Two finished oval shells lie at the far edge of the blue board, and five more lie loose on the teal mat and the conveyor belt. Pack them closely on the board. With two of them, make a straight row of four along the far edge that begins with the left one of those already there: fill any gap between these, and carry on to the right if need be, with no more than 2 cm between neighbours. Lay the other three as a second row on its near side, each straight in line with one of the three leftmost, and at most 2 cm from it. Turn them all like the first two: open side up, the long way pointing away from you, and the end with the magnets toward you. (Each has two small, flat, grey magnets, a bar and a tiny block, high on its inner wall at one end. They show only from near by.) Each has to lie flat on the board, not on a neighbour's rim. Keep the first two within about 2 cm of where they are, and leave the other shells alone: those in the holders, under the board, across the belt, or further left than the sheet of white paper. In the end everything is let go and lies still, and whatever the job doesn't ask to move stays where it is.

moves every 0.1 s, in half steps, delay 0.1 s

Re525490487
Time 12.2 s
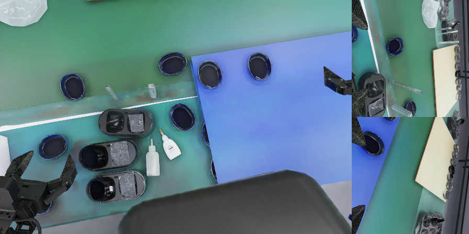C581 R605692322460559570587498550095e588649202 L420696263511560579599497489095e450624140

Re550478475
R501504494e563468471
R502506492e564464474
R501506494e563462478
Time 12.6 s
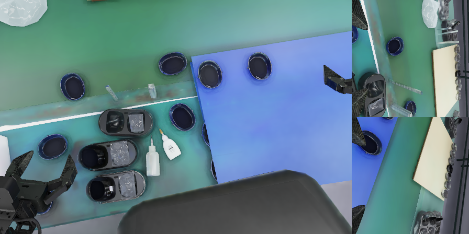C581 R605691323461558571587499549095e595645199 L420696263511560579599497489095e450624140

R501506494e563460482
R501506494e569452483
R503508493e574444484
R501508494e578438489
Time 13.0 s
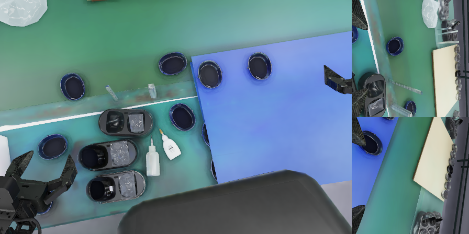C581 R605691323460558571587498550095e606638196 L420696263511560579599497489095e450624140

R499506496e576434495
R499506496e575432500
R499504496e562440504
R501506496
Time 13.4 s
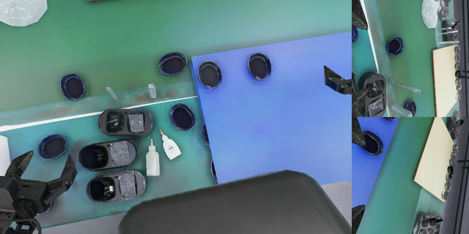C581 R605692322460559570586498551095e616630195 L420696263511560579599497489095e450624140

hold
hold
hold
hold
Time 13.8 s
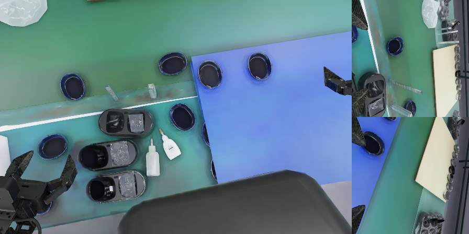C581 R605692322460559570586498551095e619627195 L420696263511560579599497489095e450624140

hold
hold
hold
hold
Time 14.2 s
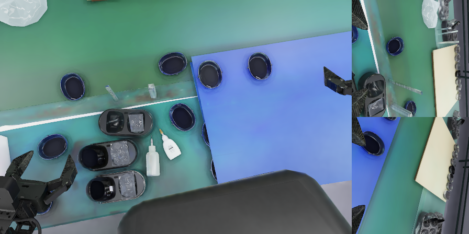C581 R605692322460559570586498550095e620625195 L420696263511560579599497489095e450624140

hold
R480506496496496499500 L498506491498502502500
R463514491493494497500 L493512484493502503500
R443518489491490496483 L489520473491504502483e452472486
R431520487489486494483 L486522469491506504483e438462484
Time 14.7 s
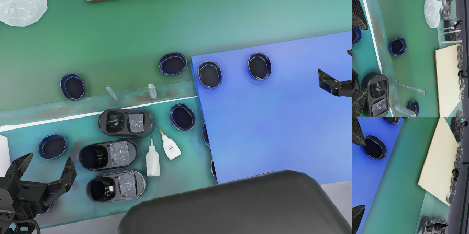C581 R600695320459562567585499552094e621625196 L420697261511562578599497488094e449623140

R454510493493490497486 L493520474491506502486
R454508495494490497477 L494518476491504502476
R443518489491488494482 L491520474491504502482e461474492
R445514491493488495487 L489518473491504502486e456470494
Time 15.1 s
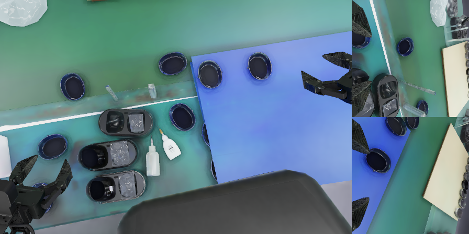C581 R590699318457568559581501558071e622625199 L418701257512566574599499485072e441619138

R444512493493488495478 L491520472491504504477
R439518490489488494482 L490522469491504504482
R444512493493490495486 L491520474491504502486
R444510495493488495478 L489520473491504504478e474482499
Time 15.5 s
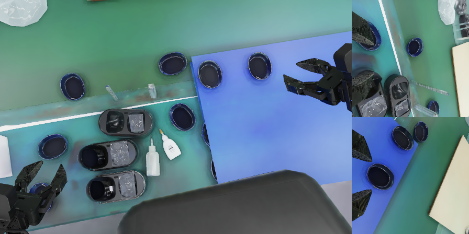C581 R579703315456574550577502564048e623625204 L416705251513570570598500482049e435614137

R437518490491486494482 L487522471491504504481e472480499
R445512497495488495487 L493520474491504502486
R444512495493490495495 L491518474491504502494
R436516492491488492500 L489520471491504504500
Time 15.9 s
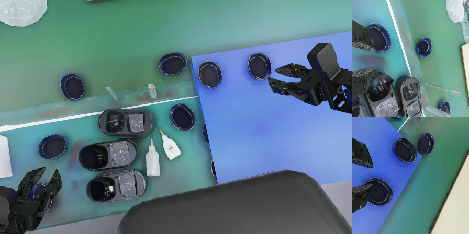C581 R569706312455578543572503569030e623627210 L413708247512574566598502480030e431612137

R444508497495488495500 L489518473491504504500
R443508499495488493500 L489520473491504504500
R438516494492486490500 L487522471491504504500
R440510496495488495500 L489520473491504502500
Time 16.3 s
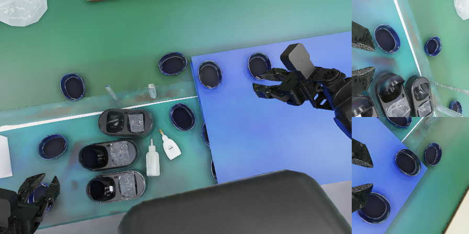C581 R558712309457584532566504575030e621630219 L411712242512579561597503477029e429610137

R441508501497490495500 L491518474491504504500
R436516494493488493500 L488522469491504506500
R440510496493488495500 L491518474493504503500
R441510499495488495500 L491518474493504503500
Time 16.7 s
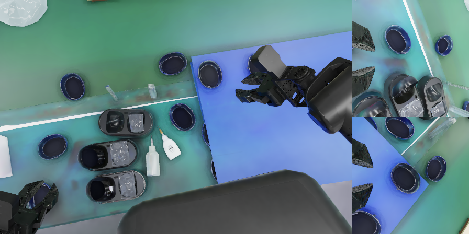C581 R548715306459588525561505579030e616634227 L409715237511582556596505474029e427609137

R436516496493488493500 L489520471491504504500
R440514494493490495500 L491518474491502504500
R437510498495488495500 L491520474491504504500
R434516495494486491500 L490522469491504504500
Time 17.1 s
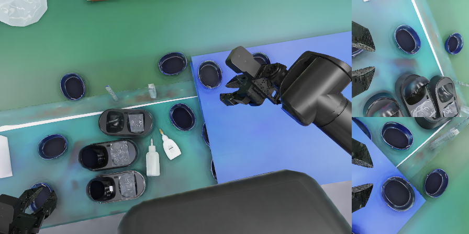C581 R536719304463591516554507584030e608638237 L407719232510585551596506471029e426608137

R438512494495488493500 L491518474493504505500
R437508498495488493500 L491518474493504505500
R436516492494488491500 L489522471491504504500
R438510494495488495500 L491518474493502505500
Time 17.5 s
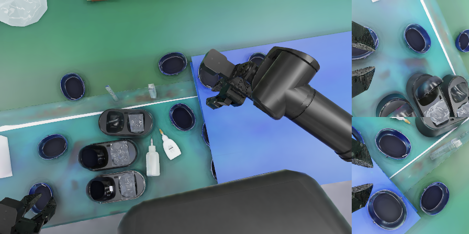C581 R525724301468594509547508588030e598641245 L405723227509588546595508468029e424607138

R444508495497490495500 L490516478493502505500
R453510499497490493500 L492516478493502503500
R450508494497490493500e454496538 L492514480493504503500
R462506499497492493500 L493512482495502503500
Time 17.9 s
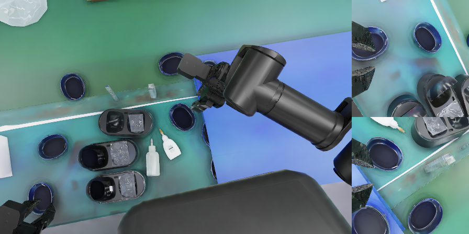C581 R515727299472596503541509591030e589642252 L403726223507590542594509466029e423607138

R473502503498494498500 L496508487
R479502502498496498500 L498508489498502502500
R482502500 L498506491
R478500500498496498500 L498506491498502502500
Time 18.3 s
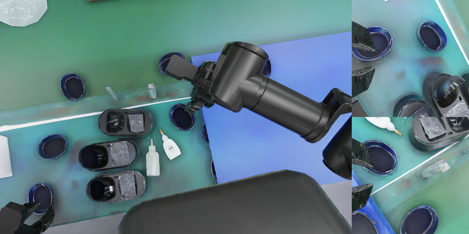C581 R511728298475597500539510592030e584641256 L402727221506591541593509465029e422607138

R484502501 L498506491
R485502501 L498506491498500502500
R486502499500498498500 L498504491
R484502499e486492518 L497504493498500502500
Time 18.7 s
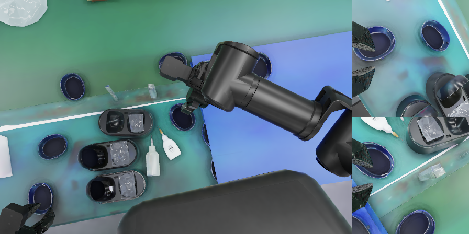C581 R508729297477597499537510592030e580641258 L402728219505592540593510465029e422607139

R485500501500496500500e490490518 L497504493
R494496509 L499502496
R499496506
R499498504
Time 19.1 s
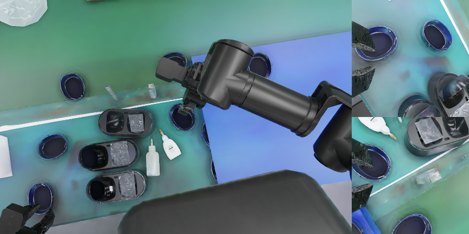C581 R506729297477597498536510593030e579640260 L401729219505592539593510465029e422606139

hold
R499498504
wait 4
R499516504500502500500 L500518502500498500500
R497534507 L497534504500494500500
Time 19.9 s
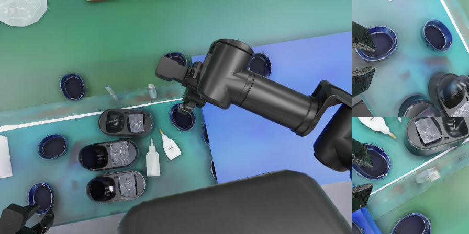C581 R506730298477597499536510593030e578640260 L401730218505592539593510465029e422607139

R498544502 L499542506
R499546496 L500542508
R501538494 L501534504
R500530492 L501524506
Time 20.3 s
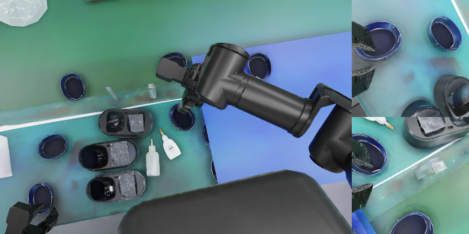C581 R506738300477597499536509593030e576641260 L401737218504592539594510467029e422612141

R499516494498500500471 L499514504500500500472
R499508494498500500471 L499506506500500500472
R496502497500500500480 L499502506500500500480
R496502497
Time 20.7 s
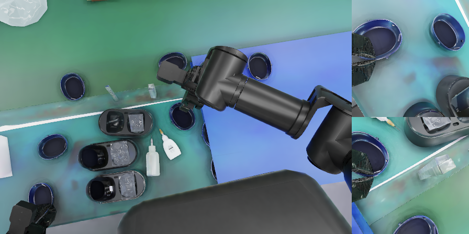C581 R506741299477597498536510593005e575641259 L401740218504592538594510467004e422614142

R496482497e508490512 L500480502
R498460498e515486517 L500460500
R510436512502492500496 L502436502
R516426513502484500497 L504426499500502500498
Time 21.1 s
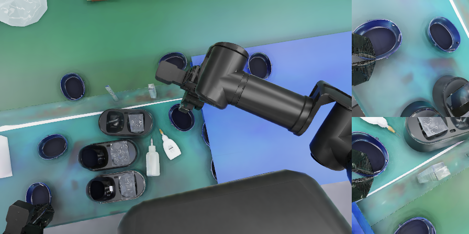C581 R506736298477597497535511593005e578639262 L401735219504592538594510467003e422611141

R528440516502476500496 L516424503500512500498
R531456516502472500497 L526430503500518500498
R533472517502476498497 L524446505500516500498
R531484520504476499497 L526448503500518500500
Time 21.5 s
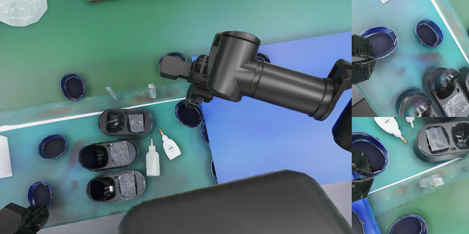C581 R510725299477597493520511597005e585632268 L404721220507592538591510459000e421601137

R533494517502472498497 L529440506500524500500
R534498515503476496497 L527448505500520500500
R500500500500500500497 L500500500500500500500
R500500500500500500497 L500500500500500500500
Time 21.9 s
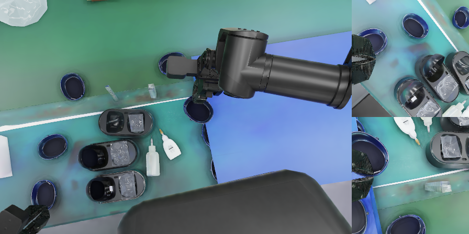C581 R515724301479597491505510599005e590625273 L409712221511592537585510449000e420593136

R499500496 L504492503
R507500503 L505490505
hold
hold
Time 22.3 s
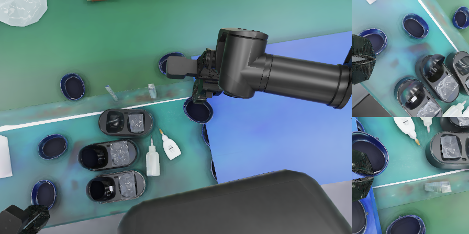C581 R515724301479597491504510599005e590625273 L409711221512592537585510448000e419593136

hold
R509498504500492500497 L500502500500502500500
R519498506500482500497 L498504500498504502500
R532498512502474498497 L496508497496506501514
R538498516502470498497 L496510499495506503509
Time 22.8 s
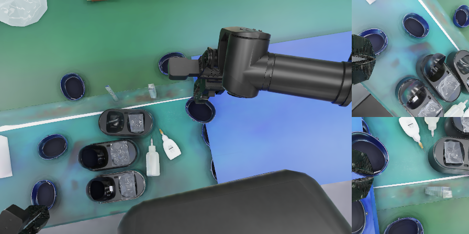C581 R516724301479597488494511599005e591623274 L409712221512593536584510446001e418593136

R543500519500466498497 L494512499497506504513
R547500519500464498497 L494510499497508504507
R549500520502464498497 L492512498495508503512
R547500519502464498497 L494512499495508503509
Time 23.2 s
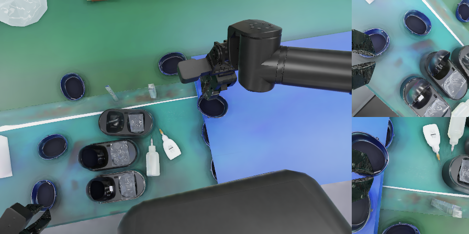C581 R524724303482597484469510594005e595616277 L408714220511594533581510442013e415593138

R547500519500464498497 L494512499495508503513
R547498519500464498497 L494512499495508503510
R547500519502464498497 L494512499495508503507
R545500519502464498497 L494512499495508503500
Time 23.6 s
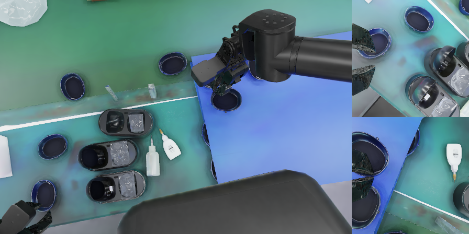C581 R532724306488597480444510582005e598612278 L406716219511595529577510437026e412594141

R546500517500464498497 L494512499497508504500
R545498519500464500497 L494512499497508506500
R545500519500464500497 L494512499497508506500
R545500519502466498497 L496510501497508504500
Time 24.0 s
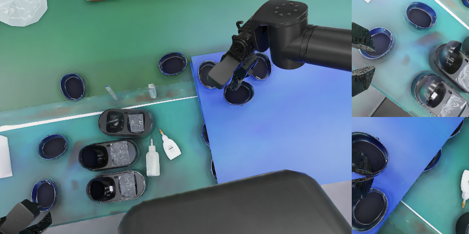C581 R540724308493597477423510563005e599609279 L405719219509596525573511432027e409594143

R541500518502464498497e493500503 L494512499495508503500
R539498518500462500497e489502504 L492512498495508503500
R537500517500464500497 L494512499497508504500
R538502516500464500497 L494512499497508506500
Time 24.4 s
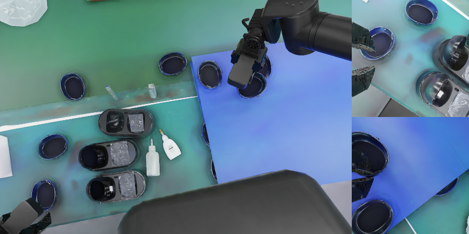C581 R550724311500597477409510540005e597608280 L404721218508597522569510428027e406595146

R535500517500464500497 L494512499497508506500
R537498519502464498497 L494512501497508504500
R537498519502464500497 L492512498497506504500
R537498517500464500497 L494512499497508506500
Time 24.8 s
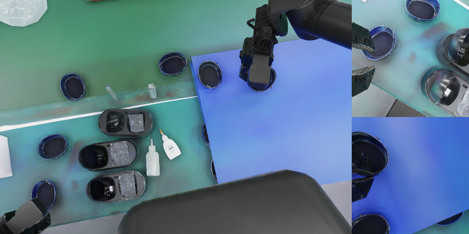C581 R558724314506597478401510514005e593607283 L403723218506598519564511424027e403595148

R537498517500464498497 L494512499497508506500
R533498517500462500497 L494512501497508504500
R533498517500462500497 L492512500497508506500
R535498519502464500497 L492512500497508506500
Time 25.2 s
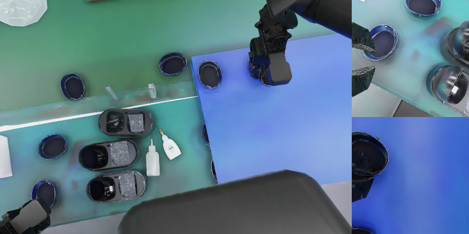C581 R565724316512597480401510489005e589606285 L402725217504598517560511421027e401596150

R533498517502464500497 L496510499497508504500
R536496515500462500497 L492510498497508506500
R532498514500462502497 L492512498497506506500
R530498514500464500497 L494510501497506504500
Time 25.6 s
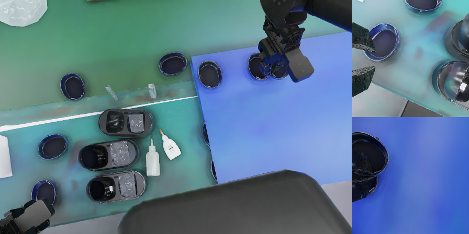C581 R574724319517597484408510463005e586603287 L401727216502599514555511417027e399597153

R519498506500478500497 L496506501
R517496505500482500497 L496506501499504504500
R519498508500480500497 L496508499499504504500
R519498508500480500497 L498506502500504502500
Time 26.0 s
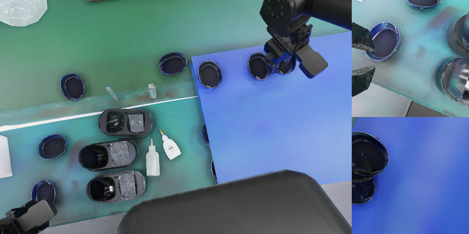C581 R579724322520597488418510444005e588600287 L400729216500599512551511415027e397597155

R513500505500484502497 L496506501500504502500
R512502502500488500497e511502496 L496504501
R510504502500490500497 L498504502500502502500
R504508499498492502497 L497504504
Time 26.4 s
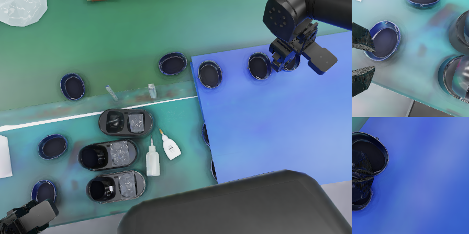C581 R583724323521597491425511435005e589599287 L399730216499599512549511414027e397598156

R506508499498492502497 L497502504500502502500
R506508501500492500497 L498502502
R502504500
hold
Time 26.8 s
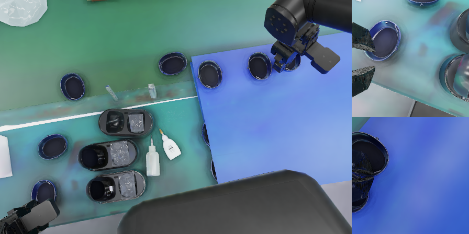C581 R584725324522597492428510431005e589600287 L399731216498599511549511413027e396598157

L497500504
hold
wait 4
R496512501500496500497
R493524503
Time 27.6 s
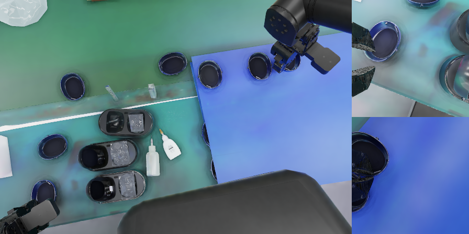C581 R584725324521597492429510431005e589600287 L399731216498599511548511413027e396598157

R493534497
R497538495
R499532494
R499526494
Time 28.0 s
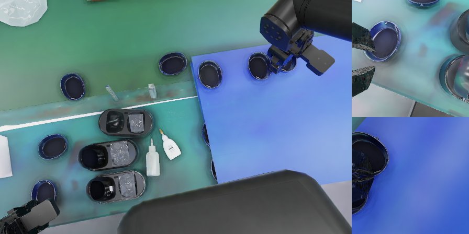C581 R584731324521597492429510430005e586604287 L399731216498599511548511413027e396598157

R499516496
R498512498
R498506498500498500514
R498502498500498500511
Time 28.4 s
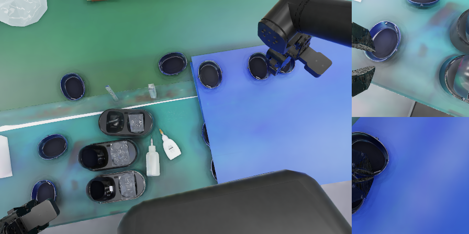C581 R584734324521597492430510430005e584606286 L399731216498599511548511413027e396598157

R500500498500500500508
R502498500
R498478500
R496458499
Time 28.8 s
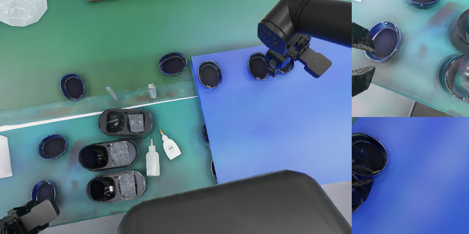C581 R584734324522597492430510429014e584606286 L399731216498599511548511413027e396598157

R482440507500510502500
R470434506499520504500
R451438511501526506508
R445446510501532506508
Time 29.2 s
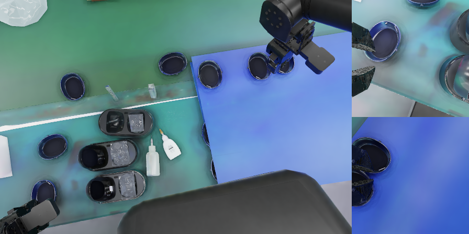C581 R580723323520597489423508436014e587600288 L399731216498599511548511413027e396598157

R441470509501536504510
R439490509501536504506
R436502502499536506507
R439504500499536506505
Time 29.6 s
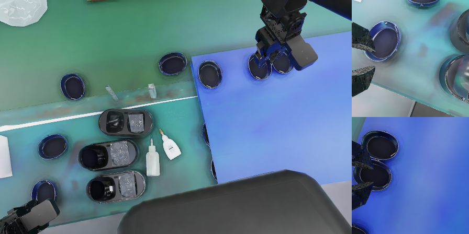C581 R569717325514598486411507455023e585599289 L399731216498599511548511413027e396598157

R439504500499536504500
R439504500499536504500
R437504500501536506500
R439504498501536506500
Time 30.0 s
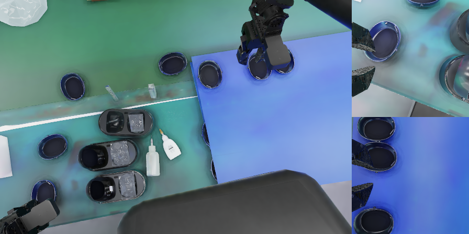C581 R555717326506598483401503484028e581604288 L399731216498599511548511413027e396598157

R442504495501538506500
R442504497501538504500
R442502495499536504500
R440502494501534506500
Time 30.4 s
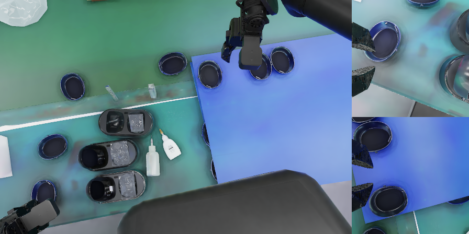C581 R545717327499599485400500509028e584607286 L399731216498599511548511413027e396598157

R440502494501536504500e520526481
R440502492501536504500e514528480
R432502491501536506500
R438502492501536504500
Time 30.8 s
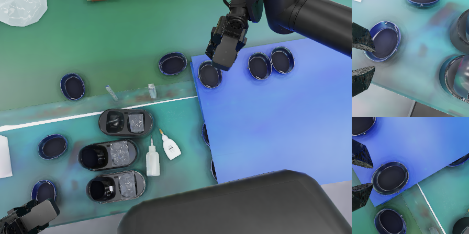C581 R531717327492599489408497538028e587611283 L399731216498599511548511413027e396598157

R438500494501534504500
R436502494501534504500
R432512493503534505500
R432522491503534505500
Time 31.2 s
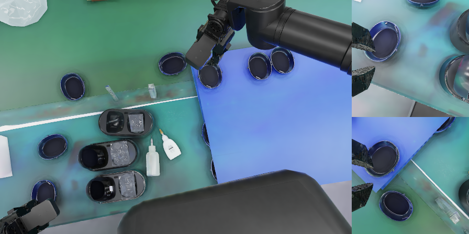C581 R520718329488599494421494561028e586615281 L399731216498599511548511413027e396598157

R441536488501528504500
R453538491499520504500
R467536492500516502500
R473530495500514502500
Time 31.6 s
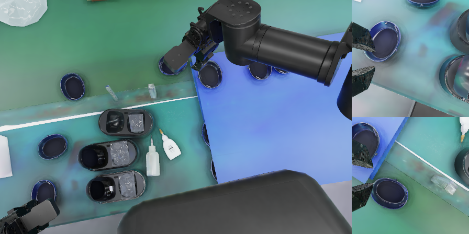C581 R511724328485599499434491575028e580620279 L399731216498599511548511413027e396598157

R481520494500508502500
R485516495500506500500
R486514497500508500500
R485514495500506502500
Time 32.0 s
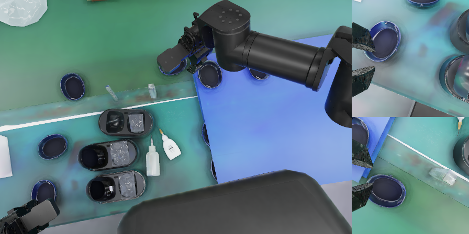C581 R507728328485599501440490579028e576623278 L399731216498599511548511413027e396598157

R486512497500506502500
R488510498
R489510496500504500500
R489510496500506500500
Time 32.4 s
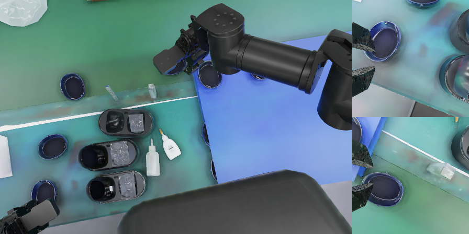C581 R506730328485599502443490581028e573624278 L399731216498599511548511413027e396598157

R491508496
R493504497
R496502497
R496502497
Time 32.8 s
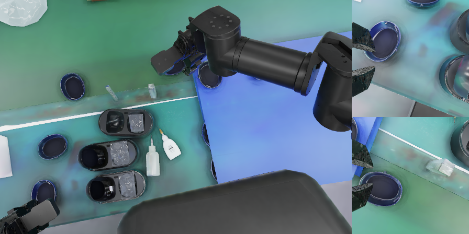C581 R505731328485599502444490582028e571625277 L399731216498599511548511413027e396598157

R496500497
R496500497
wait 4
R499514496500502500500 L502500500504504491500
R500528492500504500500 L502500500509506483500
R502540492 L491516492510506482500
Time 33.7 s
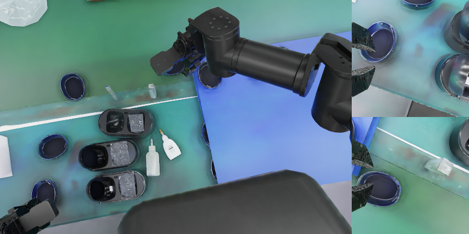C581 R504733328484599502445489583028e570626277 L400731217503599514547511412027e396598157

R501542494 L494530491508504481500
R503534496 L491538494504502491500
R501524496 L494540499
R502514498500500500473 L502532500
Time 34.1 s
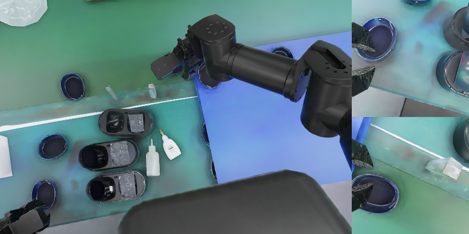C581 R504740327484599502446490583028e566628275 L399736216513597519545511412027e396599158

R500506498500500500473 L500522500
R502504498500500500481 L500512502500500500473
L500506502500500500473
R502492498 L500502500500500500480
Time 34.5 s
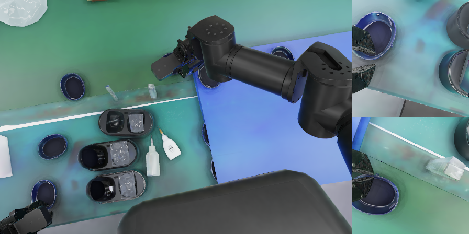C581 R504741327484599502446489584004e566628275 L399740216513597519545511412013e396602160

R502480498
R504468501 L503482496
R505458505 L503460496
R513452505500494500498 L502438498
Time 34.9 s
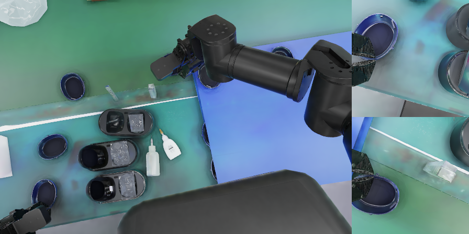C581 R504737326484599502446490584004e569627276 L399738217513597519545511411004e396600159

R520450502500488500498 L503426496
R526456503502486498498 L515428499500510500497
R524460501502486498498 L526432501500518500497
R520470500502488500498 L526448503500516498497
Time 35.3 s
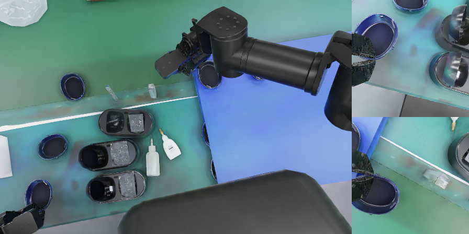C581 R507728325484599500440490579004e577624277 L401724217514597519541511409004e396591155

R522478500502488500498 L528448503500518500497
R529482498500484498498 L531442506500522500497
R525486499500486498498 L531448508500518500497
R529492499502486498498 L535456509500524500497
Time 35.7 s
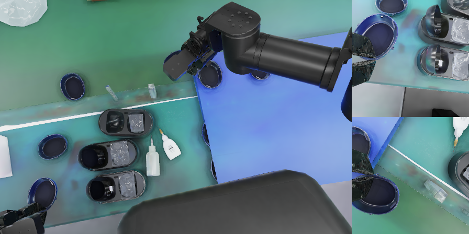C581 R510724323484599498432490573004e583621278 L407713219517597516528511405004e397584152

R532496494502482498498 L549458512500532500497
R538498493502480498498 L558474515500538500497
R538498495502478500498 L562492516500538500497
R538500495500478500498 L564498517500540498497
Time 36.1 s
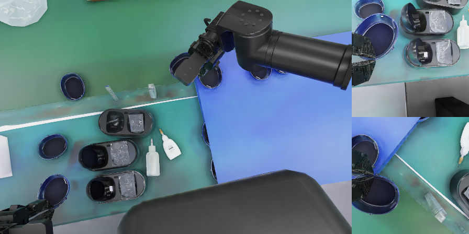C581 R515723321484599497423490563004e588619278 L417707222519597512505512401004e395581155

R540500496500480498498 L564500515498540498497
R537498497502480498498 L562500514498538500497
R538498495502480498498 L562500516500538500497
R536498495502480498498 L564498519500540498497
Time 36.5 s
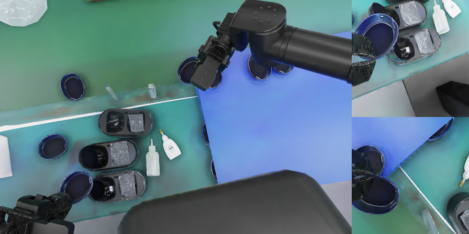C581 R522723319485599494414490550004e592616278 L429707225522597506477511403004e389583165

R536498495502480498498 L562498518500540498497
R536498495500480500498 L562498518500540498497
R538498495500480500498 L562498516500540500497
R539500497502480498498 L562498518500540500497
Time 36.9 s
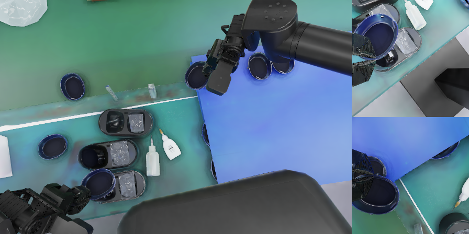C581 R527723316485599492408489538004e595614278 L439707228523597500454511412004e383586178

R538500495502480498498 L564498517500540498497
R536498495500480498498 L562500518500540500497
R535498497500480498498 L560500518500540500497
R535498497502480498498e511496496 L562498516500540500497
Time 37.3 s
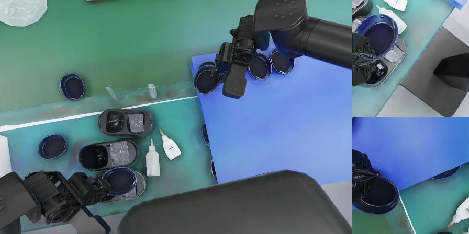C581 R533723314487599490403490523004e597612278 L451707231522597494431511428004e380590200

R538498495502480498498e513496494 L560498518500540500497
R536500493500480500498 L560498518500540500497
R536500493500480500498 L560500518500540500497
R536498495502480498498 L560500516500540498497
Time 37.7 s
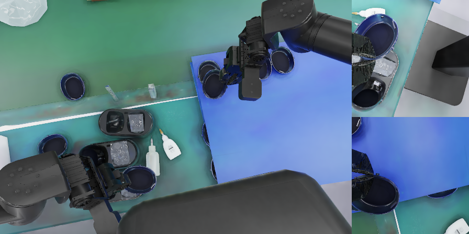C581 R540723311489599488401489506004e599611278 L465707235519597487412511454004e385593226

R536498495502480498498 L560500518500540498497
R534498492500478500498 L560500518500540500497
R536498495500480500498 L559500520500540500497
R535498497502480498498 L560520518500538500497
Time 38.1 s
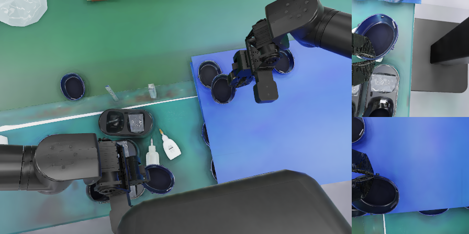C581 R546723309490599487401489492004e601609278 L476707238515597483403511478004e394595244

R536498495502480498498 L557538519500536500497
R521498496500488500498 L535530507500522500497
R521498498500490498498 L531534508500518500497
R525498497500486498498 L537550507498524500497
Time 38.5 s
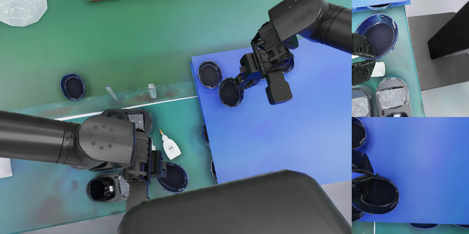C581 R551723308492599486403489480004e602607278 L486712242511597480401511501004e408598258

R521498496500486500498 L535546509500522500497
R521498498500488500498 L531542508500520500497
R521500496500488500498 L529540506500520500497
R519500498502490498498 L527538507500518500497
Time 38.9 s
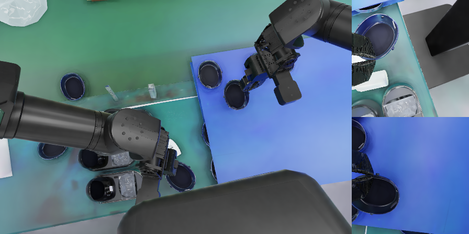C581 R555723306494599485405489469004e602606279 L493722244507597478402511518004e422604265

R515500497502492498498 L522530504500514500497
R511498498 L514520503500508500497
R510500500500496500498 L512516500498506500497
R510502502 L510516500498506500497
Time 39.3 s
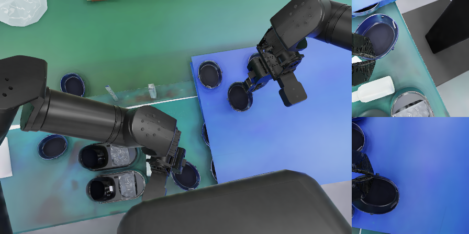C581 R557723305495599485407490465004e603606278 L496726245505597478404511526004e429606267

R510504502500496498498 L510514500500506500497e508526491
R510502500 L509512498500506500497e502528488
R506502499500496500498 L511512496498504500497
R506502501 L510510500
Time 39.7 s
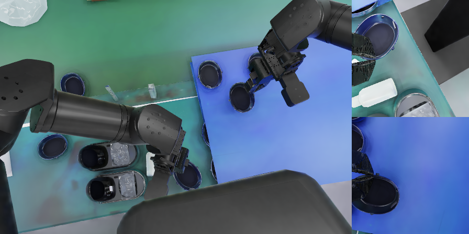C581 R559724305495599485408490463004e603605278 L498729245504597477406511531004e432610266

R508502502500496500498 L510510502500504500497
R508500502 L508508500e502522490
R504500503 L506504499e496520489
R504500503 L505502495
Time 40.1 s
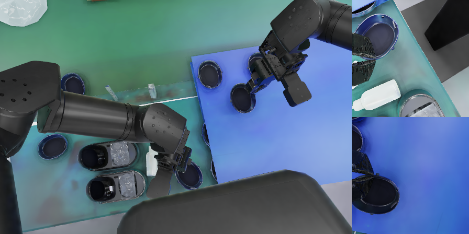C581 R559725305495599484409489461004e603605278 L500731246503597477407511534004e434612266

R504500503
hold
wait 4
R503510494500510500498 L498512498500490500497
R504522489500520500498 L499522496500480500497
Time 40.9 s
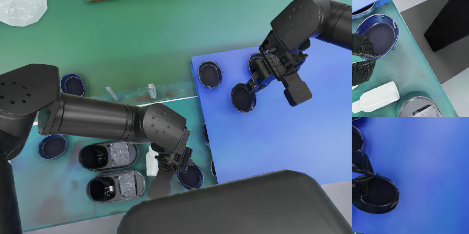C581 R560725305495599485408489462004e603606278 L500732246504597477406511532004e433614265

R507534487500514500498 L499532494500486500497
R504536491 L501534494
R499530496 L501530496e505526485
R497524495 L501522496e501526484
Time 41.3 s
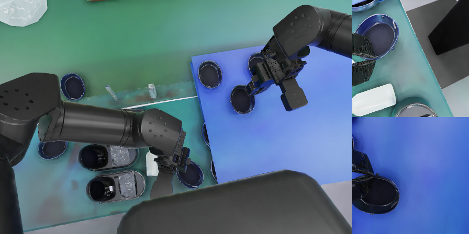C581 R561730304494599486406490469004e604608277 L500738246505597478404511525004e432618263

R498516498 L503514496
R498512498 L502508498
R498506498500500500514 L500504498498500500514
R499502496498500500512 L500500498498500500511
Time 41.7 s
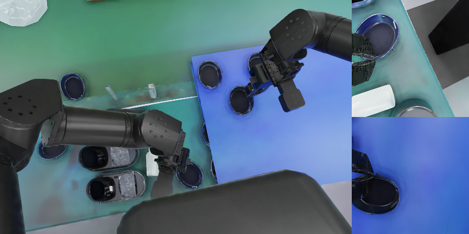C581 R560733304494599486406489469004e602610277 L500740245505597478404511525004e432621261

R501500496498500500509 L500498498500500500509e492510490
R498498498 L502496498e490512488
R496478497 L501478494
R496460497500502500500 L498460500
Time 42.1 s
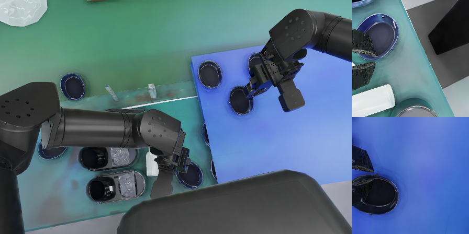C581 R561733304494599485406490469013e602610277 L500740245505597477404511525013e432622259

R489442494500512498500 L478446506500492500500
R482432486500520498500 L461442511500484500500
R474444479498524498508 L449442510502480500508
R474460475496528497508 L451444511502480498508
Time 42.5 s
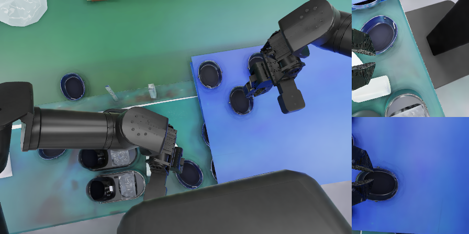C581 R558722301495599485403491478014e608606275 L494730245507597477402511518014e421617258

R478476475496522499506 L464458507500486498506
R481490474496522497506 L461458511500486500506
R473498470496528497505 L455450510502482500500
R476500469496522499500e512518478 L459458510502484500500
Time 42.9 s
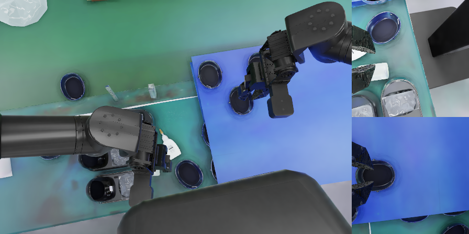C581 R554717298494599485400493494021e612605272 L487722245509597477401511508021e410611253

R480502468494522499505e512520478 L462456507500486500505
R472502466494528499500 L455450510502482500500
R476502469494522499500 L461458511502484500500
R476500467494522499500 L453468509502482500500
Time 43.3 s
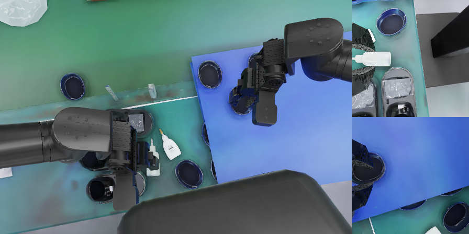C581 R548717292492598483401494515027e615608268 L477712247512597479401511494027e398604245

R474500468494530497500 L441472511502478500500
R478500469496522499500 L449480508502482500500
R478500469496520499500 L447490508500480500500
R474500468494528499500 L437496508500476500500
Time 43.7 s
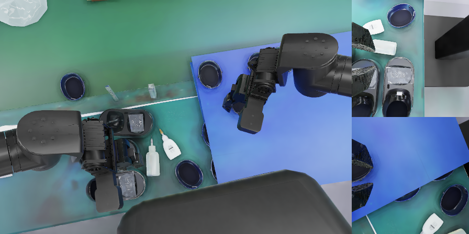C581 R543717287490598482405496532027e616610266 L467707248515597482403511480027e390599235

R476500469494522499500 L441498509500480502500
R476500467494520499500 L442498507500480502500
R470500466494526501500 L433498509502474500500
R474500468494522501500 L439500509502478502500
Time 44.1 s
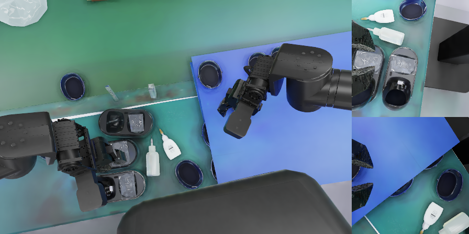C581 R538717282488598482413499549027e616613264 L456707249518597484407511465027e385595224

R472500468494522501500 L440500507500478502500
R468498467494528501500 L433498507500474500500
R472498468493522503500 L439500509502478502500
R472500468493520503500e496526481 L441498509500480502500
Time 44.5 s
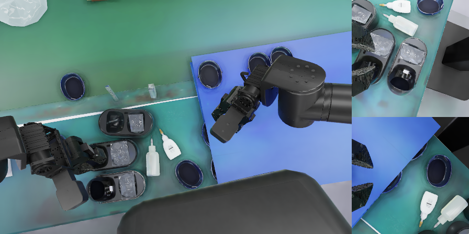C581 R533717277485597481423501564027e615616262 L444707250520597487414511450027e381592213

R470500468494526501500e494530478 L435498510500476500500
R472500464494522501500 L438500512502478502500
R470498464493522503500 L439498509502478502500
R468498467495528503500 L433496509500474500500
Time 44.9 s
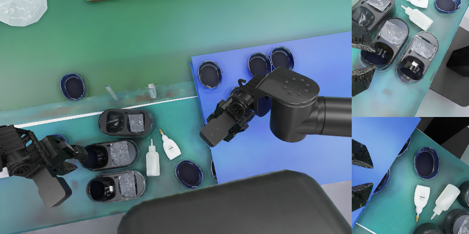C581 R529717272481596481435503576027e614621259 L432707251521597490423511437027e380589206

R471498470495522503500 L437498508500478502500
R470500466493522503500 L439502510502480502500
R470500468493528503500 L435506510502476500500
R472498466493520503500 L440506507500480502500
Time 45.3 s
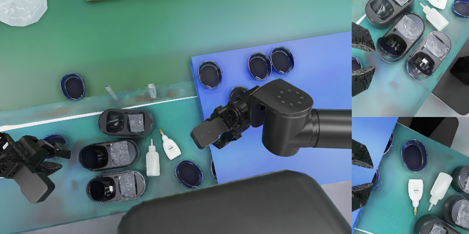C581 R524717269477596482448503585027e612624256 L423707252523597493433511427027e380588200

R472498466493522503500 L446520506500482502500
R468498467495528503500 L446534508500480500500
R470498466495522505500 L451534499498484502500
R470504464493522505500 L454536497498484502500
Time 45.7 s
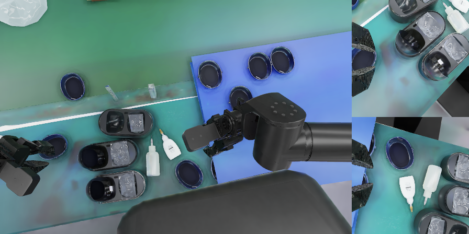C581 R519717264473595485465505594027e610630252 L411711255524597498445512417027e380588199

R470512466493528503500 L449542502500480500500
R472508466493522505500 L452536497498484502500
R474522466495518505500 L460532496498488502500
R478534475495520503500 L467532500500488500500
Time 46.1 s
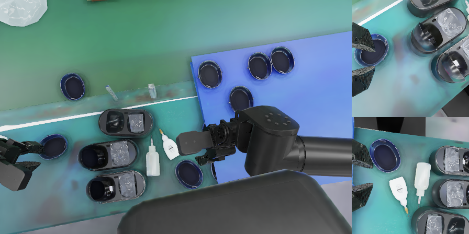C581 R513719258467594487482507598027e606637244 L401719255523597501457511411027e380590203

R481538470493518503500 L466532495498488502500
R486530477496516501500 L473526495498492502500
R492518480496510501500 L484516499
R491514484496508501500 L493514497
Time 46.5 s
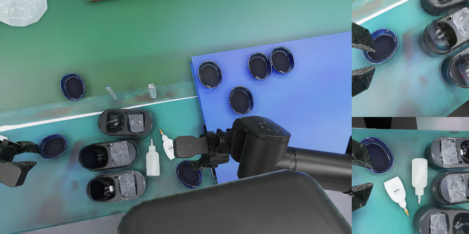C581 R510725255465593490493508599027e603641237 L395725256523597503463511408027e380592206

R492514490498508502500 L499516496
R492514488498506502500 L499516496498498500500
R494512489498506502500 L499514496
R494512491 L498514498
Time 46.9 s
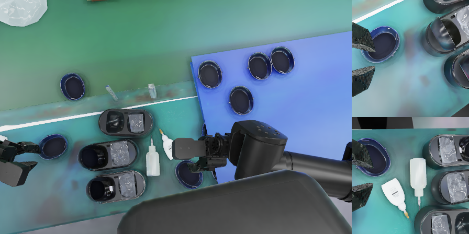C581 R509728253463593491498509600027e602643233 L395728256523597502464511407027e381593209

R494510489498506500500 L499514496
R494510491498506500500 L499512496
R494508491 L498510498
R497504495 L500504498e502498513
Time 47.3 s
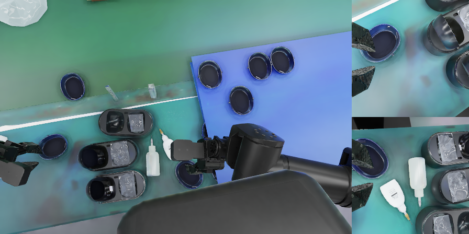C581 R508730252463593492501510600027e600644231 L394730256523597502464511407027e381594210

hold
hold
L501498504
hold
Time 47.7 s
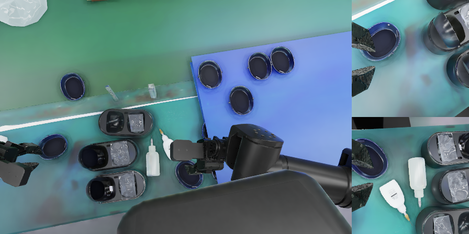C581 R507730252463593491501510600027e600644231 L394731255523597502464510407027e381594212

hold
hold
hold
hold
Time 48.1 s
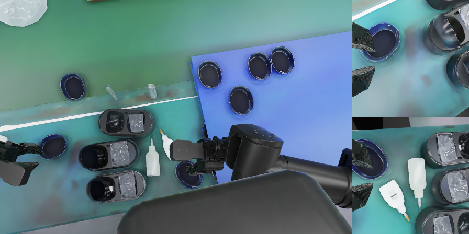C581 R507730252463592491502510599027e600645231 L394731255523597502464510407027e381594212

hold
R497516504 L500514500
R495530507 L502528498
R497538506 L502538492
R499540504 L498542491
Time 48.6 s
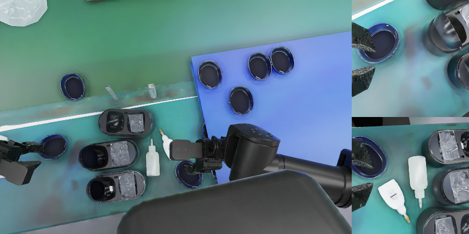C581 R507733252463592491501510599027e599645230 L395733256523597503464511407027e382595214

R502532500 L495534493
R502524498 L497526493
R500514500500502500473 L497514495500502500473
R500506500500502500473 L499508496500502500473
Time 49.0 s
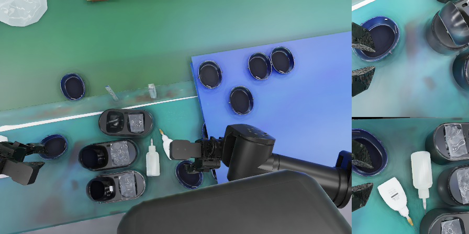C581 R507740253463592491502510599024e598646230 L395740256523597502464511407024e384600219

R500502500500500502481 L497504495500500500481
L499504496
R504488501 L498484498
R504474501 L498464498
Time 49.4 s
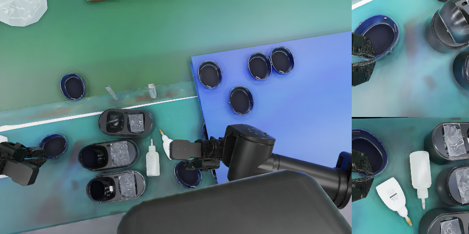C581 R506740253462592491502511599004e598646229 L395740255523597502463511408004e384599218

R503458507 L495440503
R507450516502502500497 L497428507
R514452531502504500497 L498422512
R517458536502506500497 L500422512
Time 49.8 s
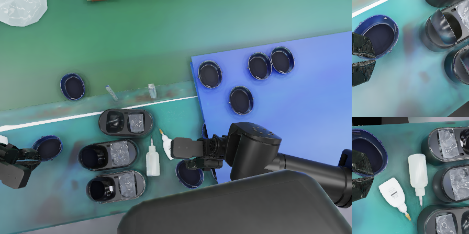C581 R507732254462592491503511599004e600645230 L394728254523597501463509408004e381593210

R516470534 L500440512
R516474534500504500497 L506442509502502500497
R521472539500506498497 L511434504
R519476538502506498497 L511444508
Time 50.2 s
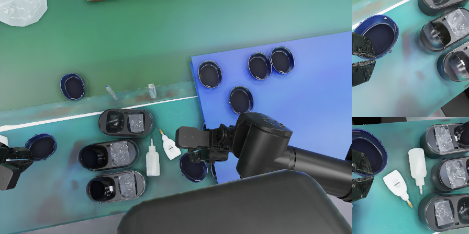C581 R510727258462592492506511599004e602643232 L395717254523597500462509408004e380589201

R519488538502506500497 L531462506504510499497
R526496546500508500497 L555470499502520500497
R525500541500506500497 L549476499502518498497
R523500541502506498497 L551488502502518498497
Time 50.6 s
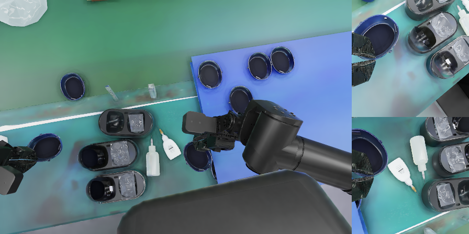C581 R514724267461592494511511599004e604642234 L403708254523597499454510412004e380587194

R528500546502508498497 L560498495500522500497
R523498539500506500497 L558498495500520500497
R525500541500506500497 L557500491500518500497
R526500546500508500497 L565502490500522500497
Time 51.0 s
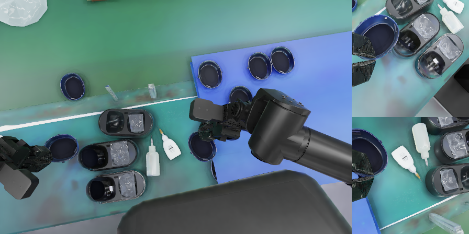C581 R518724274461592496516511598004e605640235 L413707253523597497443510419004e380587196

R525498541502508498497 L559502491500520500497
R525498541502506498497 L556502493500520500497
R526500546500508500497 L563502490498522500497
R524500543500508498497 L557500491498518498497
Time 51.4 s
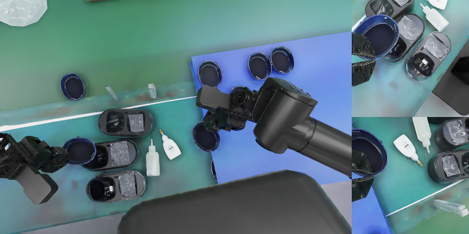C581 R523724282461592498521511597004e606640236 L425707252522597493431510428004e380588201

R523498541502506498497 L557500491500520500497
R524498545502506500497 L563502490500524500497
R525498541500506500497 L559500491500520498497
R525498541500508498497 L555502490500518500497
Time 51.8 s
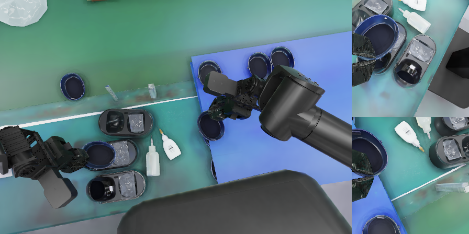C581 R527724290461592500525511596004e607639238 L438707251521597490421511440004e380589208

R525498548502508498497 L565502490498522500497
R521498541502506500497 L559500491498520500497
R521498541500506500497 L554502492500520500497
R526498546500508500497 L565502490500524500497
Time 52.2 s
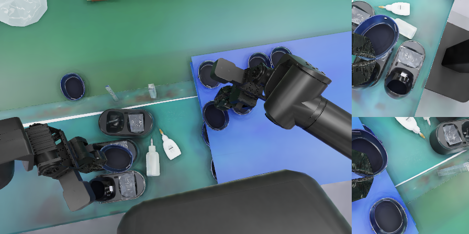C581 R531724298461592502530511595004e607638240 L449707250519597487413510451004e382591218

R522496545502508500497 L557500491500520500497e519506561
R520498543502506500497 L556502493500520500497e524506564
R522498545500506500497 L562504494500522500497
R521496541500506498497 L556504493500518498497
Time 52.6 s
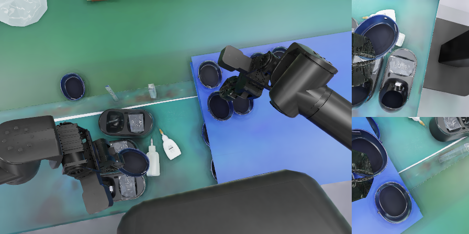C581 R536724305461592504534511593004e606637243 L461707248516597484407510465004e386594230

R518496542502508500497 L553520492500518498497
R521498547500508500497 L556534493500520500497
R521498541500506500497 L548530493500516500497
R518494542502506500497 L546532495500516500497
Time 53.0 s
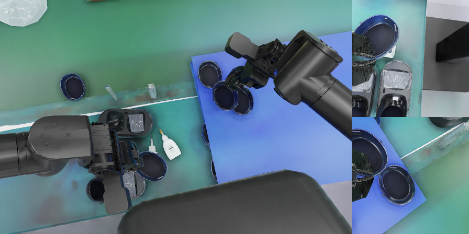C581 R540724313462592505539511591004e605636246 L472711247515597482403511478004e394598242

R522496545502508500497 L552540496500518500497
R521496541502506500497 L546534495500514500497
R518496542500506500497 L546534495500514500497
R521498547500508500497 L554540496500518500497
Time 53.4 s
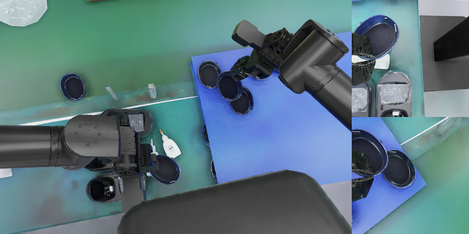C581 R544724321462592508543510590004e604636249 L481718246512597481401510489004e403605251

R516496542502506500497 L546534495498516500497
R515496536500506500497 L540530494500514500497
R514496533 L538528495500512500497
R514496533502504500497 L538526493500512500497
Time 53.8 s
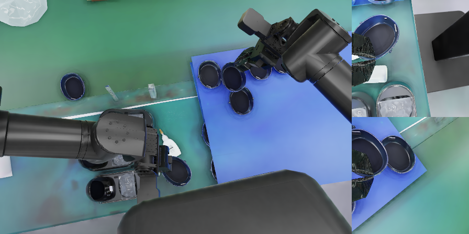C581 R548725327463592509547511588004e603635252 L489724245510597480400510499004e413610256

R511498527502504500497 L529522498500510500497
R509498518 L521514498500506498497
R505498517500502500497 L516512499500504498497
R503500515 L515512499500504500497
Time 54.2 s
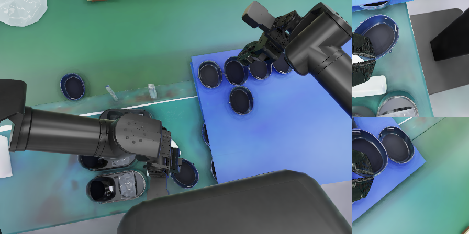C581 R550725332463592510549511586004e602634255 L495728244509597479401510506004e420613260

R504502513502502500497 L515512499
R504502511 L513510498500504500497
R504502509 L513508498
R504502509500502500497 L513508498500504500497
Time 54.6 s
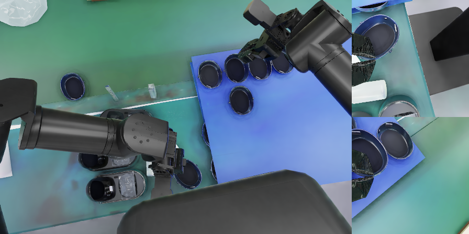C581 R551725334463592511550510586004e601634256 L498730244508597479401510509004e424615260

R504500511 L511508498
R502500509 L508506500
R501498506 L504504499
R499498504
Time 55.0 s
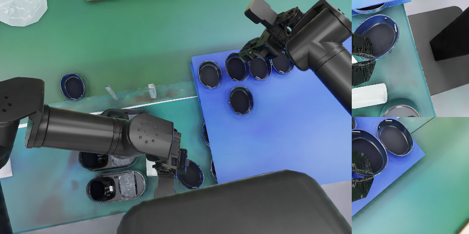C581 R552726335463592511551511585004e600634256 L499731244507597479401510511004e426616261

R499498504
hold
hold
hold
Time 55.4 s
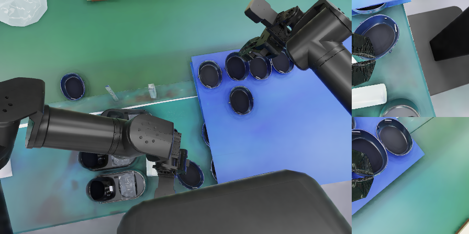C581 R552725336463592511551510585004e600634257 L499731244507597479401510511004e426616261

hold
R496510499500496498497 L500512500
R493522497500492498497 L500524498500498500497
R493532497 L497532495
R498534498 L497536495
R500528500 L496530497
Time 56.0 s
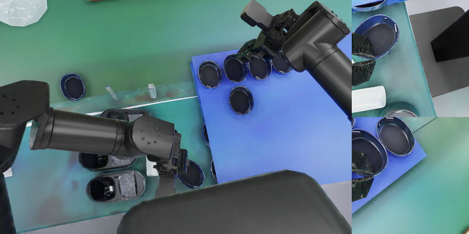C581 R551730336463592510548510587004e598634257 L500736244508597479401510510004e428618260

R500522500 L498524498
R500514502 L498514498
R502510500 L498510498e496512489
R502504500500500500514 L496504497498500500514e492512488
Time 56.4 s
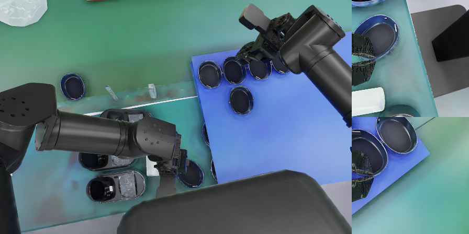C581 R551734336463592510548510587004e596635258 L500740244508597479401510510004e429620260

R502502500500500500511 L496502497498498500511
R502500500500500500509 L496500497500500500509
R500498500 L498496500
R500480498 L496478499
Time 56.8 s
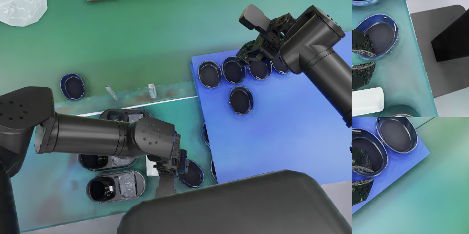C581 R551734336463592510548510587013e596635258 L500740243508597478401511510013e428621258

R500464498 L494460501
R497452483502494500500 L474448507502494500500
R492448466502488498500 L455446512502488500500
R489448451502482498508 L438444512502484500507
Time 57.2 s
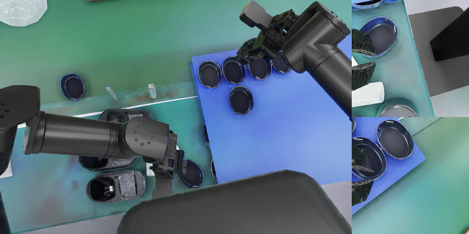C581 R550726334463592509546509588014e600634256 L496732243508597479401510507014e422617258

R486450444502480498508 L434442514504484499507
R488468438502478498510 L436444514504486499509
R484482436502476498506 L438450512502488500506
R492494447500482498500 L455462512502490500500
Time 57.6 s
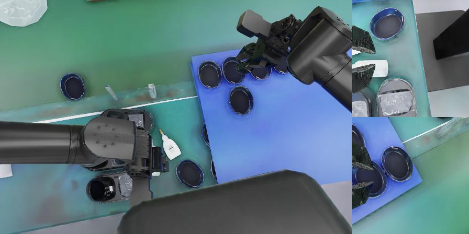C581 R546718323462592506532507594022e608631252 L484722245511598482401511497021e407609252

R490498447502482498505 L455462512502490500506
R487500440504480499500 L449456510502488500505
R488504447502482498500 L455462512502490500500
R490504447502482498500 L455464512502488500500
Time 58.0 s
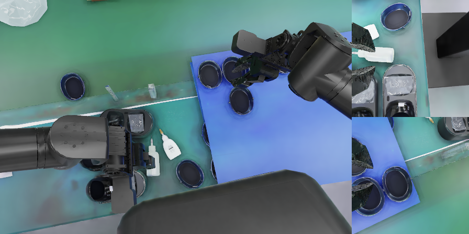C581 R543717313462592503519505598027e613630248 L474714248512598484401511490027e397601244

R485502440502480498500 L446460514504486501500
R488504447502482498500 L453468513504490503500
R488504447502482498500 L449484519502488500500
R487502442502480498500 L439494523502484500500
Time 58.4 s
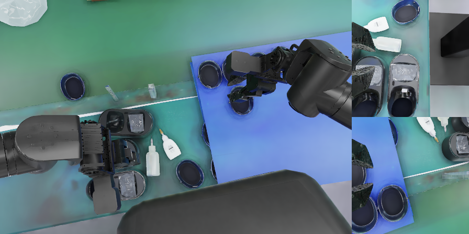C581 R540717303462593500506502600028e616628245 L465708250513598487402511482027e390596236

R488502447502482500500 L442498523504484503500
R488502447502482500500 L446498526504486503500
R487502442504478499500 L439498531504484501500
R488502449502482500500 L446500528502484500500
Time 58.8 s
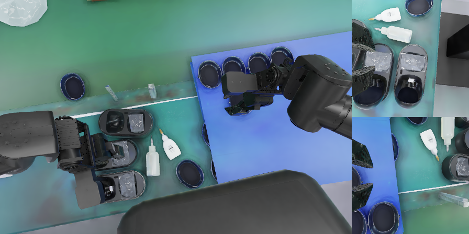C581 R536717292463593497493500600028e619627243 L454707255514599490405510472028e385592228

R488502447502482500500 L449498531502484500500
R487502442504480499500e507500483 L443498540504484503500
R486502444502482500500e505502485 L450498537504486503500
R485502442500482502500 L454498540504484501500
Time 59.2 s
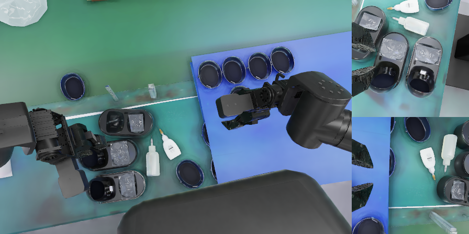C581 R534717284463593496481497598028e620626241 L444707260514599492408510463028e383590223

R485502440502478500500 L448498545504482501500
R486500446500482500500 L453498542504486503500
R486500444500482500500 L459504543502486502500
R485500440504478501500 L456508550502484500500
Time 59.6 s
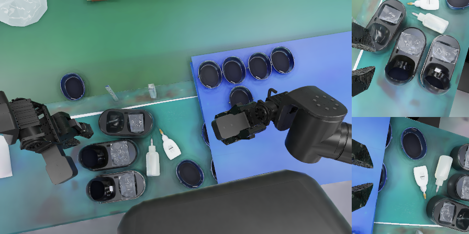C581 R530717272463593491466496594028e621625239 L434708269513599496413510452028e383589222

R486502446502482500500 L461508545504486503500
R488502447500482500500 L465520542502488502500
R483500442502480502500 L469532545502488500500
R486498448502482502500 L468530537502488502500
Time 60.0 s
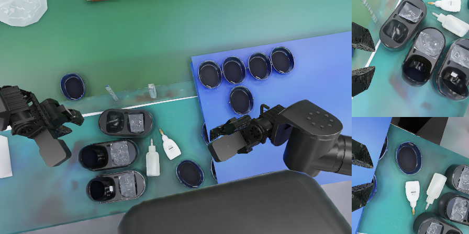C581 R527717262464593488454493588028e622625238 L427711278513599499418510444028e384590226

R488504449502482500500 L471532535502488502500
R485508442502480500500 L469538545502488500500
R484506448500482502500 L472532537500490502500
R485518452500484502500 L472532537500488502500
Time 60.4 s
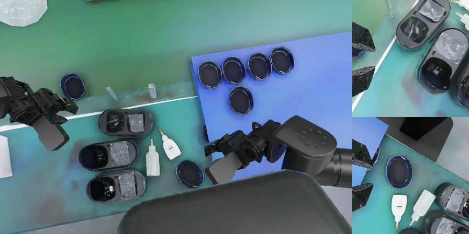C581 R524718251465593485442491581028e621626237 L421718287512599502423510438028e387593232

R484532454504484503500 L473536546502486502500
R486530457502486502500 L472532537502490502500
R490526459500488502500 L477528534500492502500
R488526465500488502500 L477526532500490502500
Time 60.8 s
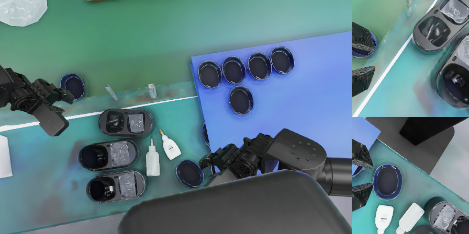C581 R521722243466592483435489575028e620628236 L416723294511599503427510432028e391596238

R490524466500488500500 L482524531502492500500
R493520474500492500500e491514486 L486520522500494500500
R493512482500494502500e494510487 L489514514
R497510485 L493510513500496500500
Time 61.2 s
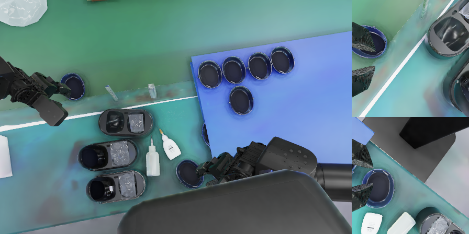C581 R519727237466592481429488569028e617631235 L412728301510599504431510428028e395600243

R496510487500496500500 L493510513
R496510487 L494510511500496500500
R496508487500496500500 L494508509
R496506491 L495506507500496500500
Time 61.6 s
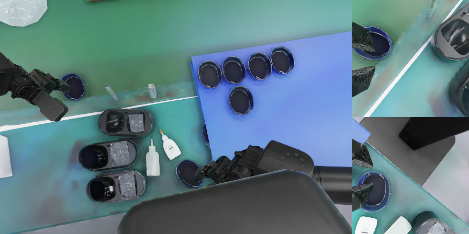C581 R519729235466592480427488568028e617632233 L411730303510599505433510427028e397602245

R496506491500496500500 L496506509
R498506491 L496506509
R499506494500498500500 L497506506500498500500
R499502496
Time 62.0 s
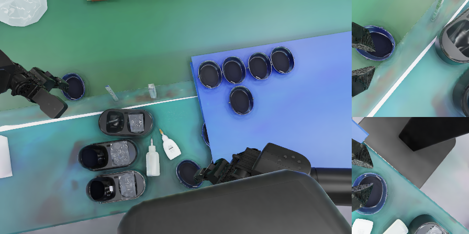C581 R518730233467592479426488566028e616633233 L410731305509599505434510426028e399603246

hold
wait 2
R500514502502498502500 L504514499
R501530504502496502500 L507528497500502500500
R506540503 L505540495
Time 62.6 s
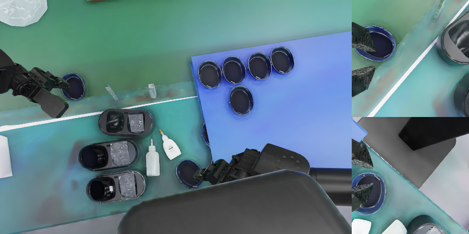C581 R518732233466592480425487564028e615633233 L410733305510599505434510425028e400605247

R501540504 L499542494
R500532500 L497534493
R500524500 L497526493
R500512500498500500473 L497514495500500502472
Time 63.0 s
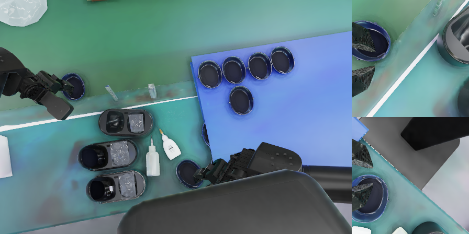C581 R518739233467592480424487564028e613635234 L411740305510599505434510426028e405610249

R500506500498500500473 L499508496500500502472
R500502502500500500481 L498504498500500500481
L496504497
R500490502 L499484496
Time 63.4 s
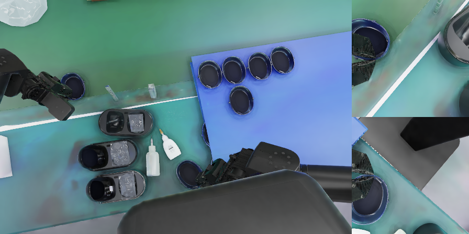C581 R518740233467592479424487564004e613636234 L411741305509599506434510426004e406611249

R500478502 L499464496
R502466502 L500438502
R507460505 L500424508
R514462513500504500498 L520428522502502500498
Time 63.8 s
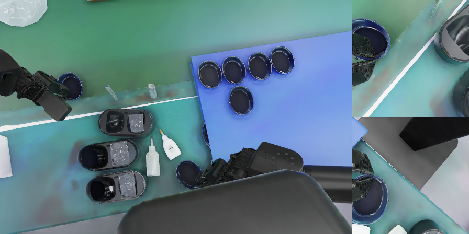C581 R518735233467592479424487564004e614634234 L411733304509599504434509425004e400605247

R520466520 L538440534
R519478516500504498498 L541458530500504498498
R519478518500506498498 L539464530
R520474520500506500498 L544462533500504500498
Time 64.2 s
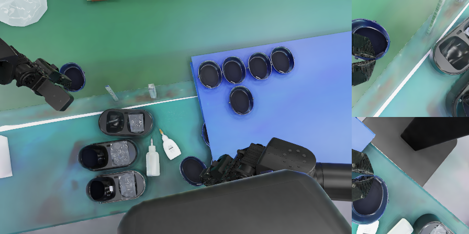C581 R521729236466592480426487566004e618631234 L417723309509600504433509426004e398599247

R521478518 L543464533
R523482519500504500498 L541462532
R524478523500506500498 L545460531502502500498
R522482523502506498498 L543464531
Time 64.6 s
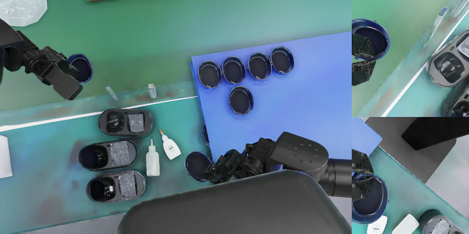C581 R525725240465592481428487568004e622627235 L425716314509600504432509427004e400597250

R524490523500506498498 L543464529502504498498
R530496526500508500498 L547462532500504500498
R527498528502506500498 L543466529
R530500524500506498498 L547478532502504500498
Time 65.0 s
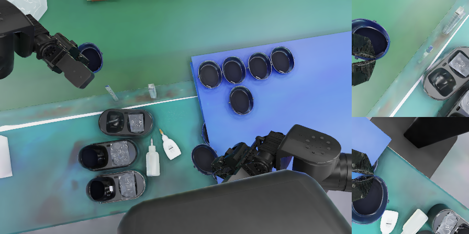C581 R529723245464592483431487572004e625622235 L434710320509599504431510429004e402595253

R531500527500508500498 L555488531
R528502526500506500498 L553490529500504500498
R530504524500506498498e511486494 L550496524500504500498e537498530
R531500528500508498498e511486494 L557500523500504500498
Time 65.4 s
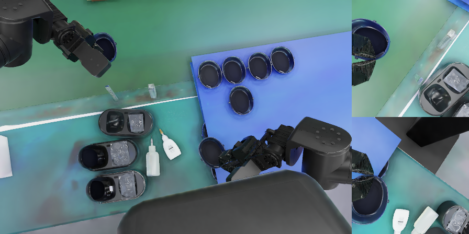C581 R533723249464592484434487574004e627619236 L443707325509599505429510430004e407595258

R528502524500508498498 L551498520
R528502524500506500498 L551498520500504500498
R530500526500506500498 L560500518
R531502528500506498498 L557500513500504500498
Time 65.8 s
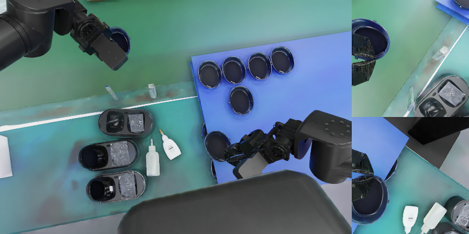C581 R538723254463592485438487577004e629616235 L455707330510599504427510432004e415595264

R527500528500506498498 L556502507500506500498
R531500530500508500498 L560502506
R527500528502506500498 L557500501500504500498
R531500528502506498498 L558500495
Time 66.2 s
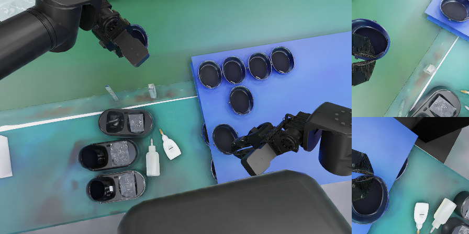C581 R543723259462592487442487580004e631613236 L467707332510599504425510434003e422597267

R529498530500508498498 L563500490500504502498
R527500528500506498498 L562500486498506500498
R527500530502506500498 L557500481498506500498
R531500530502508500498 L558502477500504500498
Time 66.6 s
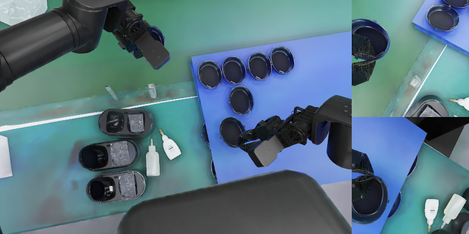C581 R548723263462592489445488583004e632610236 L478707330509599504424510436003e427598269

R529500528500506498498 L558500475
R528500526500506498498 L553500470500506500498
R530498532500508500498 L556500464
R529500528500506498498 L551500467498506500498
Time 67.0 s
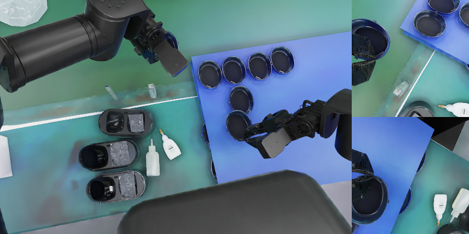C581 R553723268461592490449488585004e633608237 L489707325509599504423510438003e430598270

R529500530502506498498 L548500463498506500498
R529498530502508500498 L549500459500504500498
R529500528500508498498 L547500458
R527500528500506498498 L543508457500506500498
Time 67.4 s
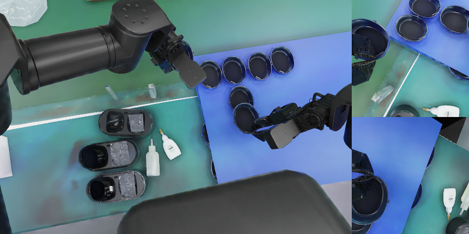C581 R558723273461592492453487587004e634606237 L499707318510599503421510440003e433599271

R529498530500506500498 L545516456e511528494
R527498528502506500498 L541518457e509532494
R529498530502508498498 L539526455496504497498
R529498530500508500498 L539530455
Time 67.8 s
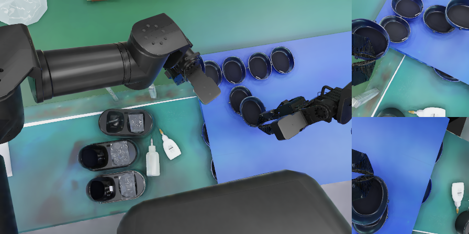C581 R563723278461592494457487589004e634605237 L507710310510599503419510442003e436603270

R527498528500506500498 L535528458500504500498
R529500528500506498498 L534528454
R529498530500508498498 L538532452500504500498
R525498527502506500498 L533528456e517538487
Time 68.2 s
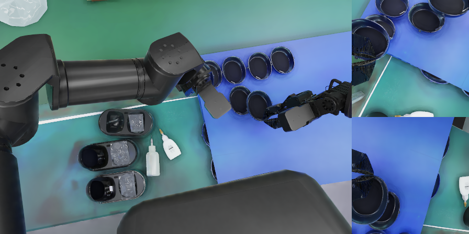C581 R568723283461592496461488591004e634604238 L514715303510599504419510443003e439608270

R524498525502506500498 L528526461498504502498e513540484
R524500523500506498498 L528524463
R522500523 L527522465500502500498
R515500519500504500498 L519516473
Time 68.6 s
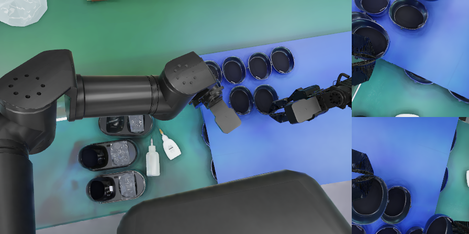C581 R573724287461592497464488593004e635604238 L520720295510599503417510444003e443614268

R509500514 L512512480
R506500509 L511510484e500522488
R506500509 L509508485500502500498e499526485
R506502509502502500498 L509510483
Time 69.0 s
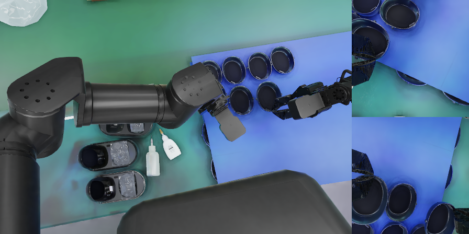C581 R575724289461592498466488593004e634604238 L523723292510599503417510446003e445617266

R504502509 L506508489
R505502507 L506506491
R503502505500502500498 L506506491
R505500507 L506506491e498520487
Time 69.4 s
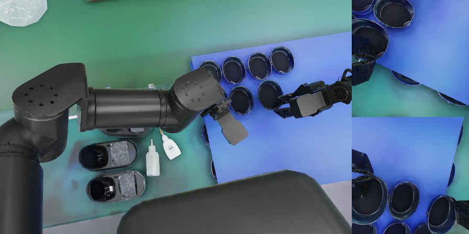C581 R576725290461592499467487593004e634604239 L525724289510599503417510445003e446620265

R503500507 L505506493e497522485
R501500504e499508494 L503504493
hold
hold
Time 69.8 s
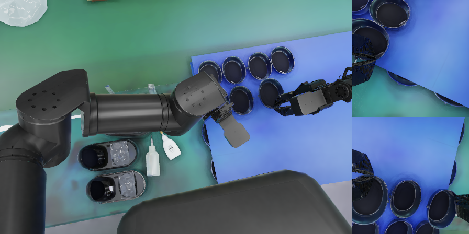C581 R576724292461592499467487594004e634605238 L526725288510599503417510446003e446622263

hold
hold
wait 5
R496512497500504500498 L503512494
R491522494 L508524489500498500498
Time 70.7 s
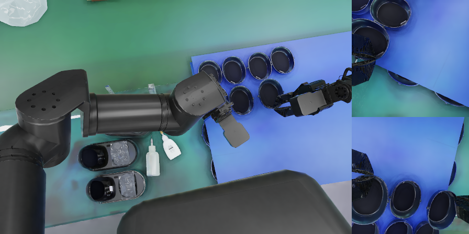C581 R576725291461592499468487594004e634606238 L526725288510599503417510445003e446623263

R491532492 L506534489
R495536495 L503536493
R498530498 L500530498e508524481
R496522501 L501524496e506524481
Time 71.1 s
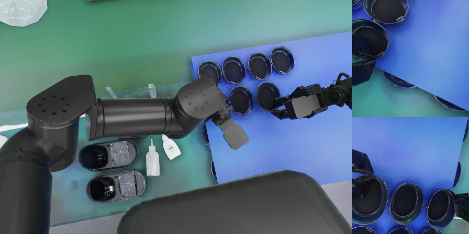C581 R576731290461592500469487594004e632610238 L526731287510599503417510445003e448625261

R497514504 L503516494
R496508501 L500510498
R498502502500502502514 L502502500500500498514
R498500502500502500512 L502502498500500500512
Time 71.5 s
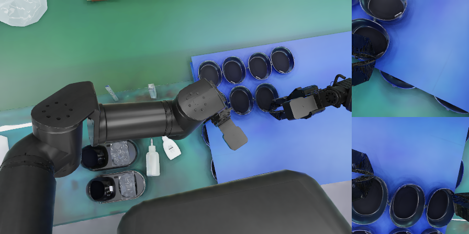C581 R575733290461592500469487594004e631612238 L527733287510599503417510445004e449628259

R500500502500500500509 L500500500500500500509e498512489
R498496502 L502498498e496514487
R502480502 L499480496
R502462500500502500500 L496460499500498500500
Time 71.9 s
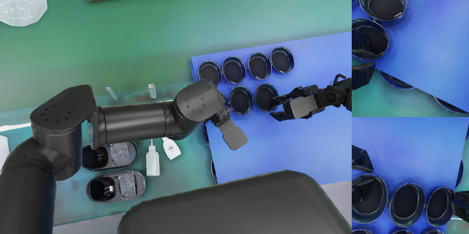C581 R575733290461592500469487594014e631611238 L527733286510599503417510445013e448629258

R521448506498508500521 L479446502500492502521
R539444510496514499521 L463442501500486502521
R556442515496520497536 L449438498500480502536
R562440514496522497526 L444436497500478502527
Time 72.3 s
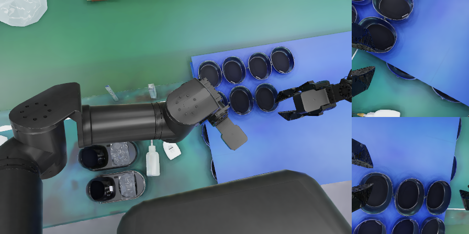C581 R578724291460592500475489596029e635604237 L522725285508600502420508440028e442627258

R567440513494522497538 L444434497500478502538
R566440515495520495527 L443434499500478502527
R570460518494522497538 L437454498500478502538
R572478518494526497527 L433474497498476502528
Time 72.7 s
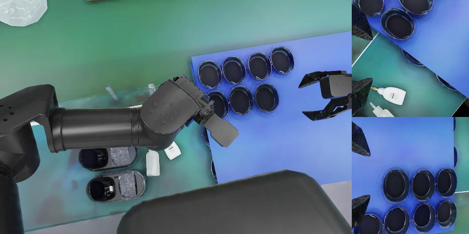C581 R591711295461592503492493599073e639589237 L508712283506600501433504426071e430624257

R557492511496520497518 L449488498498480502519
R549496510496516499507 L458494496498484500508
R545500509496516499500 L458496494498484502500
R545502509496516499500 L456498495500484502500
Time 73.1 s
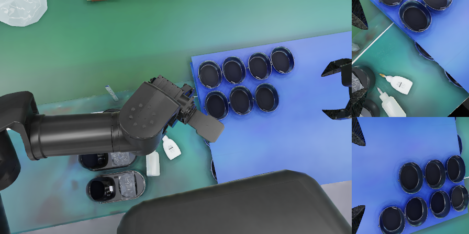C581 R602709298462592506506496600095e639585237 L498710282504600500443502418095e422623253

R535502507496514499500 L470496498500488500500
R524502503498508500500 L480498500500492500500
R518502501498506500500 L484500501500492500500
R518504501498508500500 L484502501500494500500
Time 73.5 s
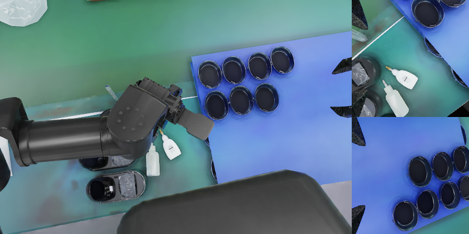C581 R608709299463593507514498599095e639585237 L492710281503600499450501413095e418623251

R516506501498506500500 L485502501500494500500
R512506500498506500500 L487500502
R510506500 L490500500500494500500
R512506500498504500500 L487502502
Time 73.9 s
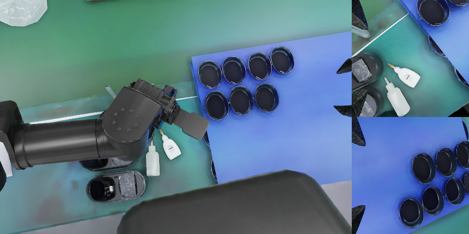C581 R611710300464593508518499598095e639586237 L489711281503600499453500412095e416623249

R510506500498506502500 L489502502500496500500
R506502501 L491500502
L497498504
L499498504
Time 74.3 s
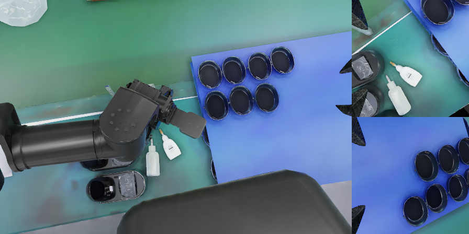C581 R613711301464593508521499598095e639586237 L487711280503600498455500411095e415623248

L499498504
L499498504
hold
hold
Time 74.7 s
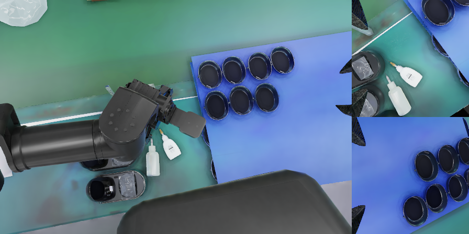C581 R613711300464593508521500598095e639586237 L487711281503600499455500410095e415624248

hold
hold
hold
hold
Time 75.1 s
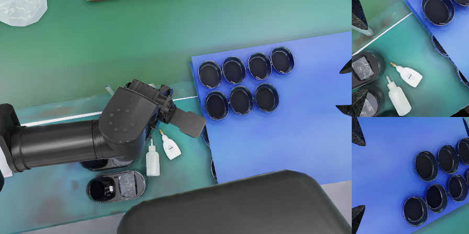C581 R613711300463593508521500598095e639586237 L487711281503600499455500410095e415624248

hold
hold
hold
hold
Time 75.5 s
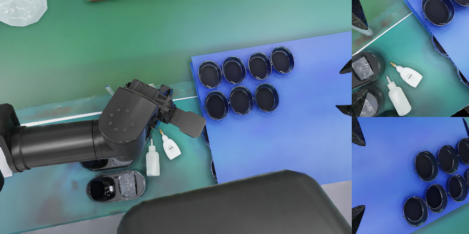C581 R613711300463593508521500598095e639586237 L487711281503600499455500410095e415624248

hold
hold
hold
hold
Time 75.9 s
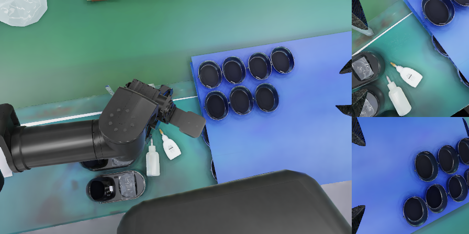C581 R613711300463593508521500598095e639586237 L487711281503600499455500410095e415624248

done
